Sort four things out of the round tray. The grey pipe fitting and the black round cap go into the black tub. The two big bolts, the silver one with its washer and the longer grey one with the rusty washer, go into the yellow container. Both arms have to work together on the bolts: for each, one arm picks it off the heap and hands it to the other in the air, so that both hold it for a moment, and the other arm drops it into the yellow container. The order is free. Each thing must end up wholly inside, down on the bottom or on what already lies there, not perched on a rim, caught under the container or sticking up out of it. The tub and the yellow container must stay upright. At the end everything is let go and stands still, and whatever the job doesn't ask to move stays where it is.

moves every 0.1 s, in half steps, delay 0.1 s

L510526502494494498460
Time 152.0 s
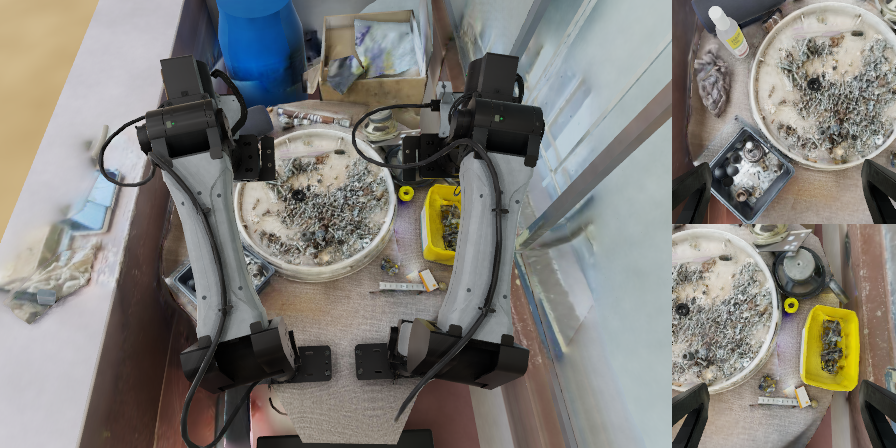C563 R540636345498588548600499506098 L458635345498588547600499506098

L520552503487488495460
L537592505475476493463
L547616504469464491481
L551638506465454491491
L549646507460448492500
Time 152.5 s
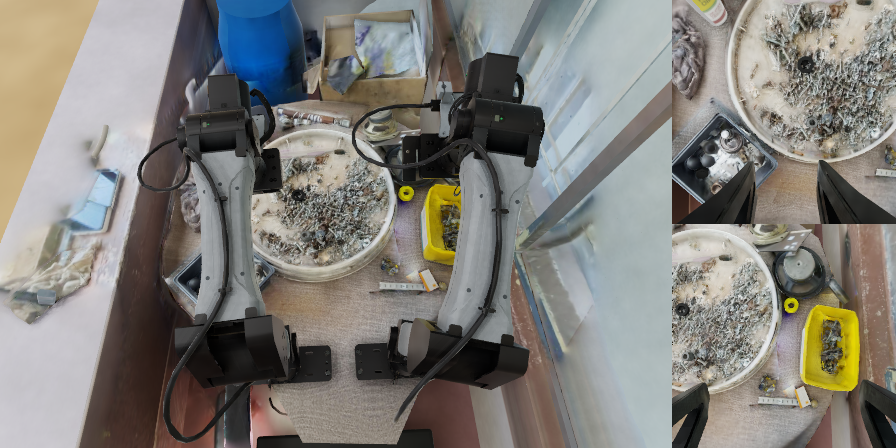C563 R540636345498588548600499506098 L467654346499595531599496515041

L549646507460446492500
L549646505462446493500
L545646504467450492500
L542646502467452492500
L529622498479466494500
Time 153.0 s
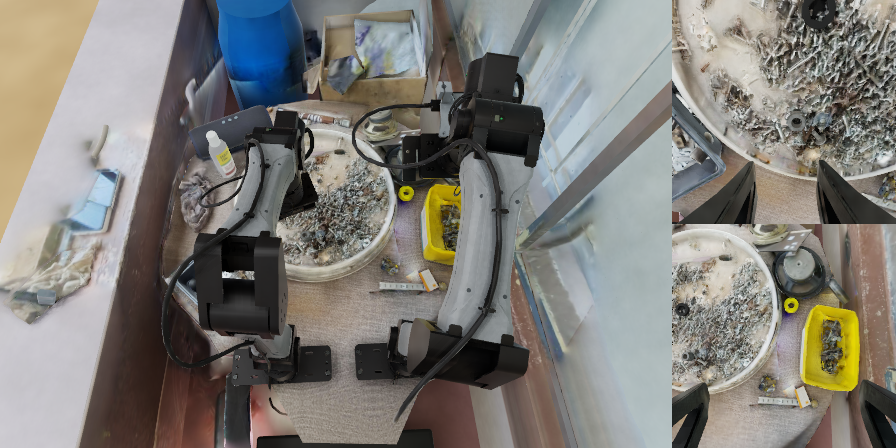C563 R540636345498588548600499506098 L478686348499600503591500542040

L518600496488478498500
L510552495496488499500
L508522496496492499500
L504506499
L506504502
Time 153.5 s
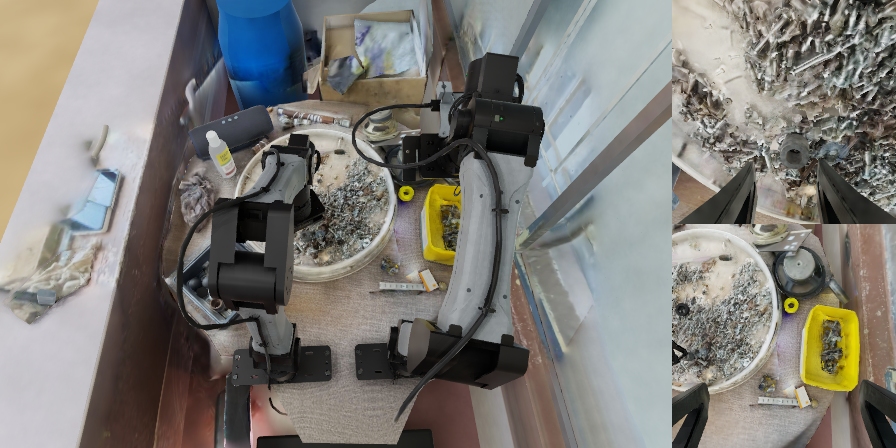C563 R540636345498588548600499506098 L479698347499600498587502549040

L506504502
L506504502
L506504502
L504502501
hold
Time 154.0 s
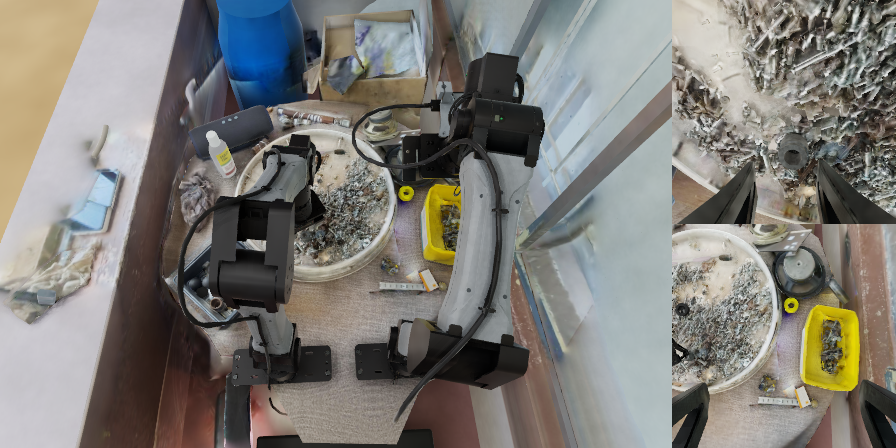C563 R540636345498588548600499506098 L480698347499600497586502550040

hold
hold
L504510501
L506522500
L506530496
L502534490
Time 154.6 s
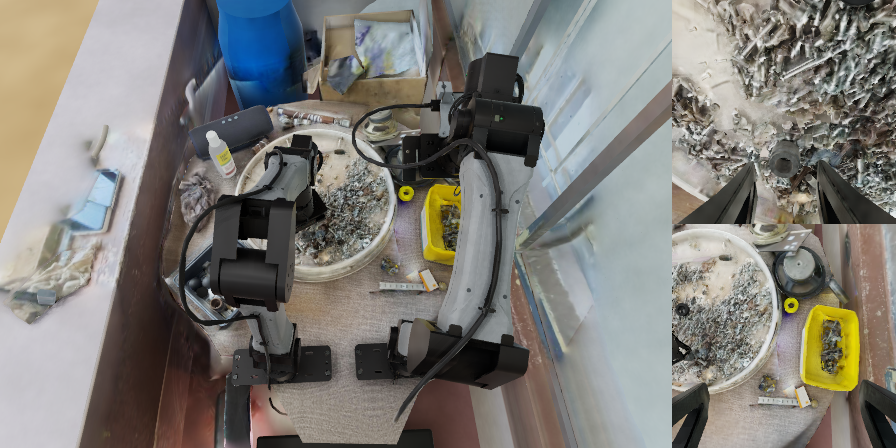C563 R540636345498588548600499506098 L481701348500600499587501550040

L499526491
L498520493
L500512494
L499506496
L498504493
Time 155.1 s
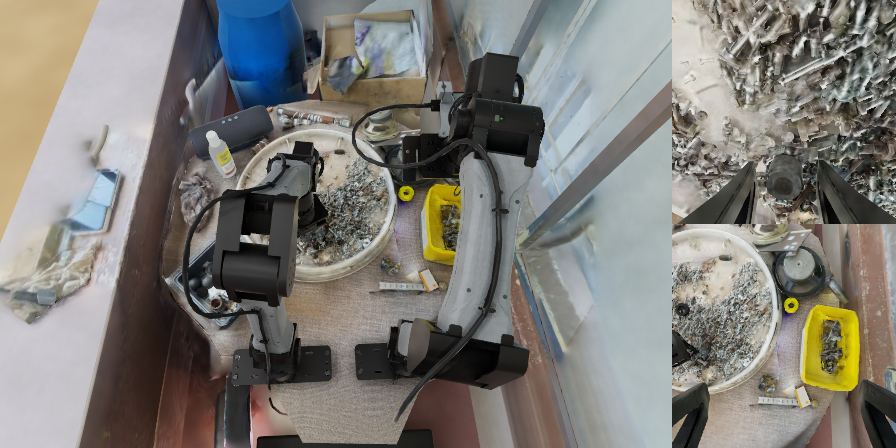C563 R540636345498588548600499506098 L481704348500600498586501550040

L498504495
L498504495
L498504495
L499502496
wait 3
L498500499500500500460
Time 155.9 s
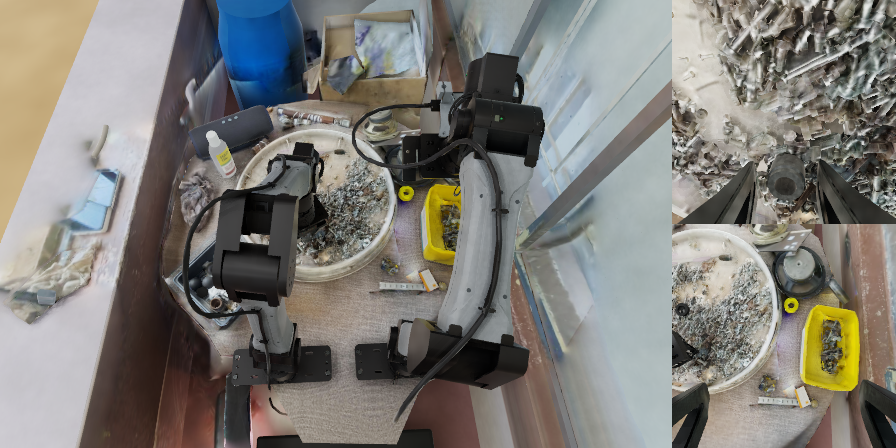C563 R540636345498588548600499506098 L481704347499600498586502550040

L498500499500500500460
L500500500500500500478
L500500500502500501478
L500500500502500501478
L500464511504500499490
L502428524509500499490
L477394511513502498490
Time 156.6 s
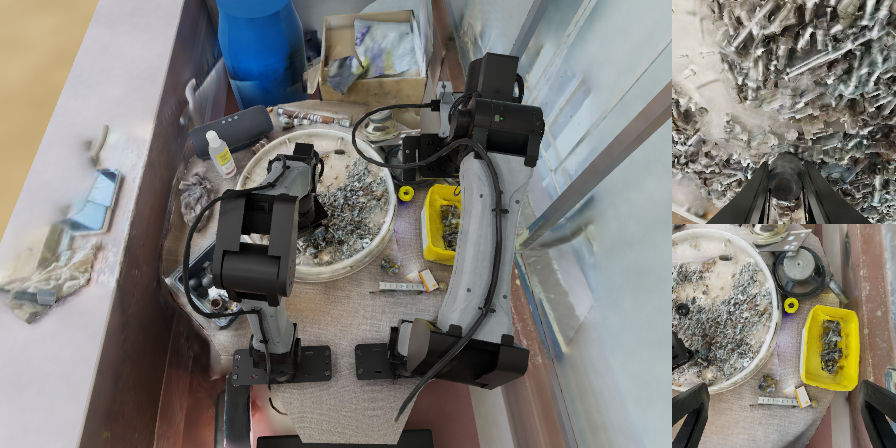C563 R540636345498588548600499506098 L481703345499600494586504550022

L452370502520504499490
L416394463518508498490
L391428443515512499490
L378462415506518500490
L378482396500524500490
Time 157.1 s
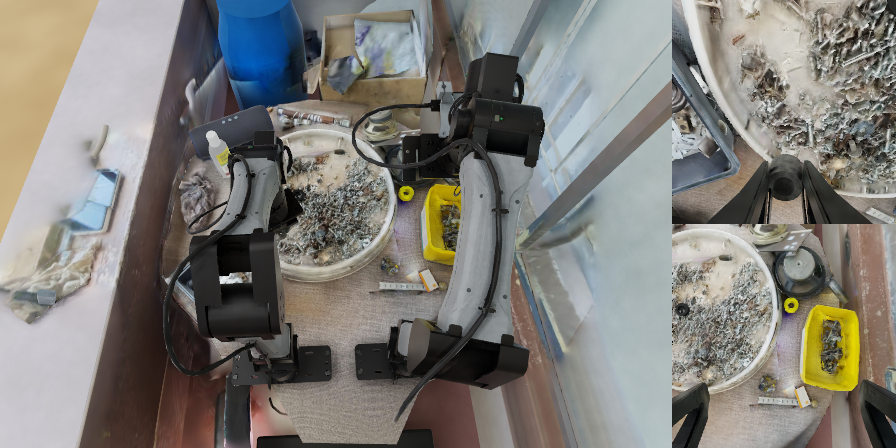C563 R540636345498588548600499506098 L464687336500600500585500553022

L384502398500528500490
L387520401500532500490
L425562432499530502490
L457596465503528503490
L487590483502522501490
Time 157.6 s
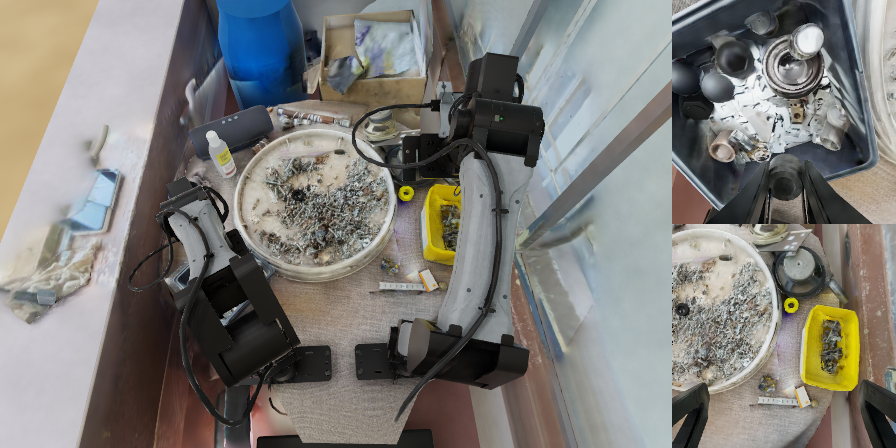C563 R540636345498588548600499506098 L443697320500600500589500546022

L497572484496514499490
L498536493498508499490
L497512497
L496500501
L495498502
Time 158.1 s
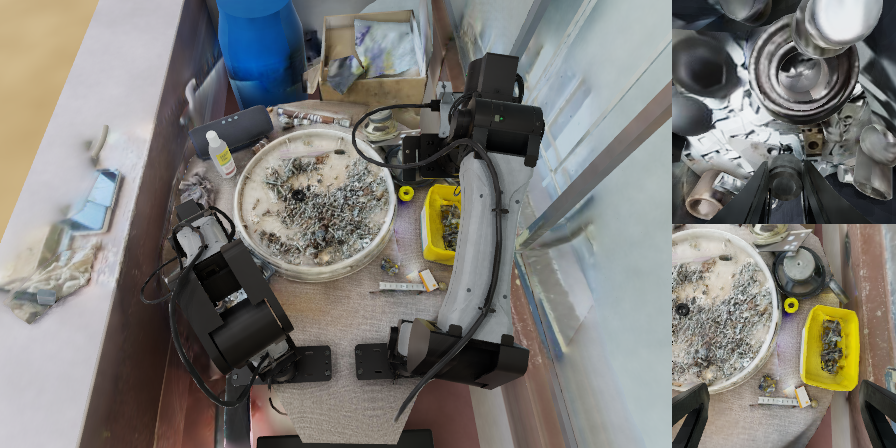C563 R540636345498588548600499506098 L444707318501600498591499542022

L495498502
L496498501
L496498501
L496498501
L496498501
hold
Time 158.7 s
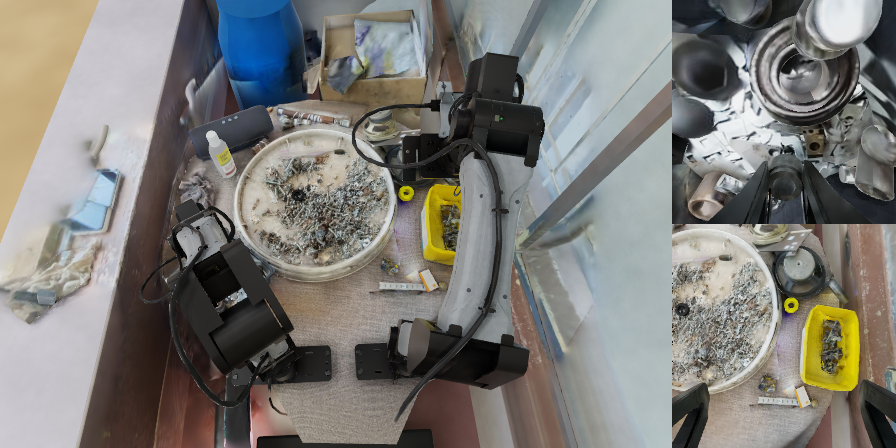C563 R540636345498588548600499506098 L443707318501600499591499541022

hold
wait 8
L499498502500500500514
L499496502500500500509
L499496502500500500507
L499496502
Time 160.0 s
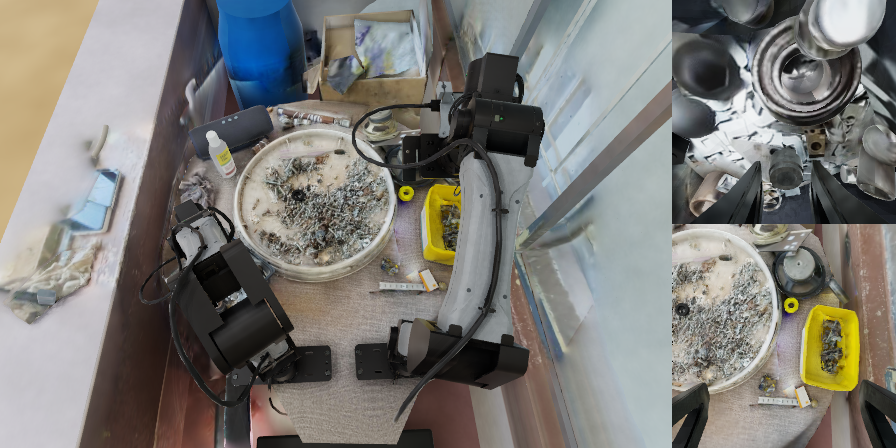C563 R540636345498588548600499506098 L443707318501600499591499541031

L491462512505500504500
L485428522509500505500
L498388533510498508500
L517368536510496508500
L566402547507474505500
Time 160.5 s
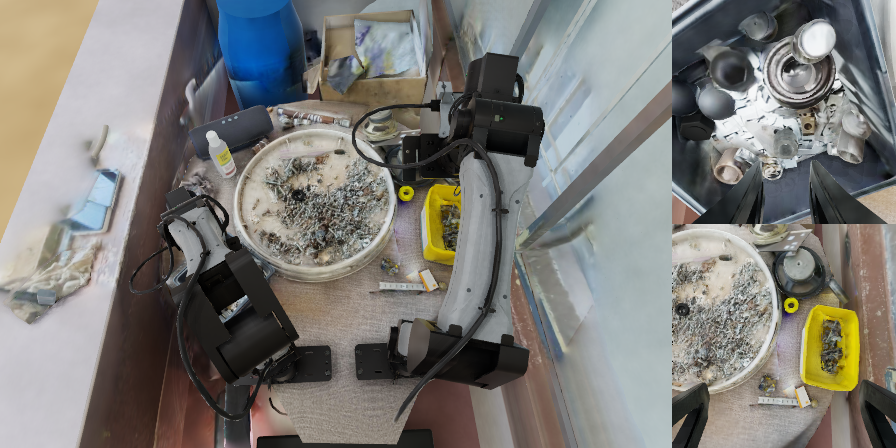C563 R540636345498588548600499506098 L444692321501600500592500540031

L604442559506452502500
L633484557501434498500
L640502553497420497500
L642512554495414496500
L643518556493412495500
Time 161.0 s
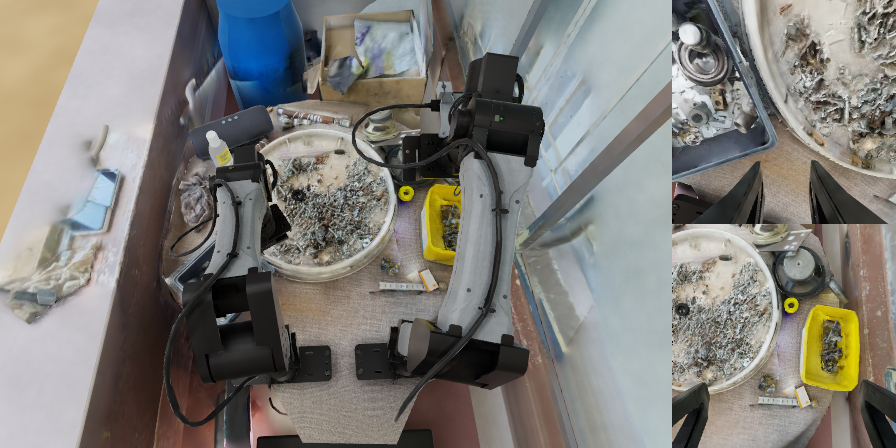C563 R540636345498588548600499506098 L470686332500600500580500560031

L635528557497414497500
L629540562501416498500
L584556537498436499500
L545568516496454499500
L515548499496472501500
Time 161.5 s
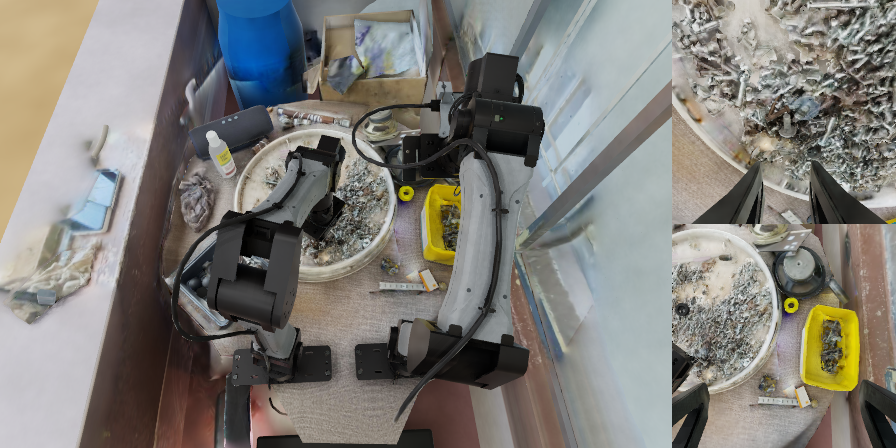C563 R540636345498588548600499506098 L493694344500600502552498585031

L504534482491484501500
L503522480491492501500
L504518484493496502500
L504518484493498502500
L504518484493498502500
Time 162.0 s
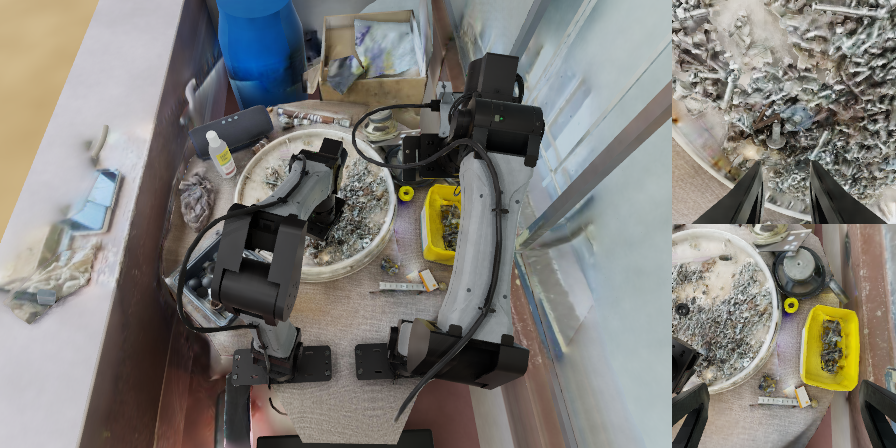C563 R540636345498588548600499506098 L493696344500600501546499589031

L503516486493498502500
L502510490
L501504496
hold
hold
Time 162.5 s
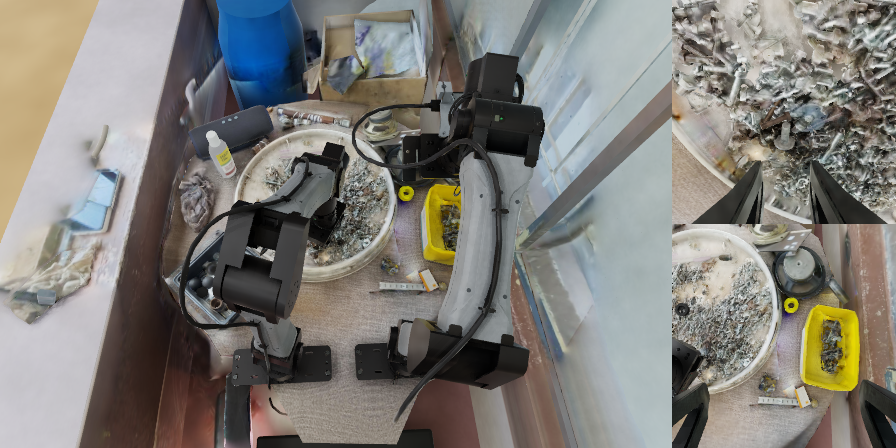C563 R540636345498588548600499506098 L493698342499600498545502589031

hold
hold
R500500500500500500460 L498512499500512500500
R500500500500500500460 L497526497500522500500
R500500500500500500460 L497536497498522499500
R500500500500500500471 L496538494498516499500
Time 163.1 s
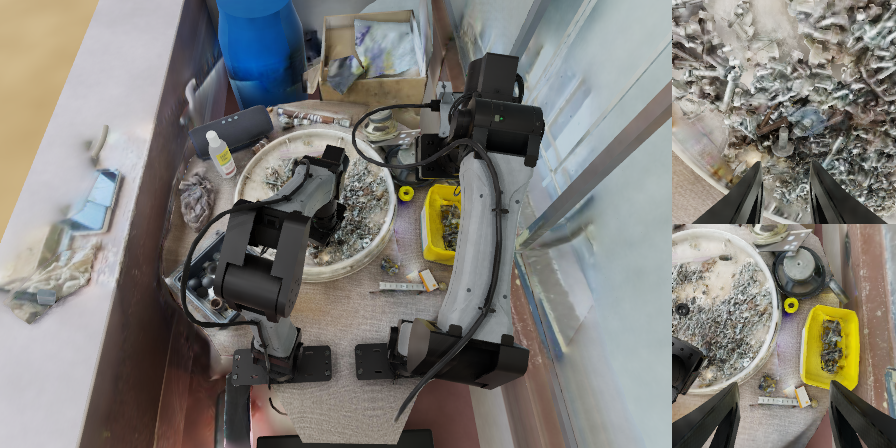C563 R540636345498588548600499506047 L493702342499600498550502587031

R500500500500500500483 L497530497498510499500
L497520497498508499500
L498510499
L497504501
hold
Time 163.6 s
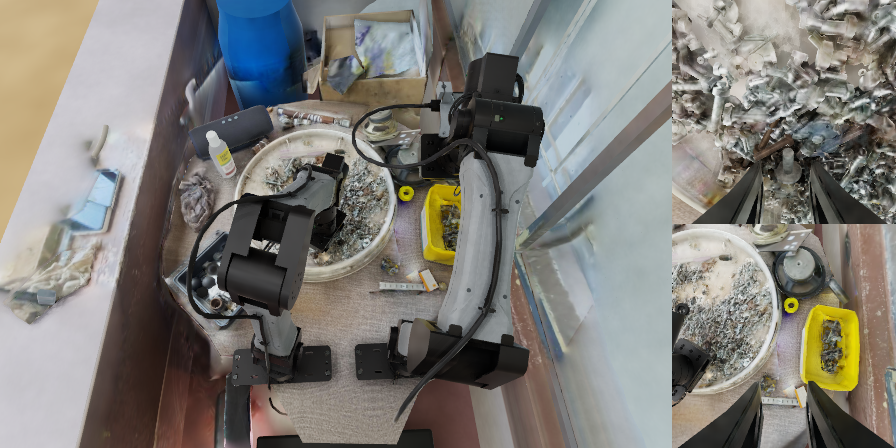C563 R540636345498588548600499506030 L493706342499600498553502585031

hold
L497502501500502500469
L497502501500502500469
L498500499500502500490
L498500499500502500491
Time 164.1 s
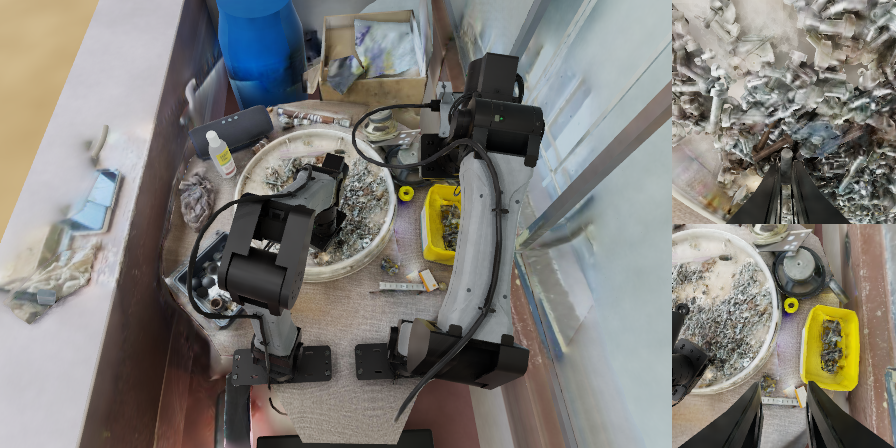C563 R540636345498588548600499506030 L493706342499600498554502584010

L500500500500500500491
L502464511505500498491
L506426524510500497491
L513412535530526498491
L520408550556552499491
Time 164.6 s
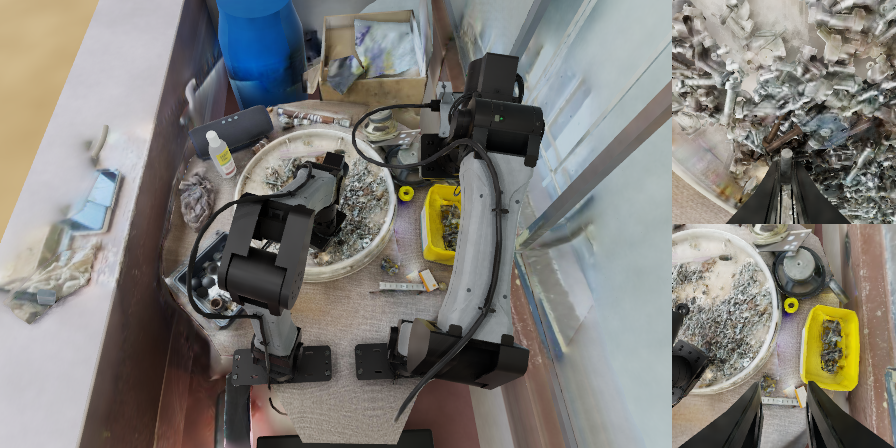C563 R540636345498588548600499506030 L493702342499600498556502583010

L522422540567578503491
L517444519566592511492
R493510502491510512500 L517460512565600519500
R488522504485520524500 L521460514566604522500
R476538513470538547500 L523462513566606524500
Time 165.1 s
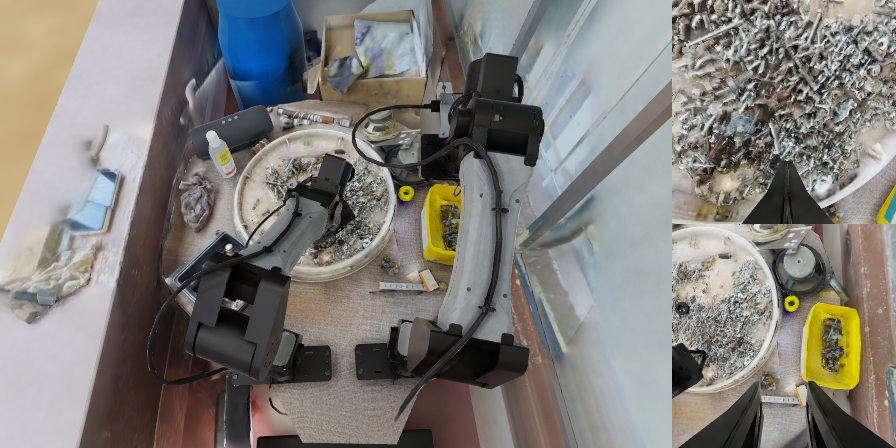C563 R540638345497590544600502503030 L498692350512589543589471534000

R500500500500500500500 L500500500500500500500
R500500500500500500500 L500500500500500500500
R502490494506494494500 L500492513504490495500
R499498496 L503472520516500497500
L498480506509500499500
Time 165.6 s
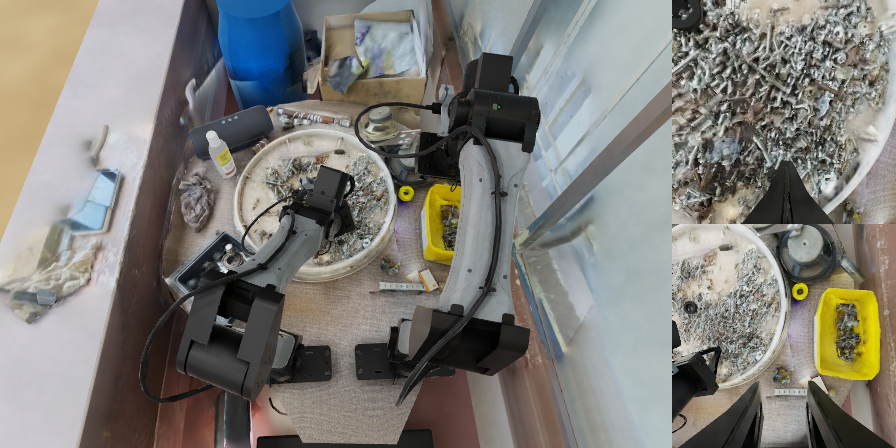C563 R538640345493591540600508498030 L499693350517587547594471520000

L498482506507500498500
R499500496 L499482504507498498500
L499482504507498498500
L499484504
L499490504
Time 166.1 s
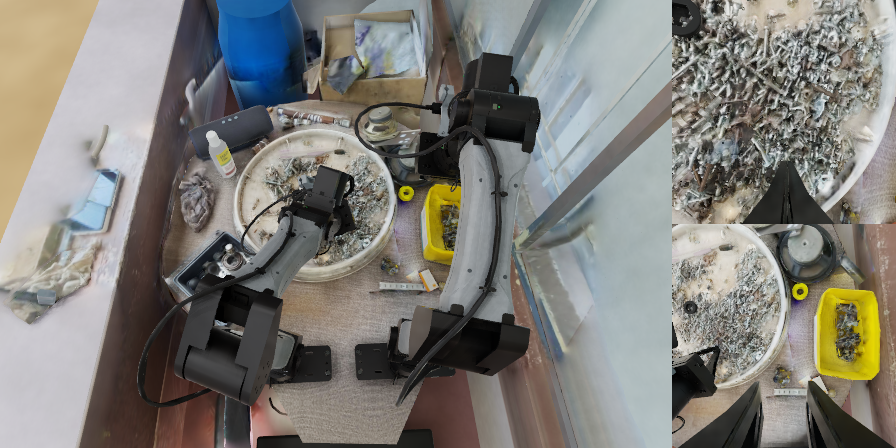C563 R538640345493591540600508498030 L499691350517585549594470519000

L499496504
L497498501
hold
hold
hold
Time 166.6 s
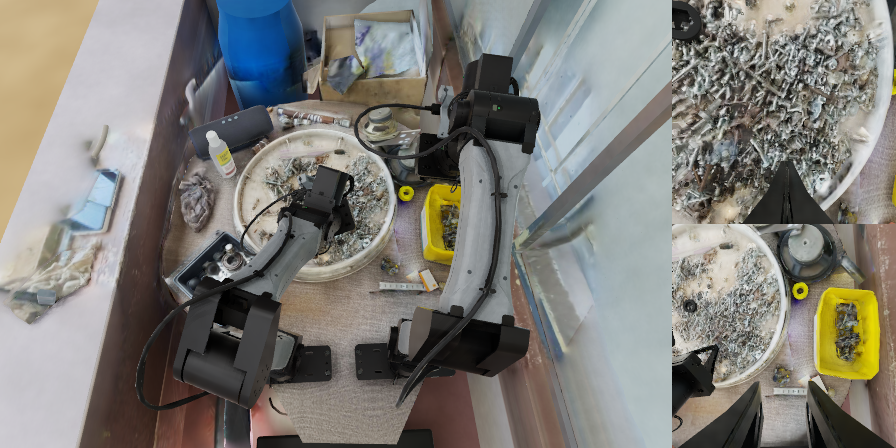C563 R538640345493591540600508499030 L499691351517585550594470519000

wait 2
L487500506490516509528
L478500509481532517528
L461500524466562528517
L454496539458588534500
L456500544455608535500
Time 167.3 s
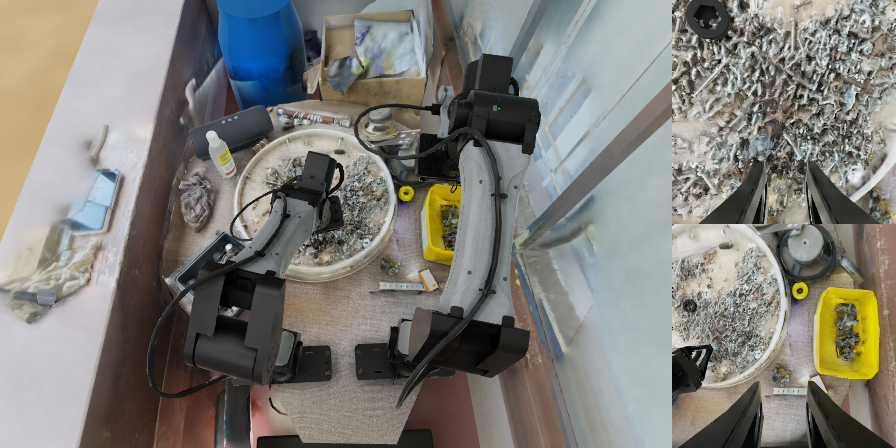C563 R538640345493591540600508498030 L490692351510596528599487508027

L463506542455618535500
L477524534470598523500
L483540530484572515500
L489530513491542507500
L494514511494524504500
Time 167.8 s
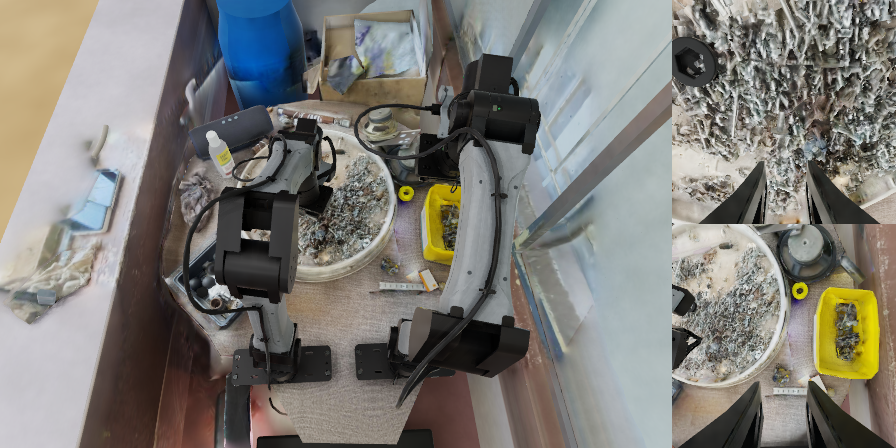C563 R538640345493591540600508498030 L484696357503600502591498459027

L500502511497514501500
L502502511498508499500
L503504510498506499500
L501504509
L502504507
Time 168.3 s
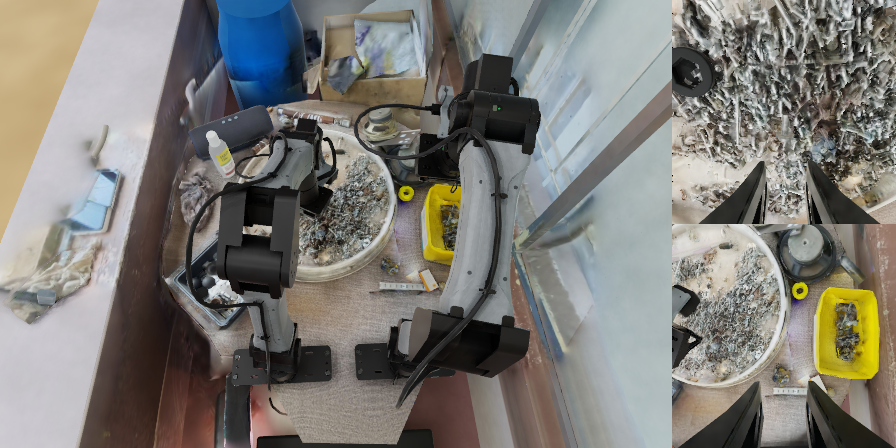C563 R538640345493591540600508498030 L484696358502600502589499454027

hold
hold
hold
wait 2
L501512498497500501500
L499524496497502503500
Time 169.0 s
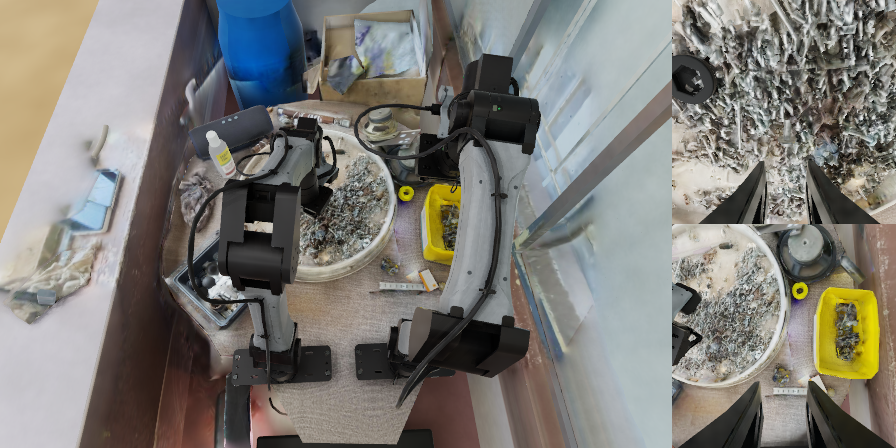C563 R538640345493591540600508498030 L484697358502600501589499454027

L500536494494504504500
L502542490494504504500
L502544488495504502500
L502546484495504502500
L502540482495502502500
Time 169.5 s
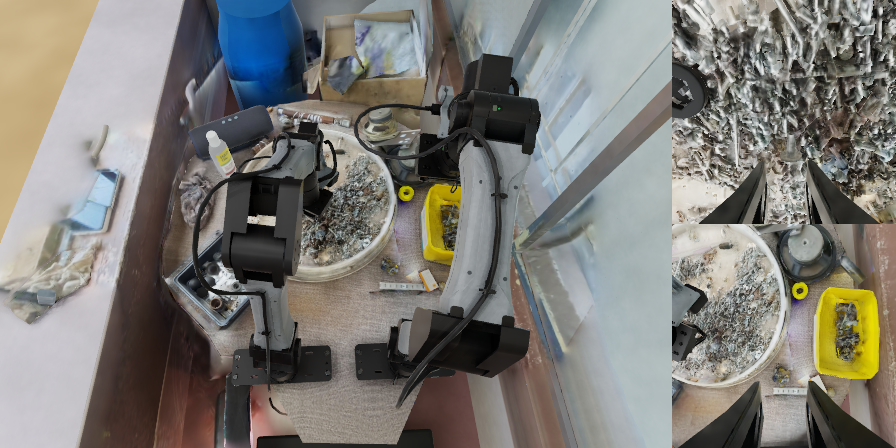C563 R538640345493591540600508498030 L483702359502600500588498453027

L501534481
L500524483
L502520484
L502516484
L502516484
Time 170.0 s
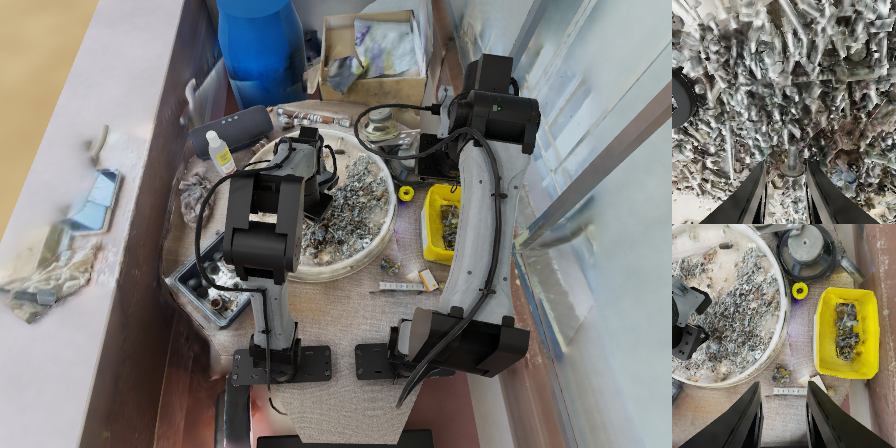C563 R538640345493591540600508498030 L483705359501600499588499453027

L502516484
L502516484
L502512488
L503506492
L503504497
L503504497
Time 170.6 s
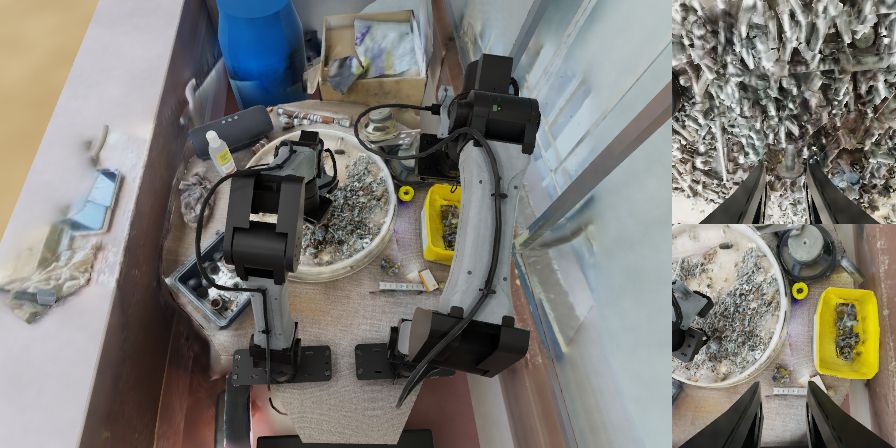C563 R538640345493591540600508498030 L483706357500600498588499452027

L501504496
L501504496
L501504496
L501504496500500500473
L501504496500500500473
L503504492498500499490
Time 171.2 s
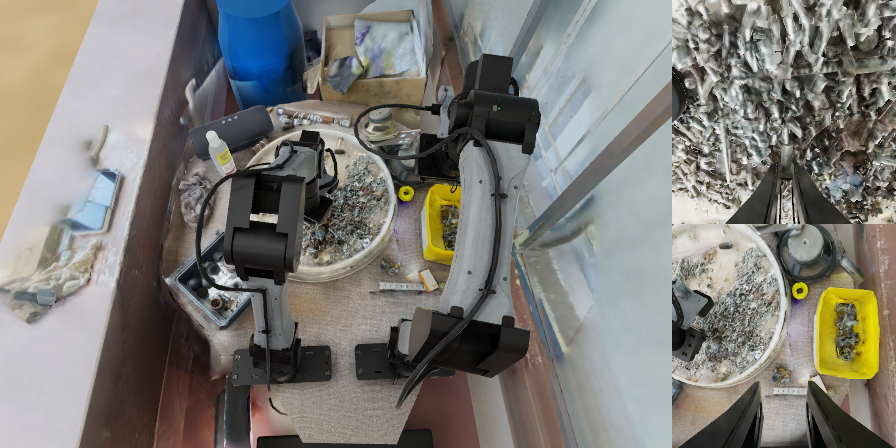C563 R538640345493591540600508498030 L483706358499600499588500452010

L503504492497500497491
L503504492497500497491
L503504492
L503504492
L503504492
L503504492
L505504493
L503504492
L503504492
L503504492
L504468506503500497491
L507432517508500496491
R494512504491512514500 L521412525525518484491
R487524508481524529500 L535394538550536469491
R473542516466546552500 L559392530566558454491
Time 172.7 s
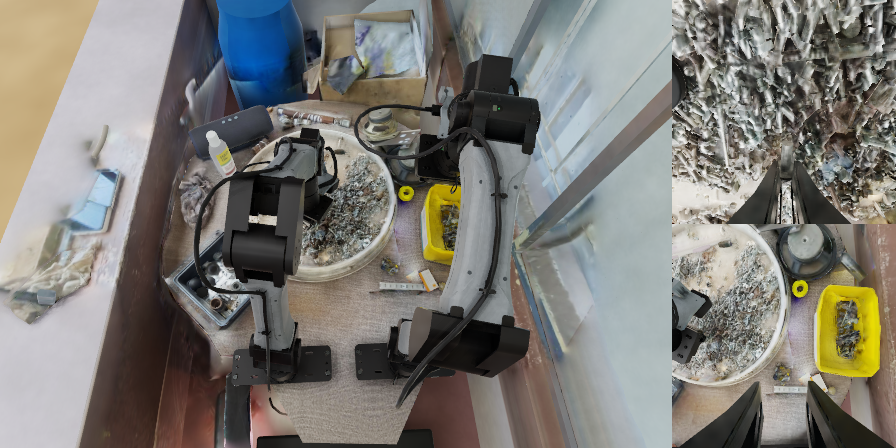C563 R538641344492593537599511495030 L485700359504600506585500447010

R463554527455562571500 L576404508566574447491
R453556530450574584500 L580426495563584444491
R448556532448580592500 L583436490564588442491
R440556529446584595500 L584436486566590441491
R440556531444584597500 L586430485569592440491
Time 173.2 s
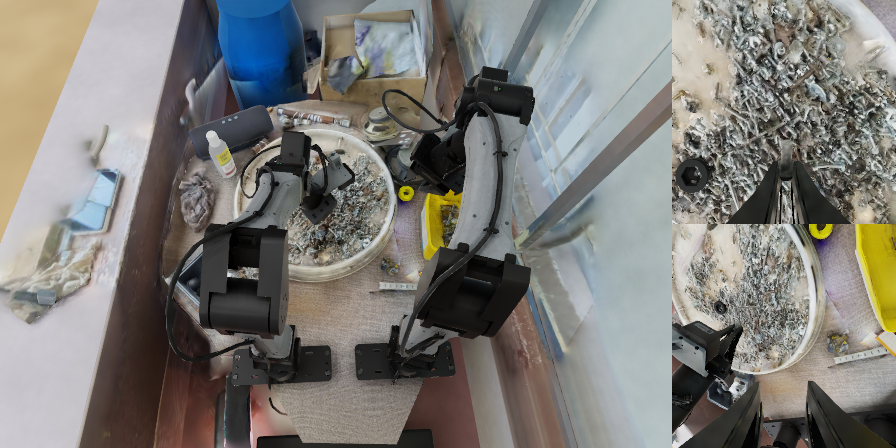C563 R531652350459590516573542446030 L497690362545582535553507416010

R436552534444584597500 L588422487572592437491
R436548534441584598500 L588414487574590436491
R431542532456560573500 L576424485563578444491
R430536528471536549500 L561440479549566452491
R449518518483518528500 L536452483534544465491
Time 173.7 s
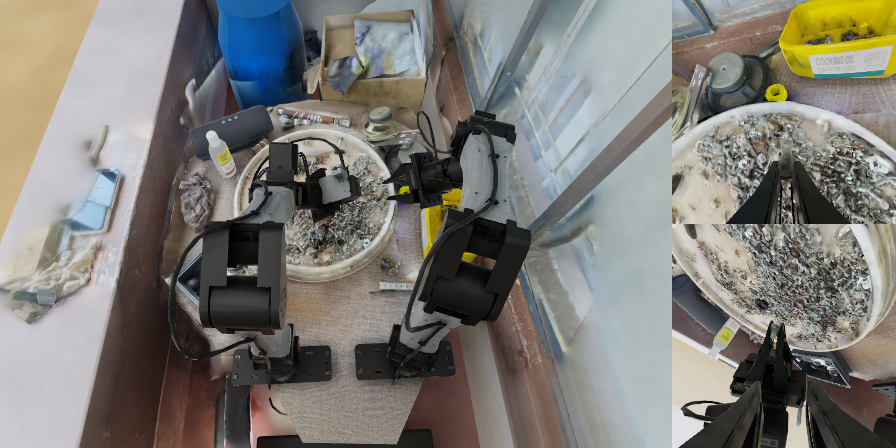C563 R523664358430568520519545413030 L511682363584546529514533407010

R464504506487510519500 L519460488522526476491
R482494504493506512500 L508464495514514484491
R488492504498502510500 L503472499509508488491
R488494504499500508500 L500476500505504491491
R488494504502500507500 L498478499505504493491
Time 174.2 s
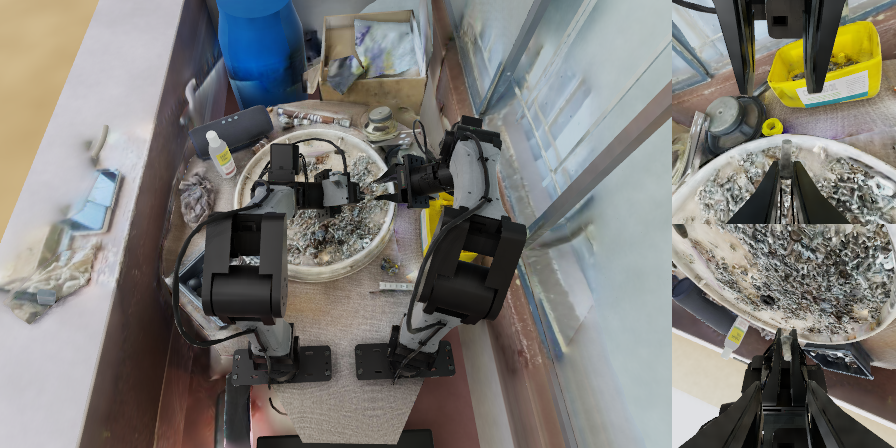C563 R520665359427565519513541410030 L514679361590537523508538408010

R490496503 L497482501504502495491
R495498502 L499484502
L499488504
L499490504
L499490504
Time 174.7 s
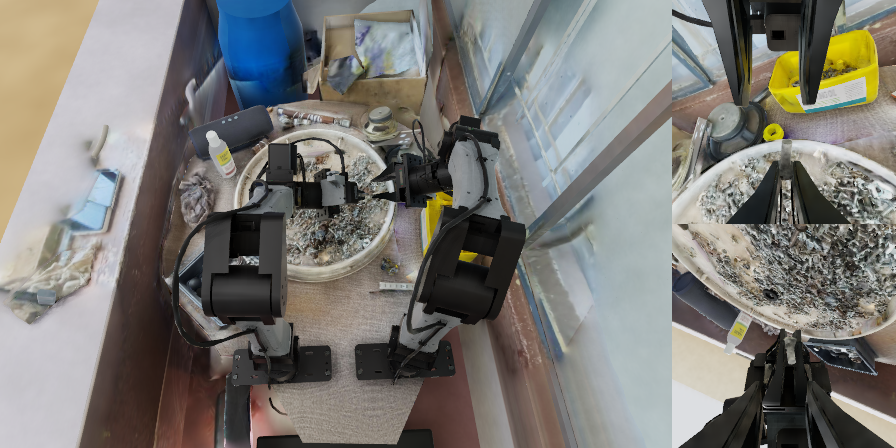C563 R518664359425563520512542410030 L514678361591535523508539408010

L501492504
L501492504
L501492504
L499494502
L499496502
hold
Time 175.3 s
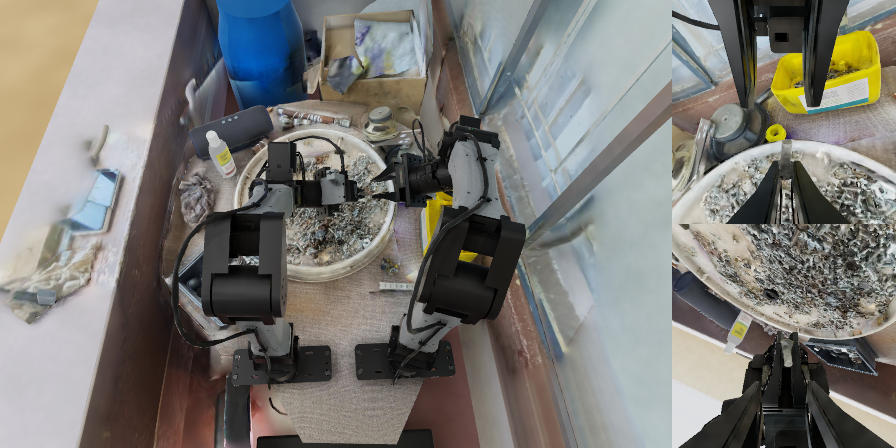C563 R518664359425563520512542410030 L514677361591535523508540409010

hold
R492512504
R483524505
R476532502
R475534499493502502500
R485522499494502500500
R495512496494502500500
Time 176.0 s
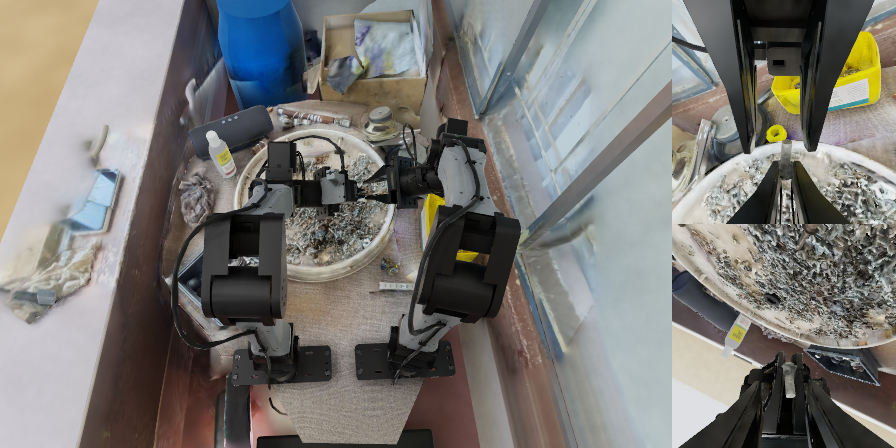C563 R514669361425563520513544411030 L514677361591535523508540409010

R501506496494502500500
R501506496
R501506498
R501506498
R501506496
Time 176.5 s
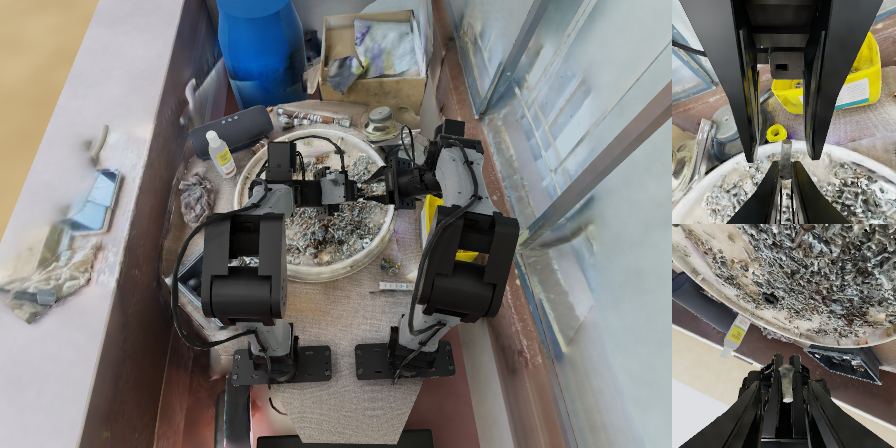C563 R514669361425563520512543411030 L514677361591535523508540409010

R501506498
R501506498
R501504498
hold
hold
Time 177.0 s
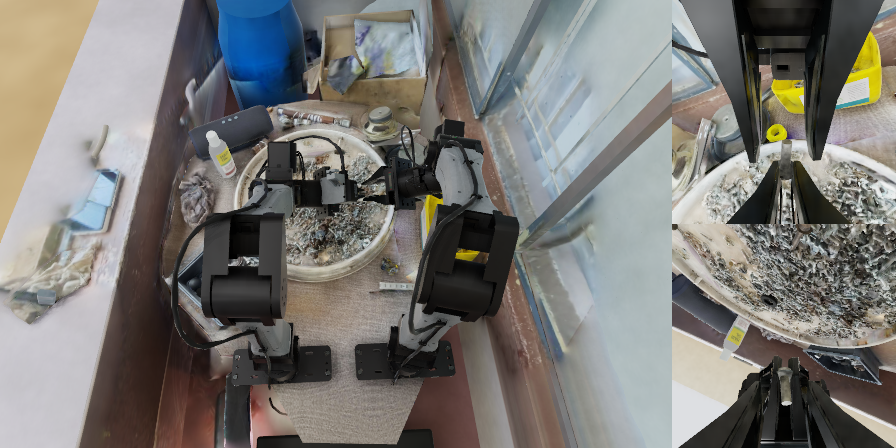C563 R514670361425563520512542410030 L514677361591535523508540409010

hold
R500500500500500500470
R500500500500500500470
R500500500502500501491
R500500500502500501493
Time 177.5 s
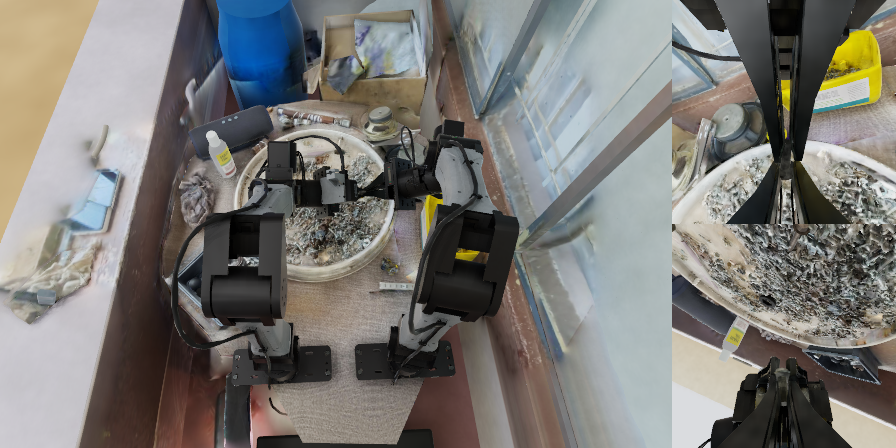C563 R514670361425564519512542410007 L514677361591535523508540409010

R500500500500500500493
R500500500500500500493
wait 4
L501500498500500500519
L501500498500500500519
L501500498501502498514
L499500497
R518492496497504486493 L481506499499500502500
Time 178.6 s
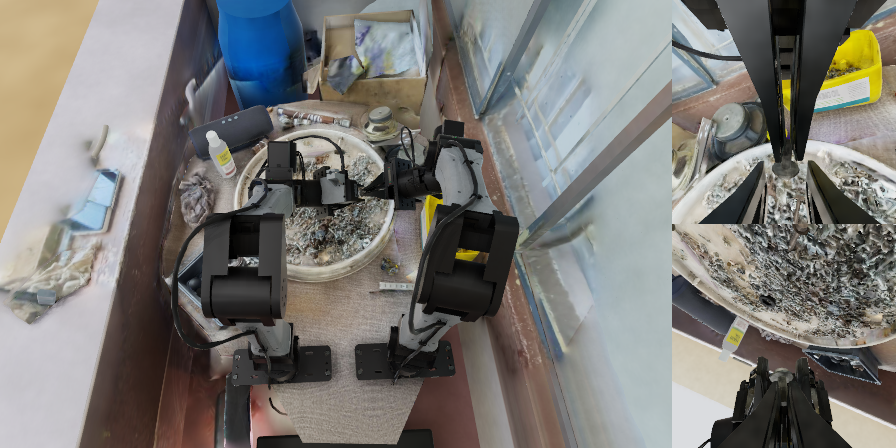C563 R514670361425564519512542410007 L514677361591535524508540409027

R539484493491506471493 L463510503498500506500
R586486497489508449493 L467518514494502540500
R627488512492510433493 L480526527490506573500
R660506516489512419493 L491546542489508600500
R677524511481510410493 L495568549486508616500
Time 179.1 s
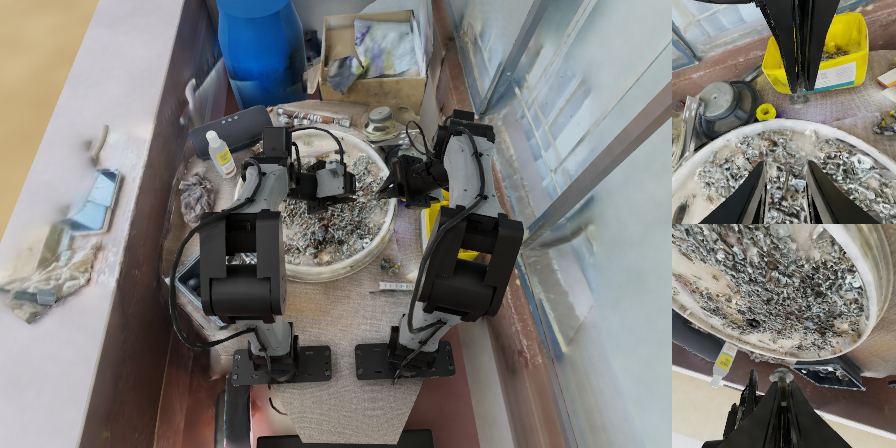C563 R526669359445583513516526405007 L510675362579559517497531405027

R681532504477510404493 L489584547478504624500
R687530500475510399493 L479588546477500628500
R665556496478510413493 L473594545480498620500
R642580496481510429493 L468596546486494610500
R597586491487508455493 L468598535493492578500
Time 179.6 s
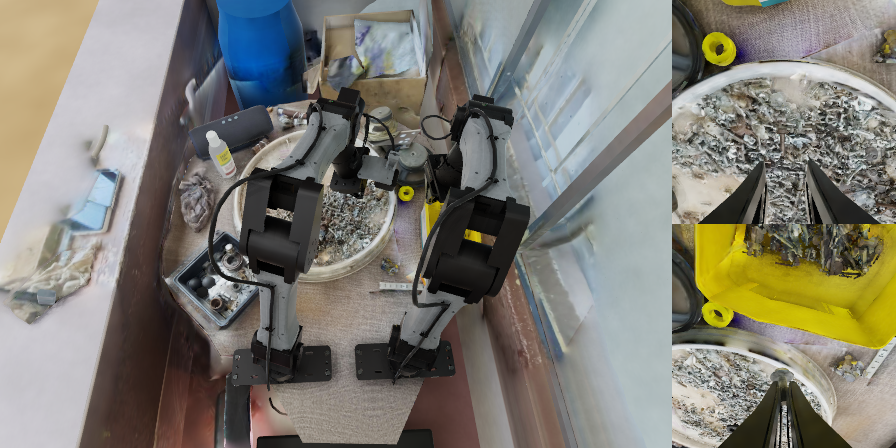C563 R553682362494600504519505402007 L515687369520598498475504403027

R558582481486506474493 L470596525499492549500
R535544485491504484494 L474566514501494526500
R527516491495504490493 L478546501498494516500
R524502498499504491494 L483540489491496514500
R522500497501504492493 L485538488491496512500
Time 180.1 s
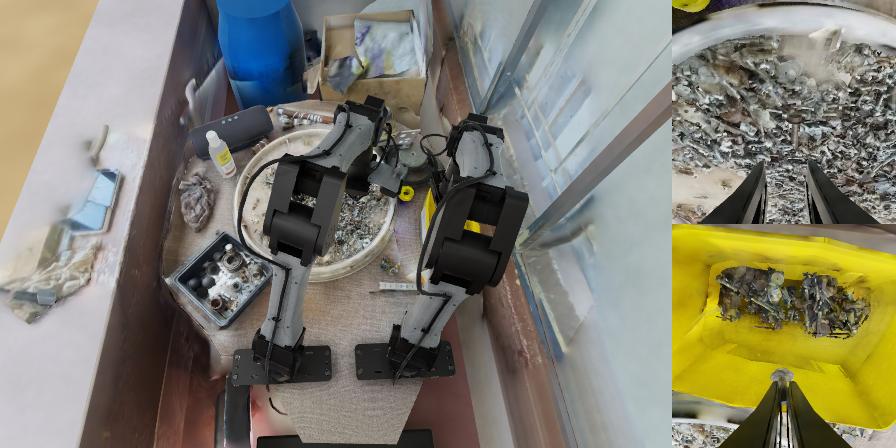C563 R558692360502600498518497402007 L513695373504600501476502403027

R520500499500504494494 L487536489492498510500
R520500497500504494494 L487536489490498509500
R518498498500502494494 L491532490491498507500
R511498500 L495522492494498506500
R504498499 L496510494
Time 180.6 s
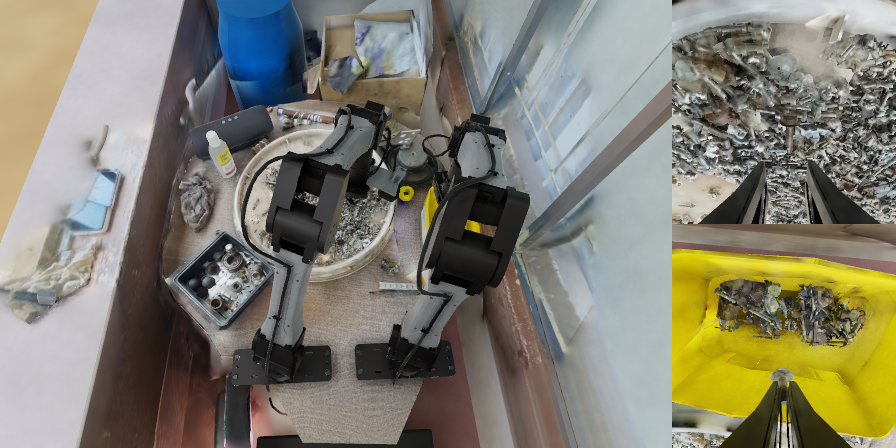C563 R560693360505600497517496402007 L511699372500600498477498403027

hold
hold
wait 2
R502512501 L501514498500504500500
R504526501 L501526496501508498500
R503536497 L499536496500508500500
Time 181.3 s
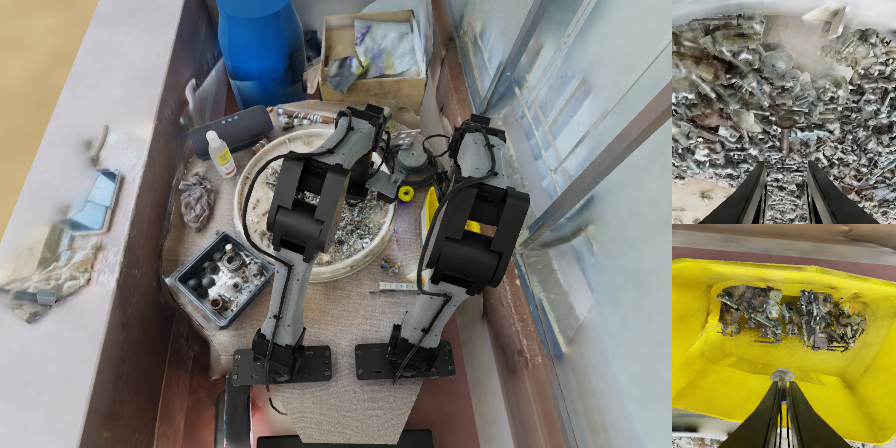C563 R561694360506600499517498401007 L511701371499600498477498403027

R502542494 L501536496500506500500
R502546494 L501528498
R502548494 L501522498
R500532494 L502510501
R498518493 L501506503
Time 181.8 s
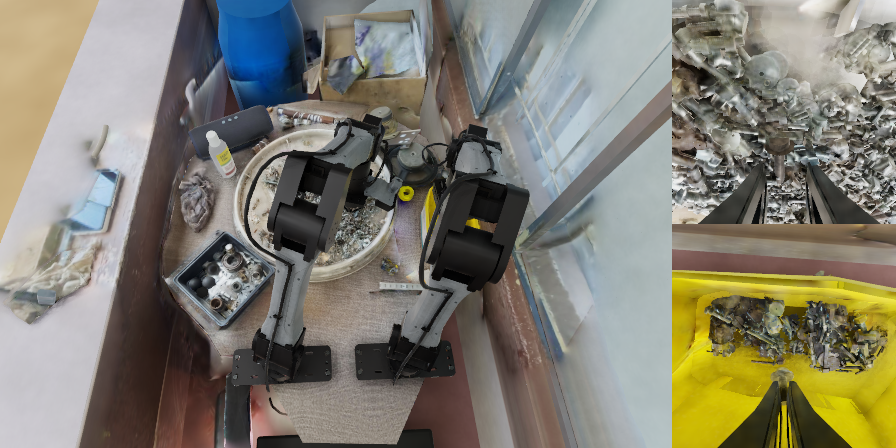C563 R561701360506600499516498401007 L510706370499600497477497403027

R499508497 L501506503
R499508497 L501506503
R499508497 L501506503
R499506497 L501506503
R501506498 L502506501
R501502498 L502506501
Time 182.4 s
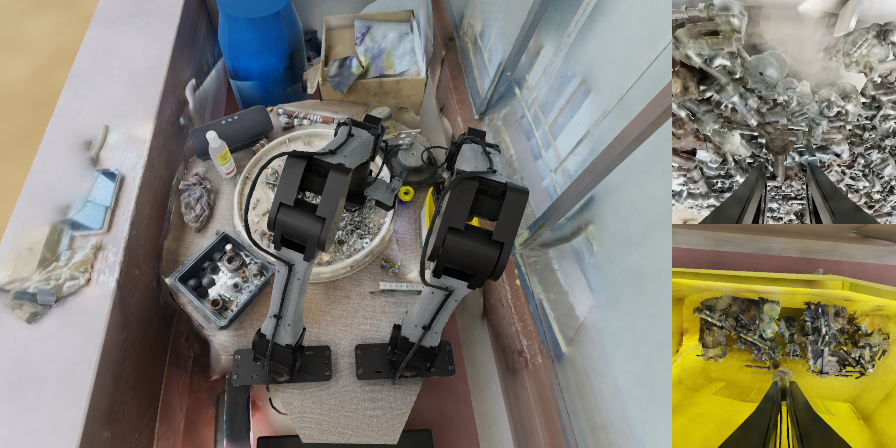C563 R561702360506600498517497401007 L510706370499600497476497403027

L502506501
L502506501
L502506501
R498500499499502502523 L502506501500504500472
R497500501499502502523 L502506501500504500472
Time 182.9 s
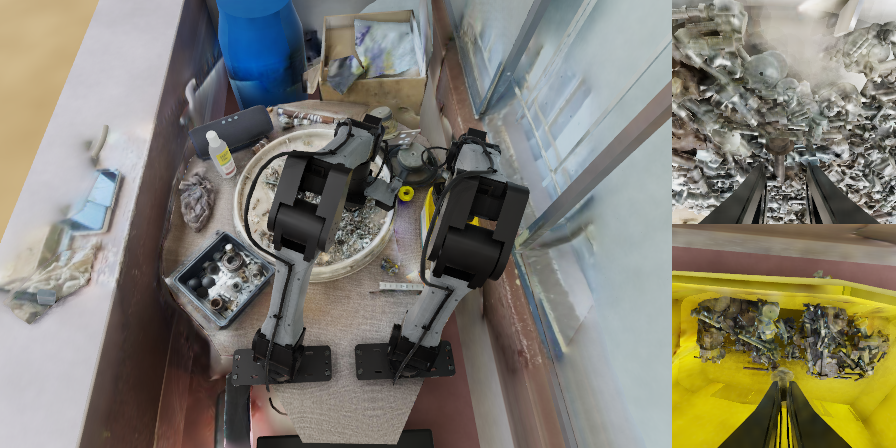C563 R562703360506600498517497402013 L511706371499600499476499403008

R497500501500502500516 L501506496498504499492
L499506496498502499493
L499506496498502499493
L499506496498502499493
R502462511504500499500 L504472506503502499493
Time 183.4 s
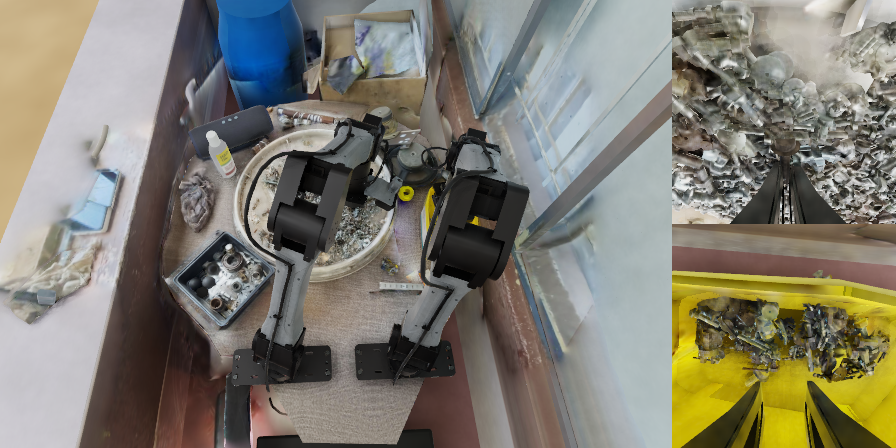C563 R562703360506600497517496402029 L511706371499600499475499403007

R507424522510500497500 L507438515506500496493
R494380530516500504500 L512416515513500475493
R478348530521498508500 L518396521524498451493
R432350522532492541500 L520388503529498421493
R393366519542488571500 L518380485530498400493
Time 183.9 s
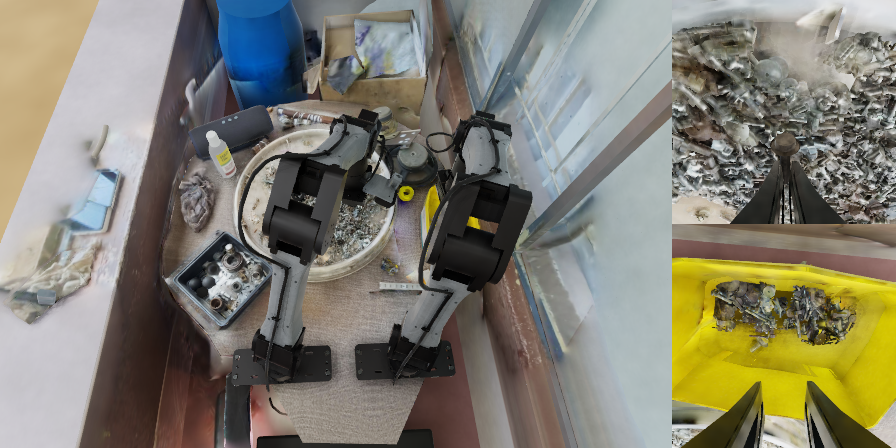C563 R559685360499600497517497402029 L511699371514599504477507403007

R358388510545482593500 L523386466526502388493
R342396507545480604500 L532390452523506385493
R332400507548480609500 L538396448523508383493
R325406500547480611500 L537392450523506383493
R351438506536486581500 L535396455520508399493
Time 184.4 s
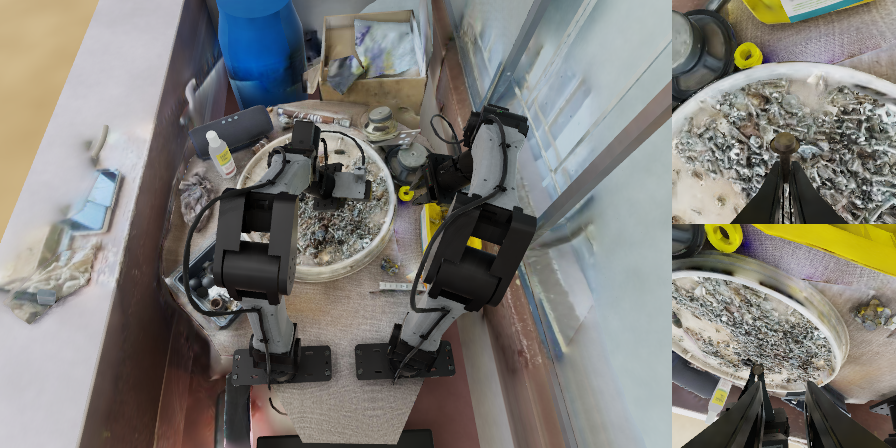C563 R533668358442580513516527405029 L510689366571567523496536407007

R378462513528490551500 L530400460512508415493
R419470511519494528500 L524416470506508443493
R453470500508498518500 L515430478500506464493
R477472498505500510500 L509442488502504477493
R484474498508500507500 L503448497505502485493
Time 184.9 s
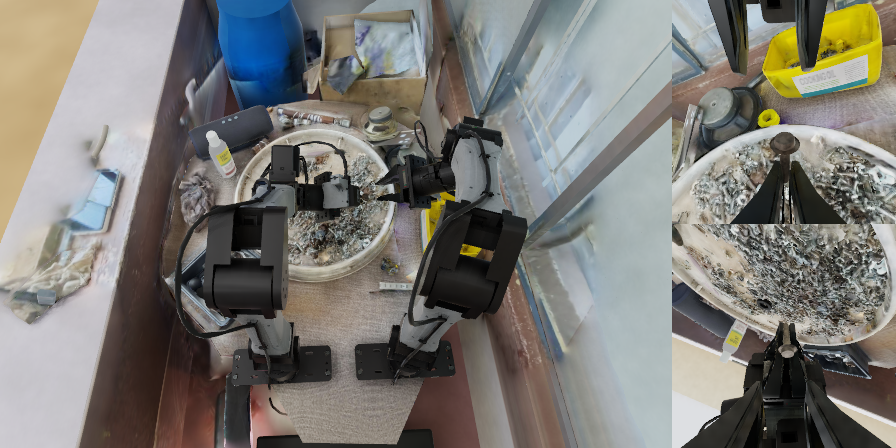C563 R521666359427566517513538409029 L514682361589540523506538408007

R484474498509498505500 L501454498506502489493
R484476498509498505500 L500456500506502489493
R487480500507498505500 L500464500505502491493
R492488499 L499476502
R496496501 L501486504
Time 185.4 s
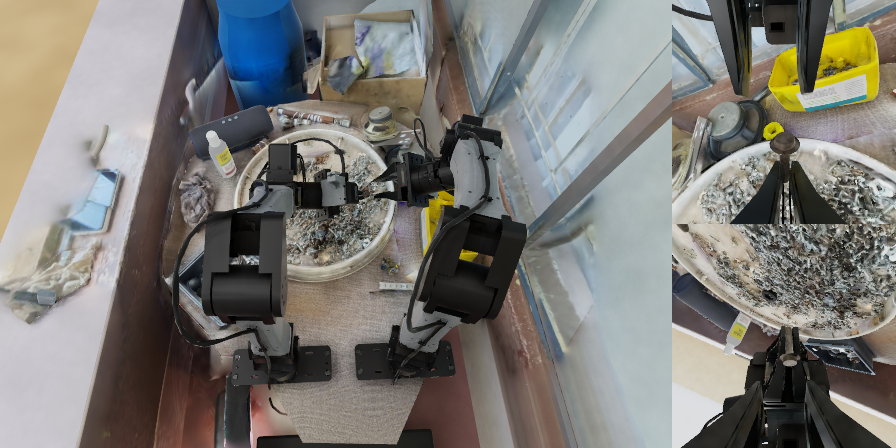C563 R519663359425564519512542410029 L514678361591535523508539408007

L501492504
L500492506
L500494506
L500494506
L499498504
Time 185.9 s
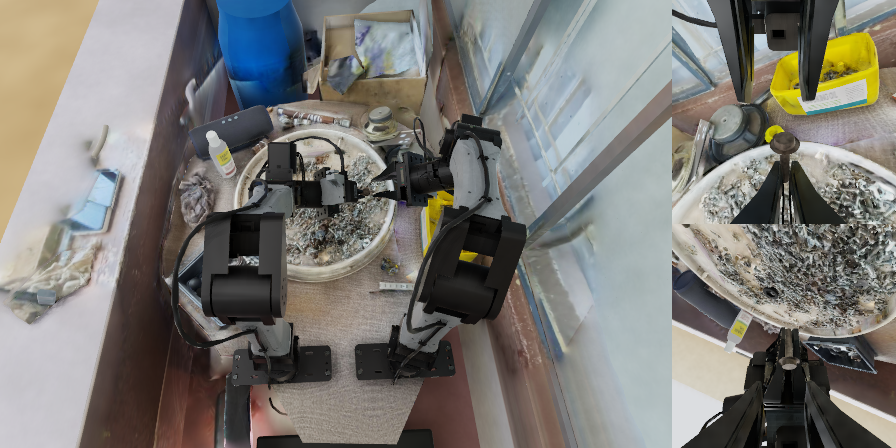C563 R519663359425563519512542410029 L514677361591534523508540409007

hold
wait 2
R491510501
R482520504
R473528505
R473530505
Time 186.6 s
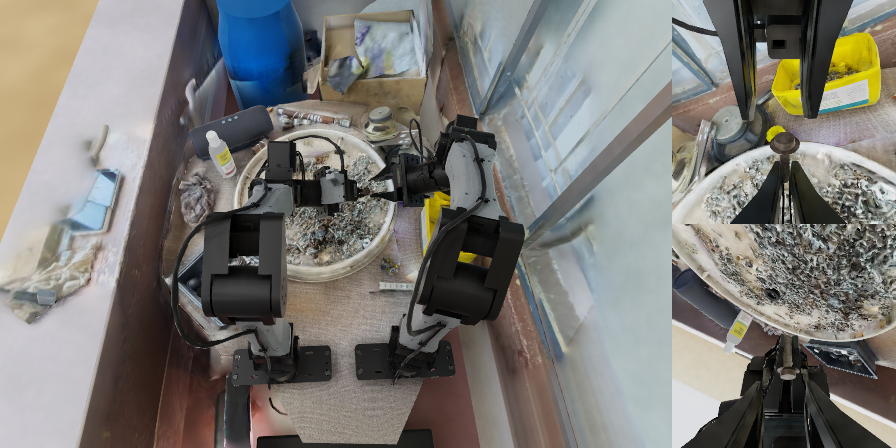C563 R516666360425563520513544411029 L514676361591534523508540409007

R483520500494502500500
R494510498494504500500
hold
hold
hold
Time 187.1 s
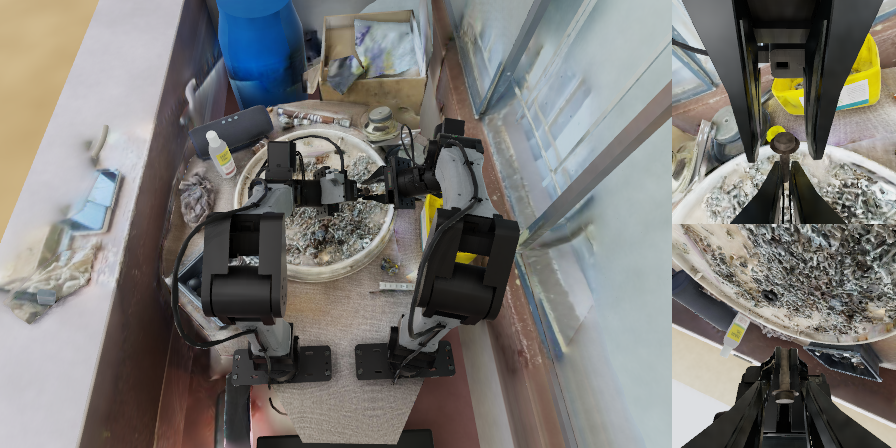C563 R514668360425563520512543410029 L514676361591534523508540409007

hold
R502502501499500497471
R502502501499500497471
R502502501501500498491
R502502501501500498491
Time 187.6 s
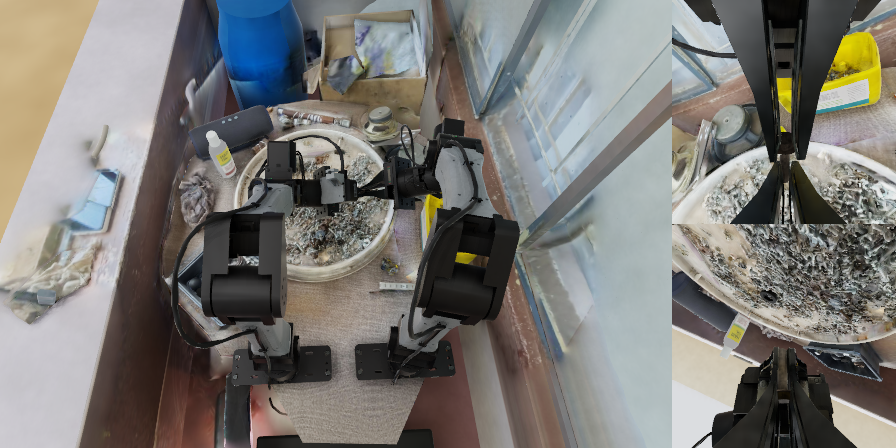C563 R514668360425563519512542410010 L514676361591534523508540409007

R502500501500500500491
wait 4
L501500498499500502540
L500500500499500502540
L500500500502498501529
L499498502502498501505
R518492498495502485491 L478502501
R537484492489506471491 L458508500497498503500
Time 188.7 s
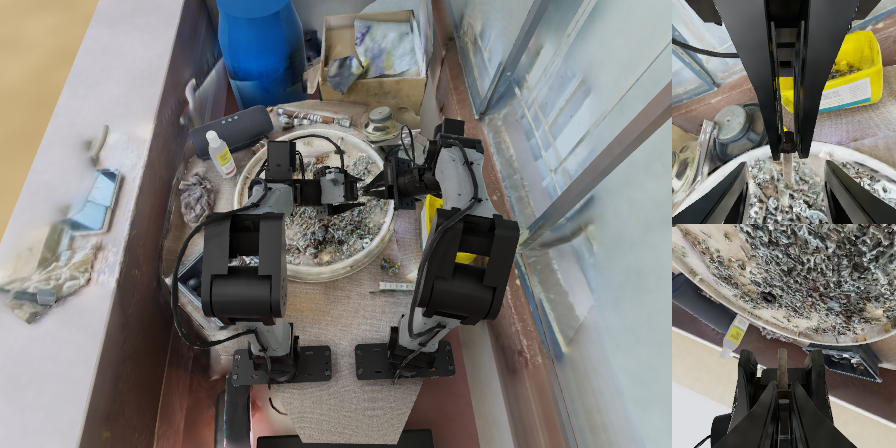C563 R514668360426565518512540409010 L513677361591535523508539408049

R582490491488508451491 L437512515483480524500
R620500492487510436491 L430514530471466545500
R651516489484510422491 L420530545457452561500
R667528486479510411491 L404536559451444571500
R673542482473510405491 L396542562444436578500
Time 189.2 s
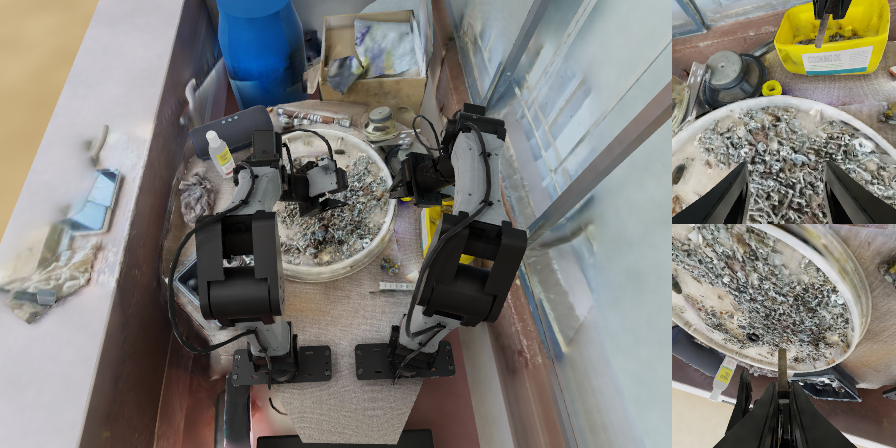C563 R532668357456589514517524404010 L500678365573562527519520404049

R676548477467512403491 L397556561437432579500
R653576477470510419491 L397572554433428580500
R629598479475510434491 L399574550432428582500
R585604478479506458491 L405578544440432578500
R546598472478504477491 L413580541446436574500
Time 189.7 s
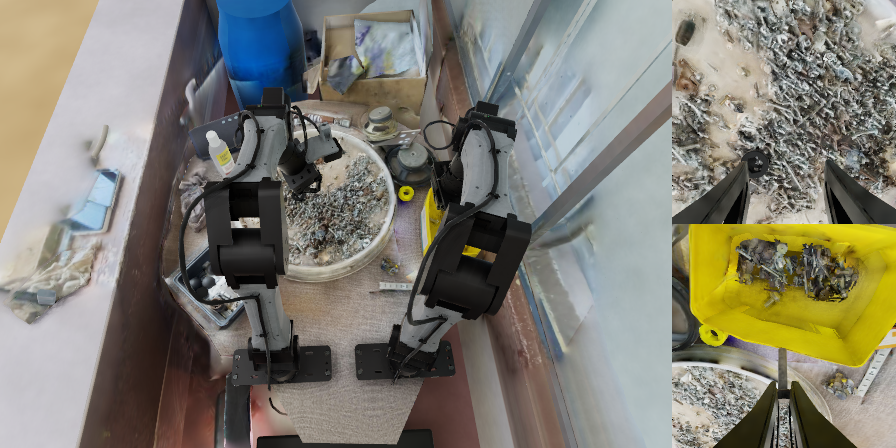C563 R555683356500600504518504402010 L483685375524596511552497414049

R526562480485502488491 L438586524466456554500
R517536483488502493491 L460588517483472534500
R513520488491502495491 L478562503493486519500
R512518490493502495491 L490544492491492512500
R512518490492502497491 L495538485489496507500
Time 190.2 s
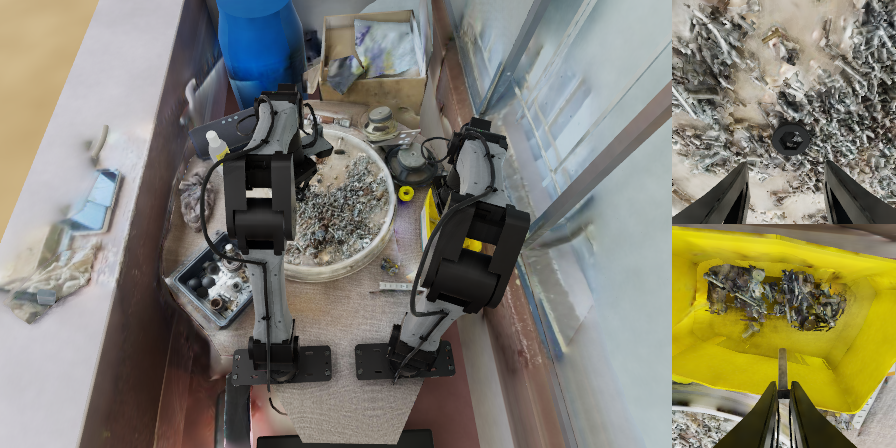C563 R557689355504600501517500402010 L475695379503600502566500425049

R510518489492502497491 L498536487490496505500
R510516491494502498491 L500536487490498505500
R506510496 L501536485490498505500
R503504497 L502532488490498503500
L501520492495500502500
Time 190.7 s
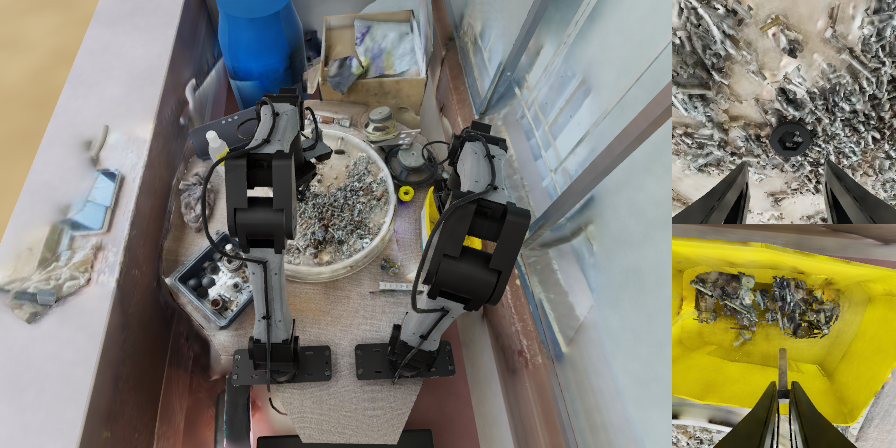C563 R559691354505600498517497401010 L475698378501600498567498426049

L501508498
hold
hold
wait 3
R499512502 L503512499
R499526502 L503524499
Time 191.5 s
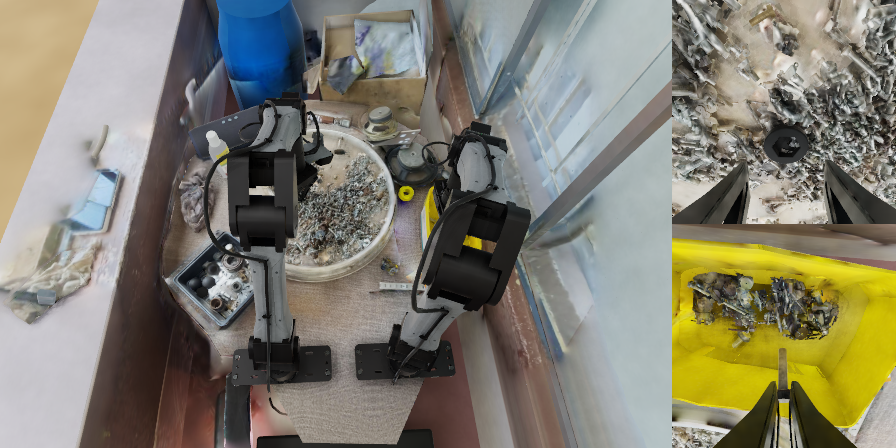C563 R559692354506600498516497401010 L475700378500600498567499426049

R499536497 L502532494
R498542495 L501534496
R497540497 L501530496
R497540497 L501524496
R497526497 L501516496
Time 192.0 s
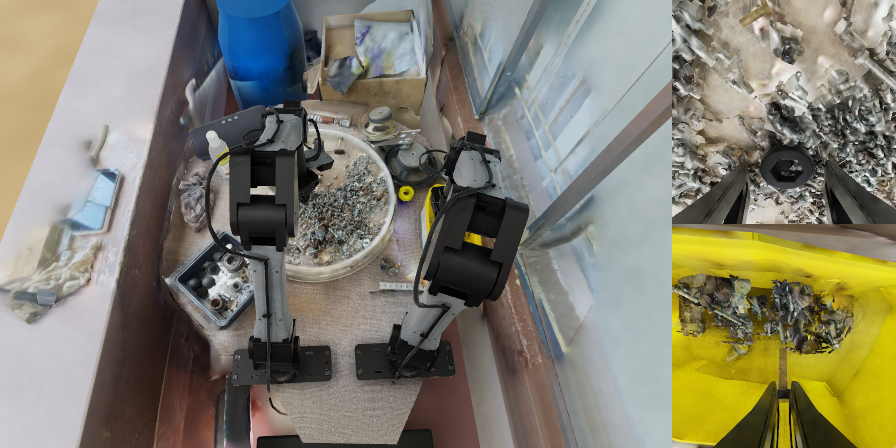C563 R559700354506600499516498401010 L475705377500600499567499426049

R497512497 L501508498
L501506498
L501506498
L501506498
L501504498
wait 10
R499500502500500500521 L500502500498500499460
R499500502500500500521 L500502500498500499460
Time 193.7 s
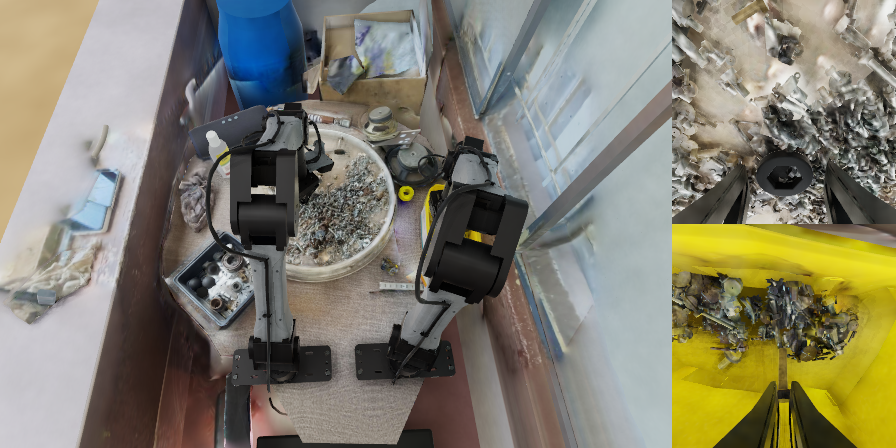C563 R559701354505600498516497401014 L475706378499600499567500426032

R499500502500500500515 L500502500499500497468
R501498503 L502502501499500497468
L502502501499500497468
hold
R504462512505500498500 L502466511503500497490
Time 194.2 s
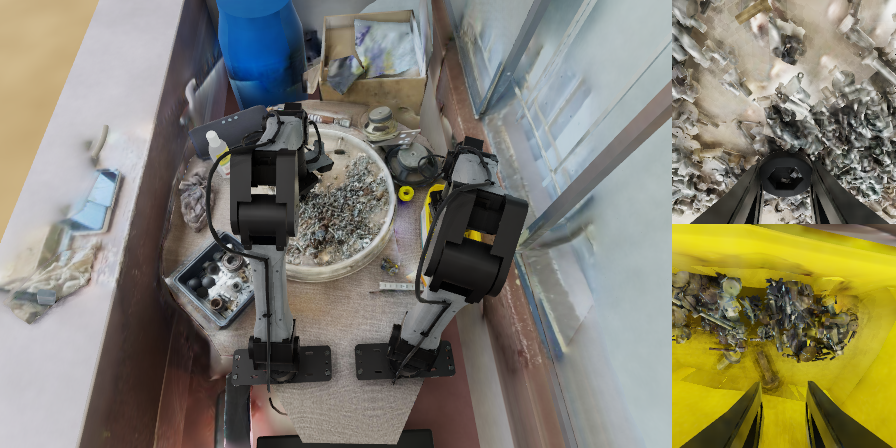C563 R559702354505600497516496401029 L475706378499600499567500426033

R508426524510500497500 L503428522508500496490
R508384524510500497500 L485396501510504497490
R507356517512500496500 L469370485518508498490
R501374503510500497500 L444388437516516497490
R497404490505500498500 L419406407518520498490
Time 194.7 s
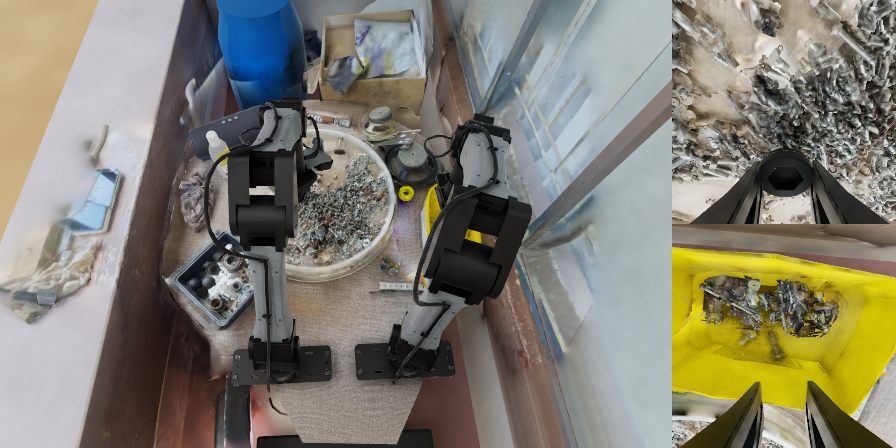C563 R559683356505600497516497401029 L472696372499600495566497425033

R496448488 L406438379511524498490
R498472495 L408460373509530499490
R501480498 L410468374509534499490
R501482498 L412468374511536500490
R501482498 L412464379513536500490
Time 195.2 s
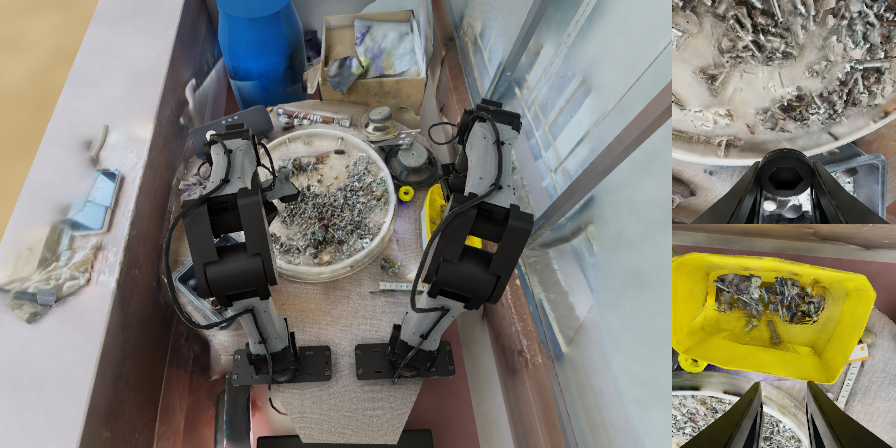C563 R559679355505600496516495401029 L453692343502600492558493419033

R501482498 L411464382513538500490
R501484498 L415484388512540502490
R501486498 L421508390511542504490
R500492500 L449552424509538503490
L472584460509530505490
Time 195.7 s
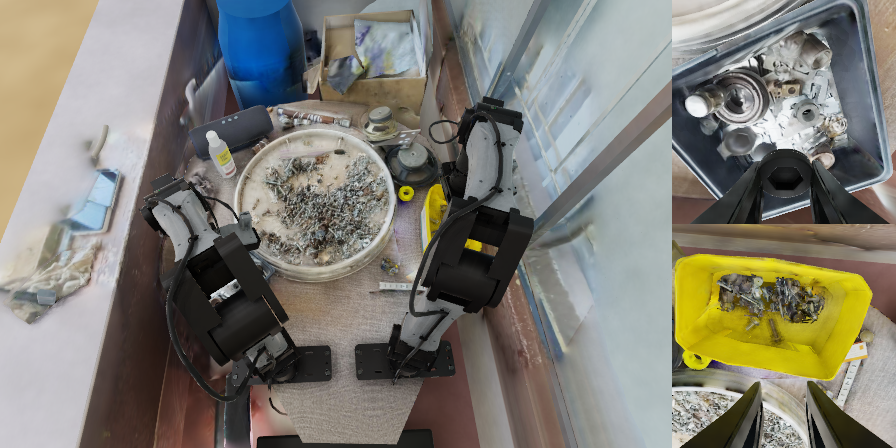C563 R559676354506600498516497401029 L436696320503600496547495412033

L492578482505522504490
L501562485500512500490
L496528492502508501490
L495504496
L492492499505502504490
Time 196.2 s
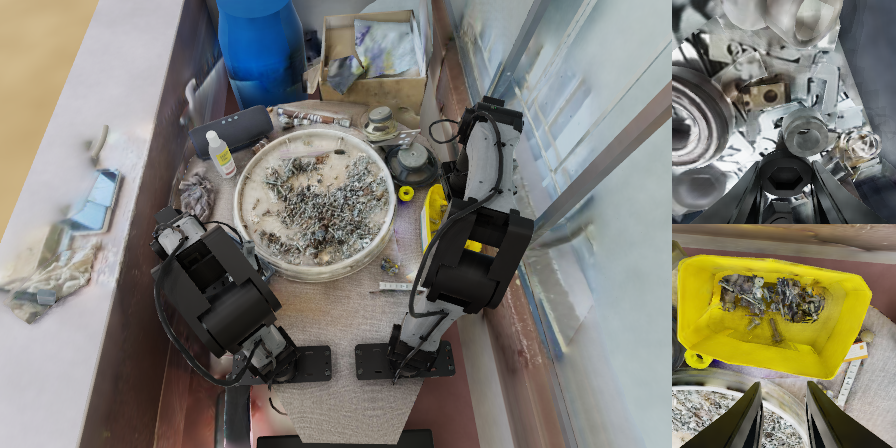C563 R559676354506600498516497401029 L436709318503600496538495408033

L491490501505502504490
L491490501505502504490
L492490499
L493490502
L495490502
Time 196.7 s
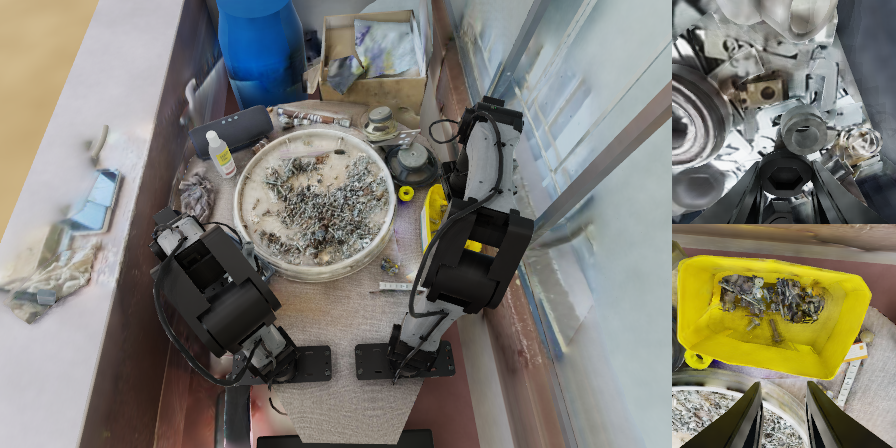C563 R559676354506600498516497401029 L435709318503600497538496408033

L497492503
L497494503
hold
hold
hold
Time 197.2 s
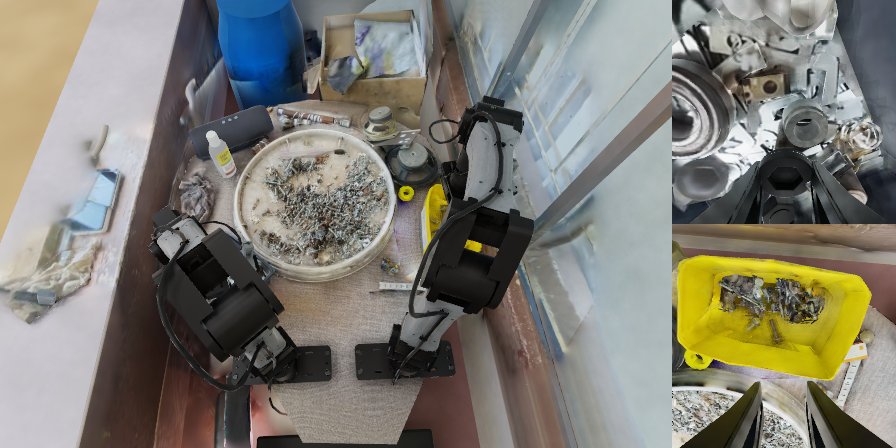C563 R559676354506600498516497401029 L435708318501600498537498407033

L500498500500498500514
L500498500500498500512
L500498500500498500510
hold
L492464510503500503500
L482430519507500505500
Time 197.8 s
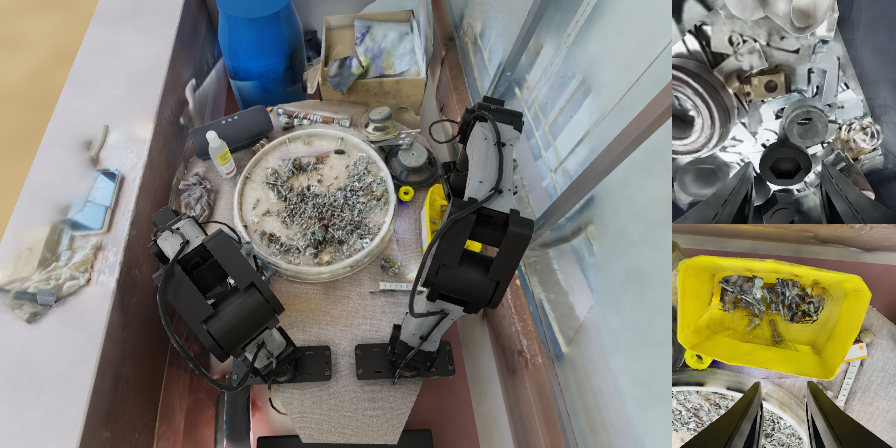C563 R559676354506600498516497401029 L435707318502600498537497407043

L478386524510500508500
L478362526510500508500
L492384510505500504500
L502416501500500500500
L505458498
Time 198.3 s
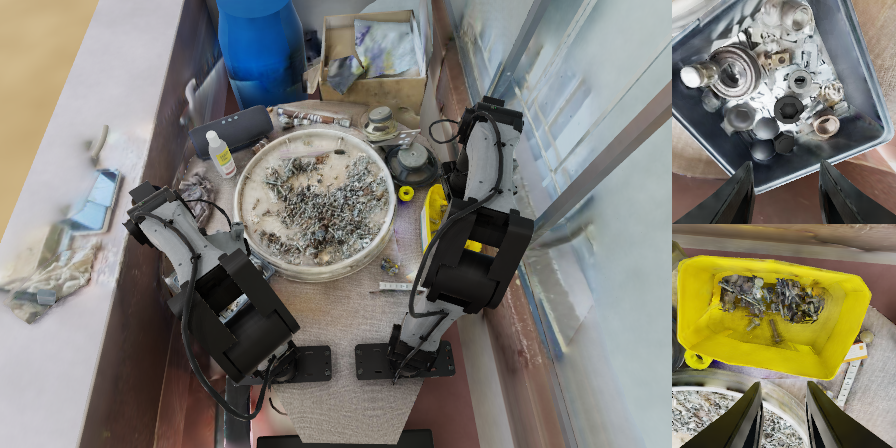C563 R559676354506600498516497401029 L435686318501600498538498407043

L499478504
L495486509
L495488507
L495488509
L495488507
L495490507
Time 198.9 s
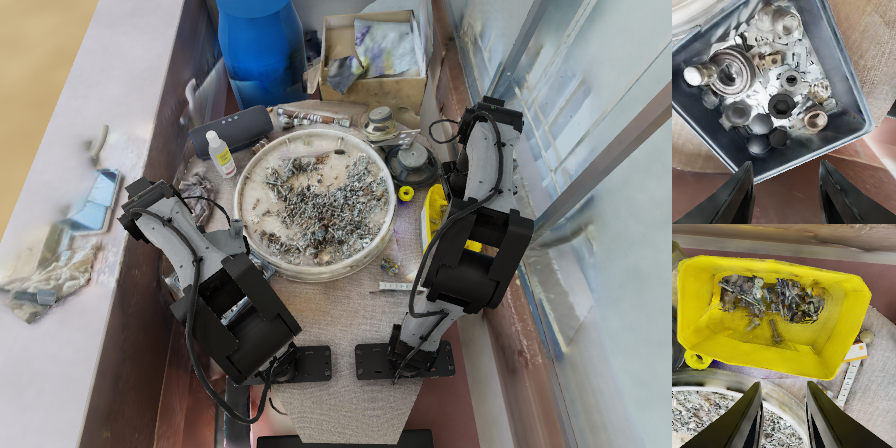C563 R559676354506600498516497401029 L435683318501600498538498407043

L499496504
hold
hold
hold
hold
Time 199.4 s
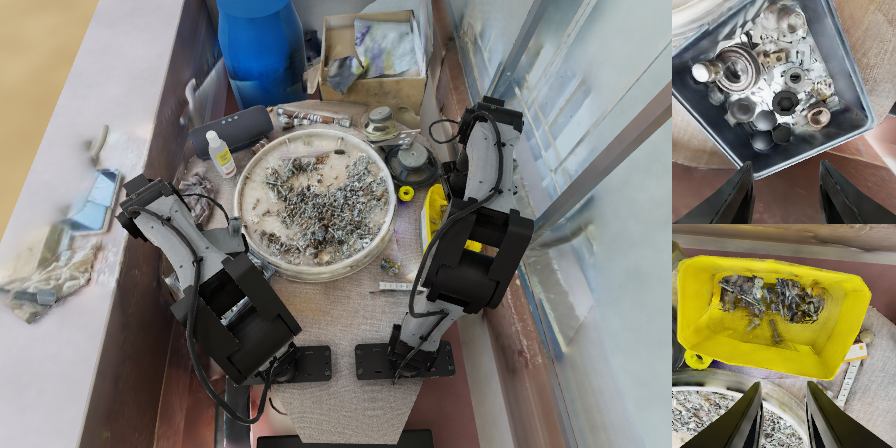C563 R559676354506600498516497401029 L434683319501600499538499407043

hold
hold
hold
hold
hold
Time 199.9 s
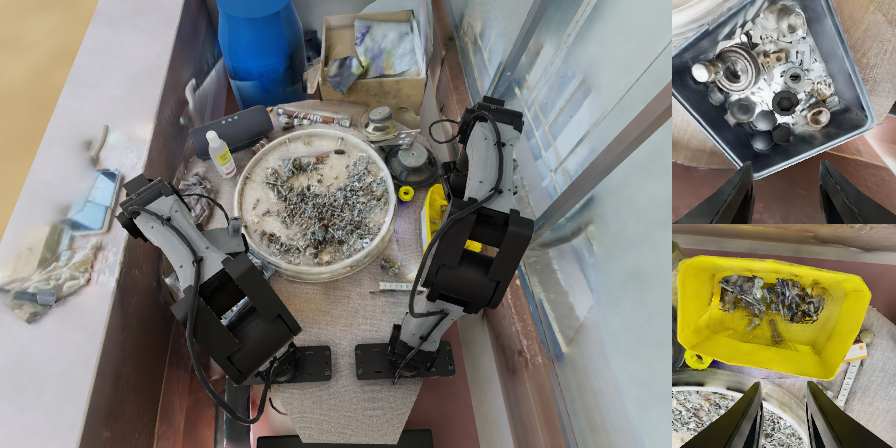C563 R559676354506600498516497401029 L434683319501600499538499407043

hold
hold
hold
hold
hold
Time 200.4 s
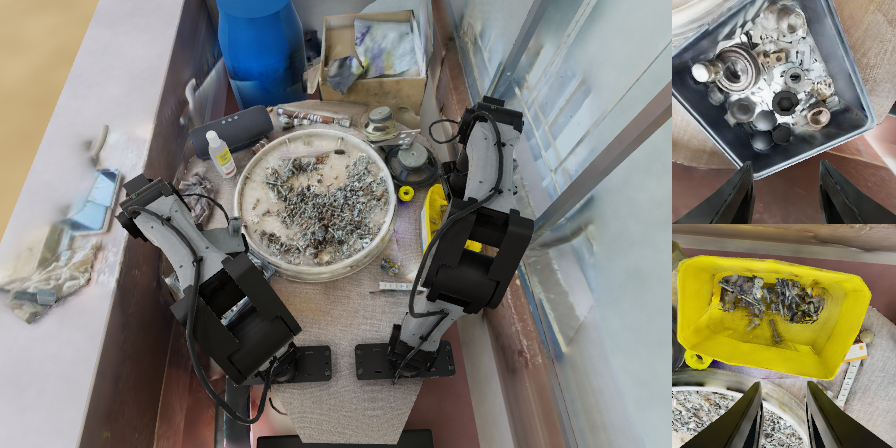C563 R559676354506600498516497401029 L434683319501600499538499407043

done
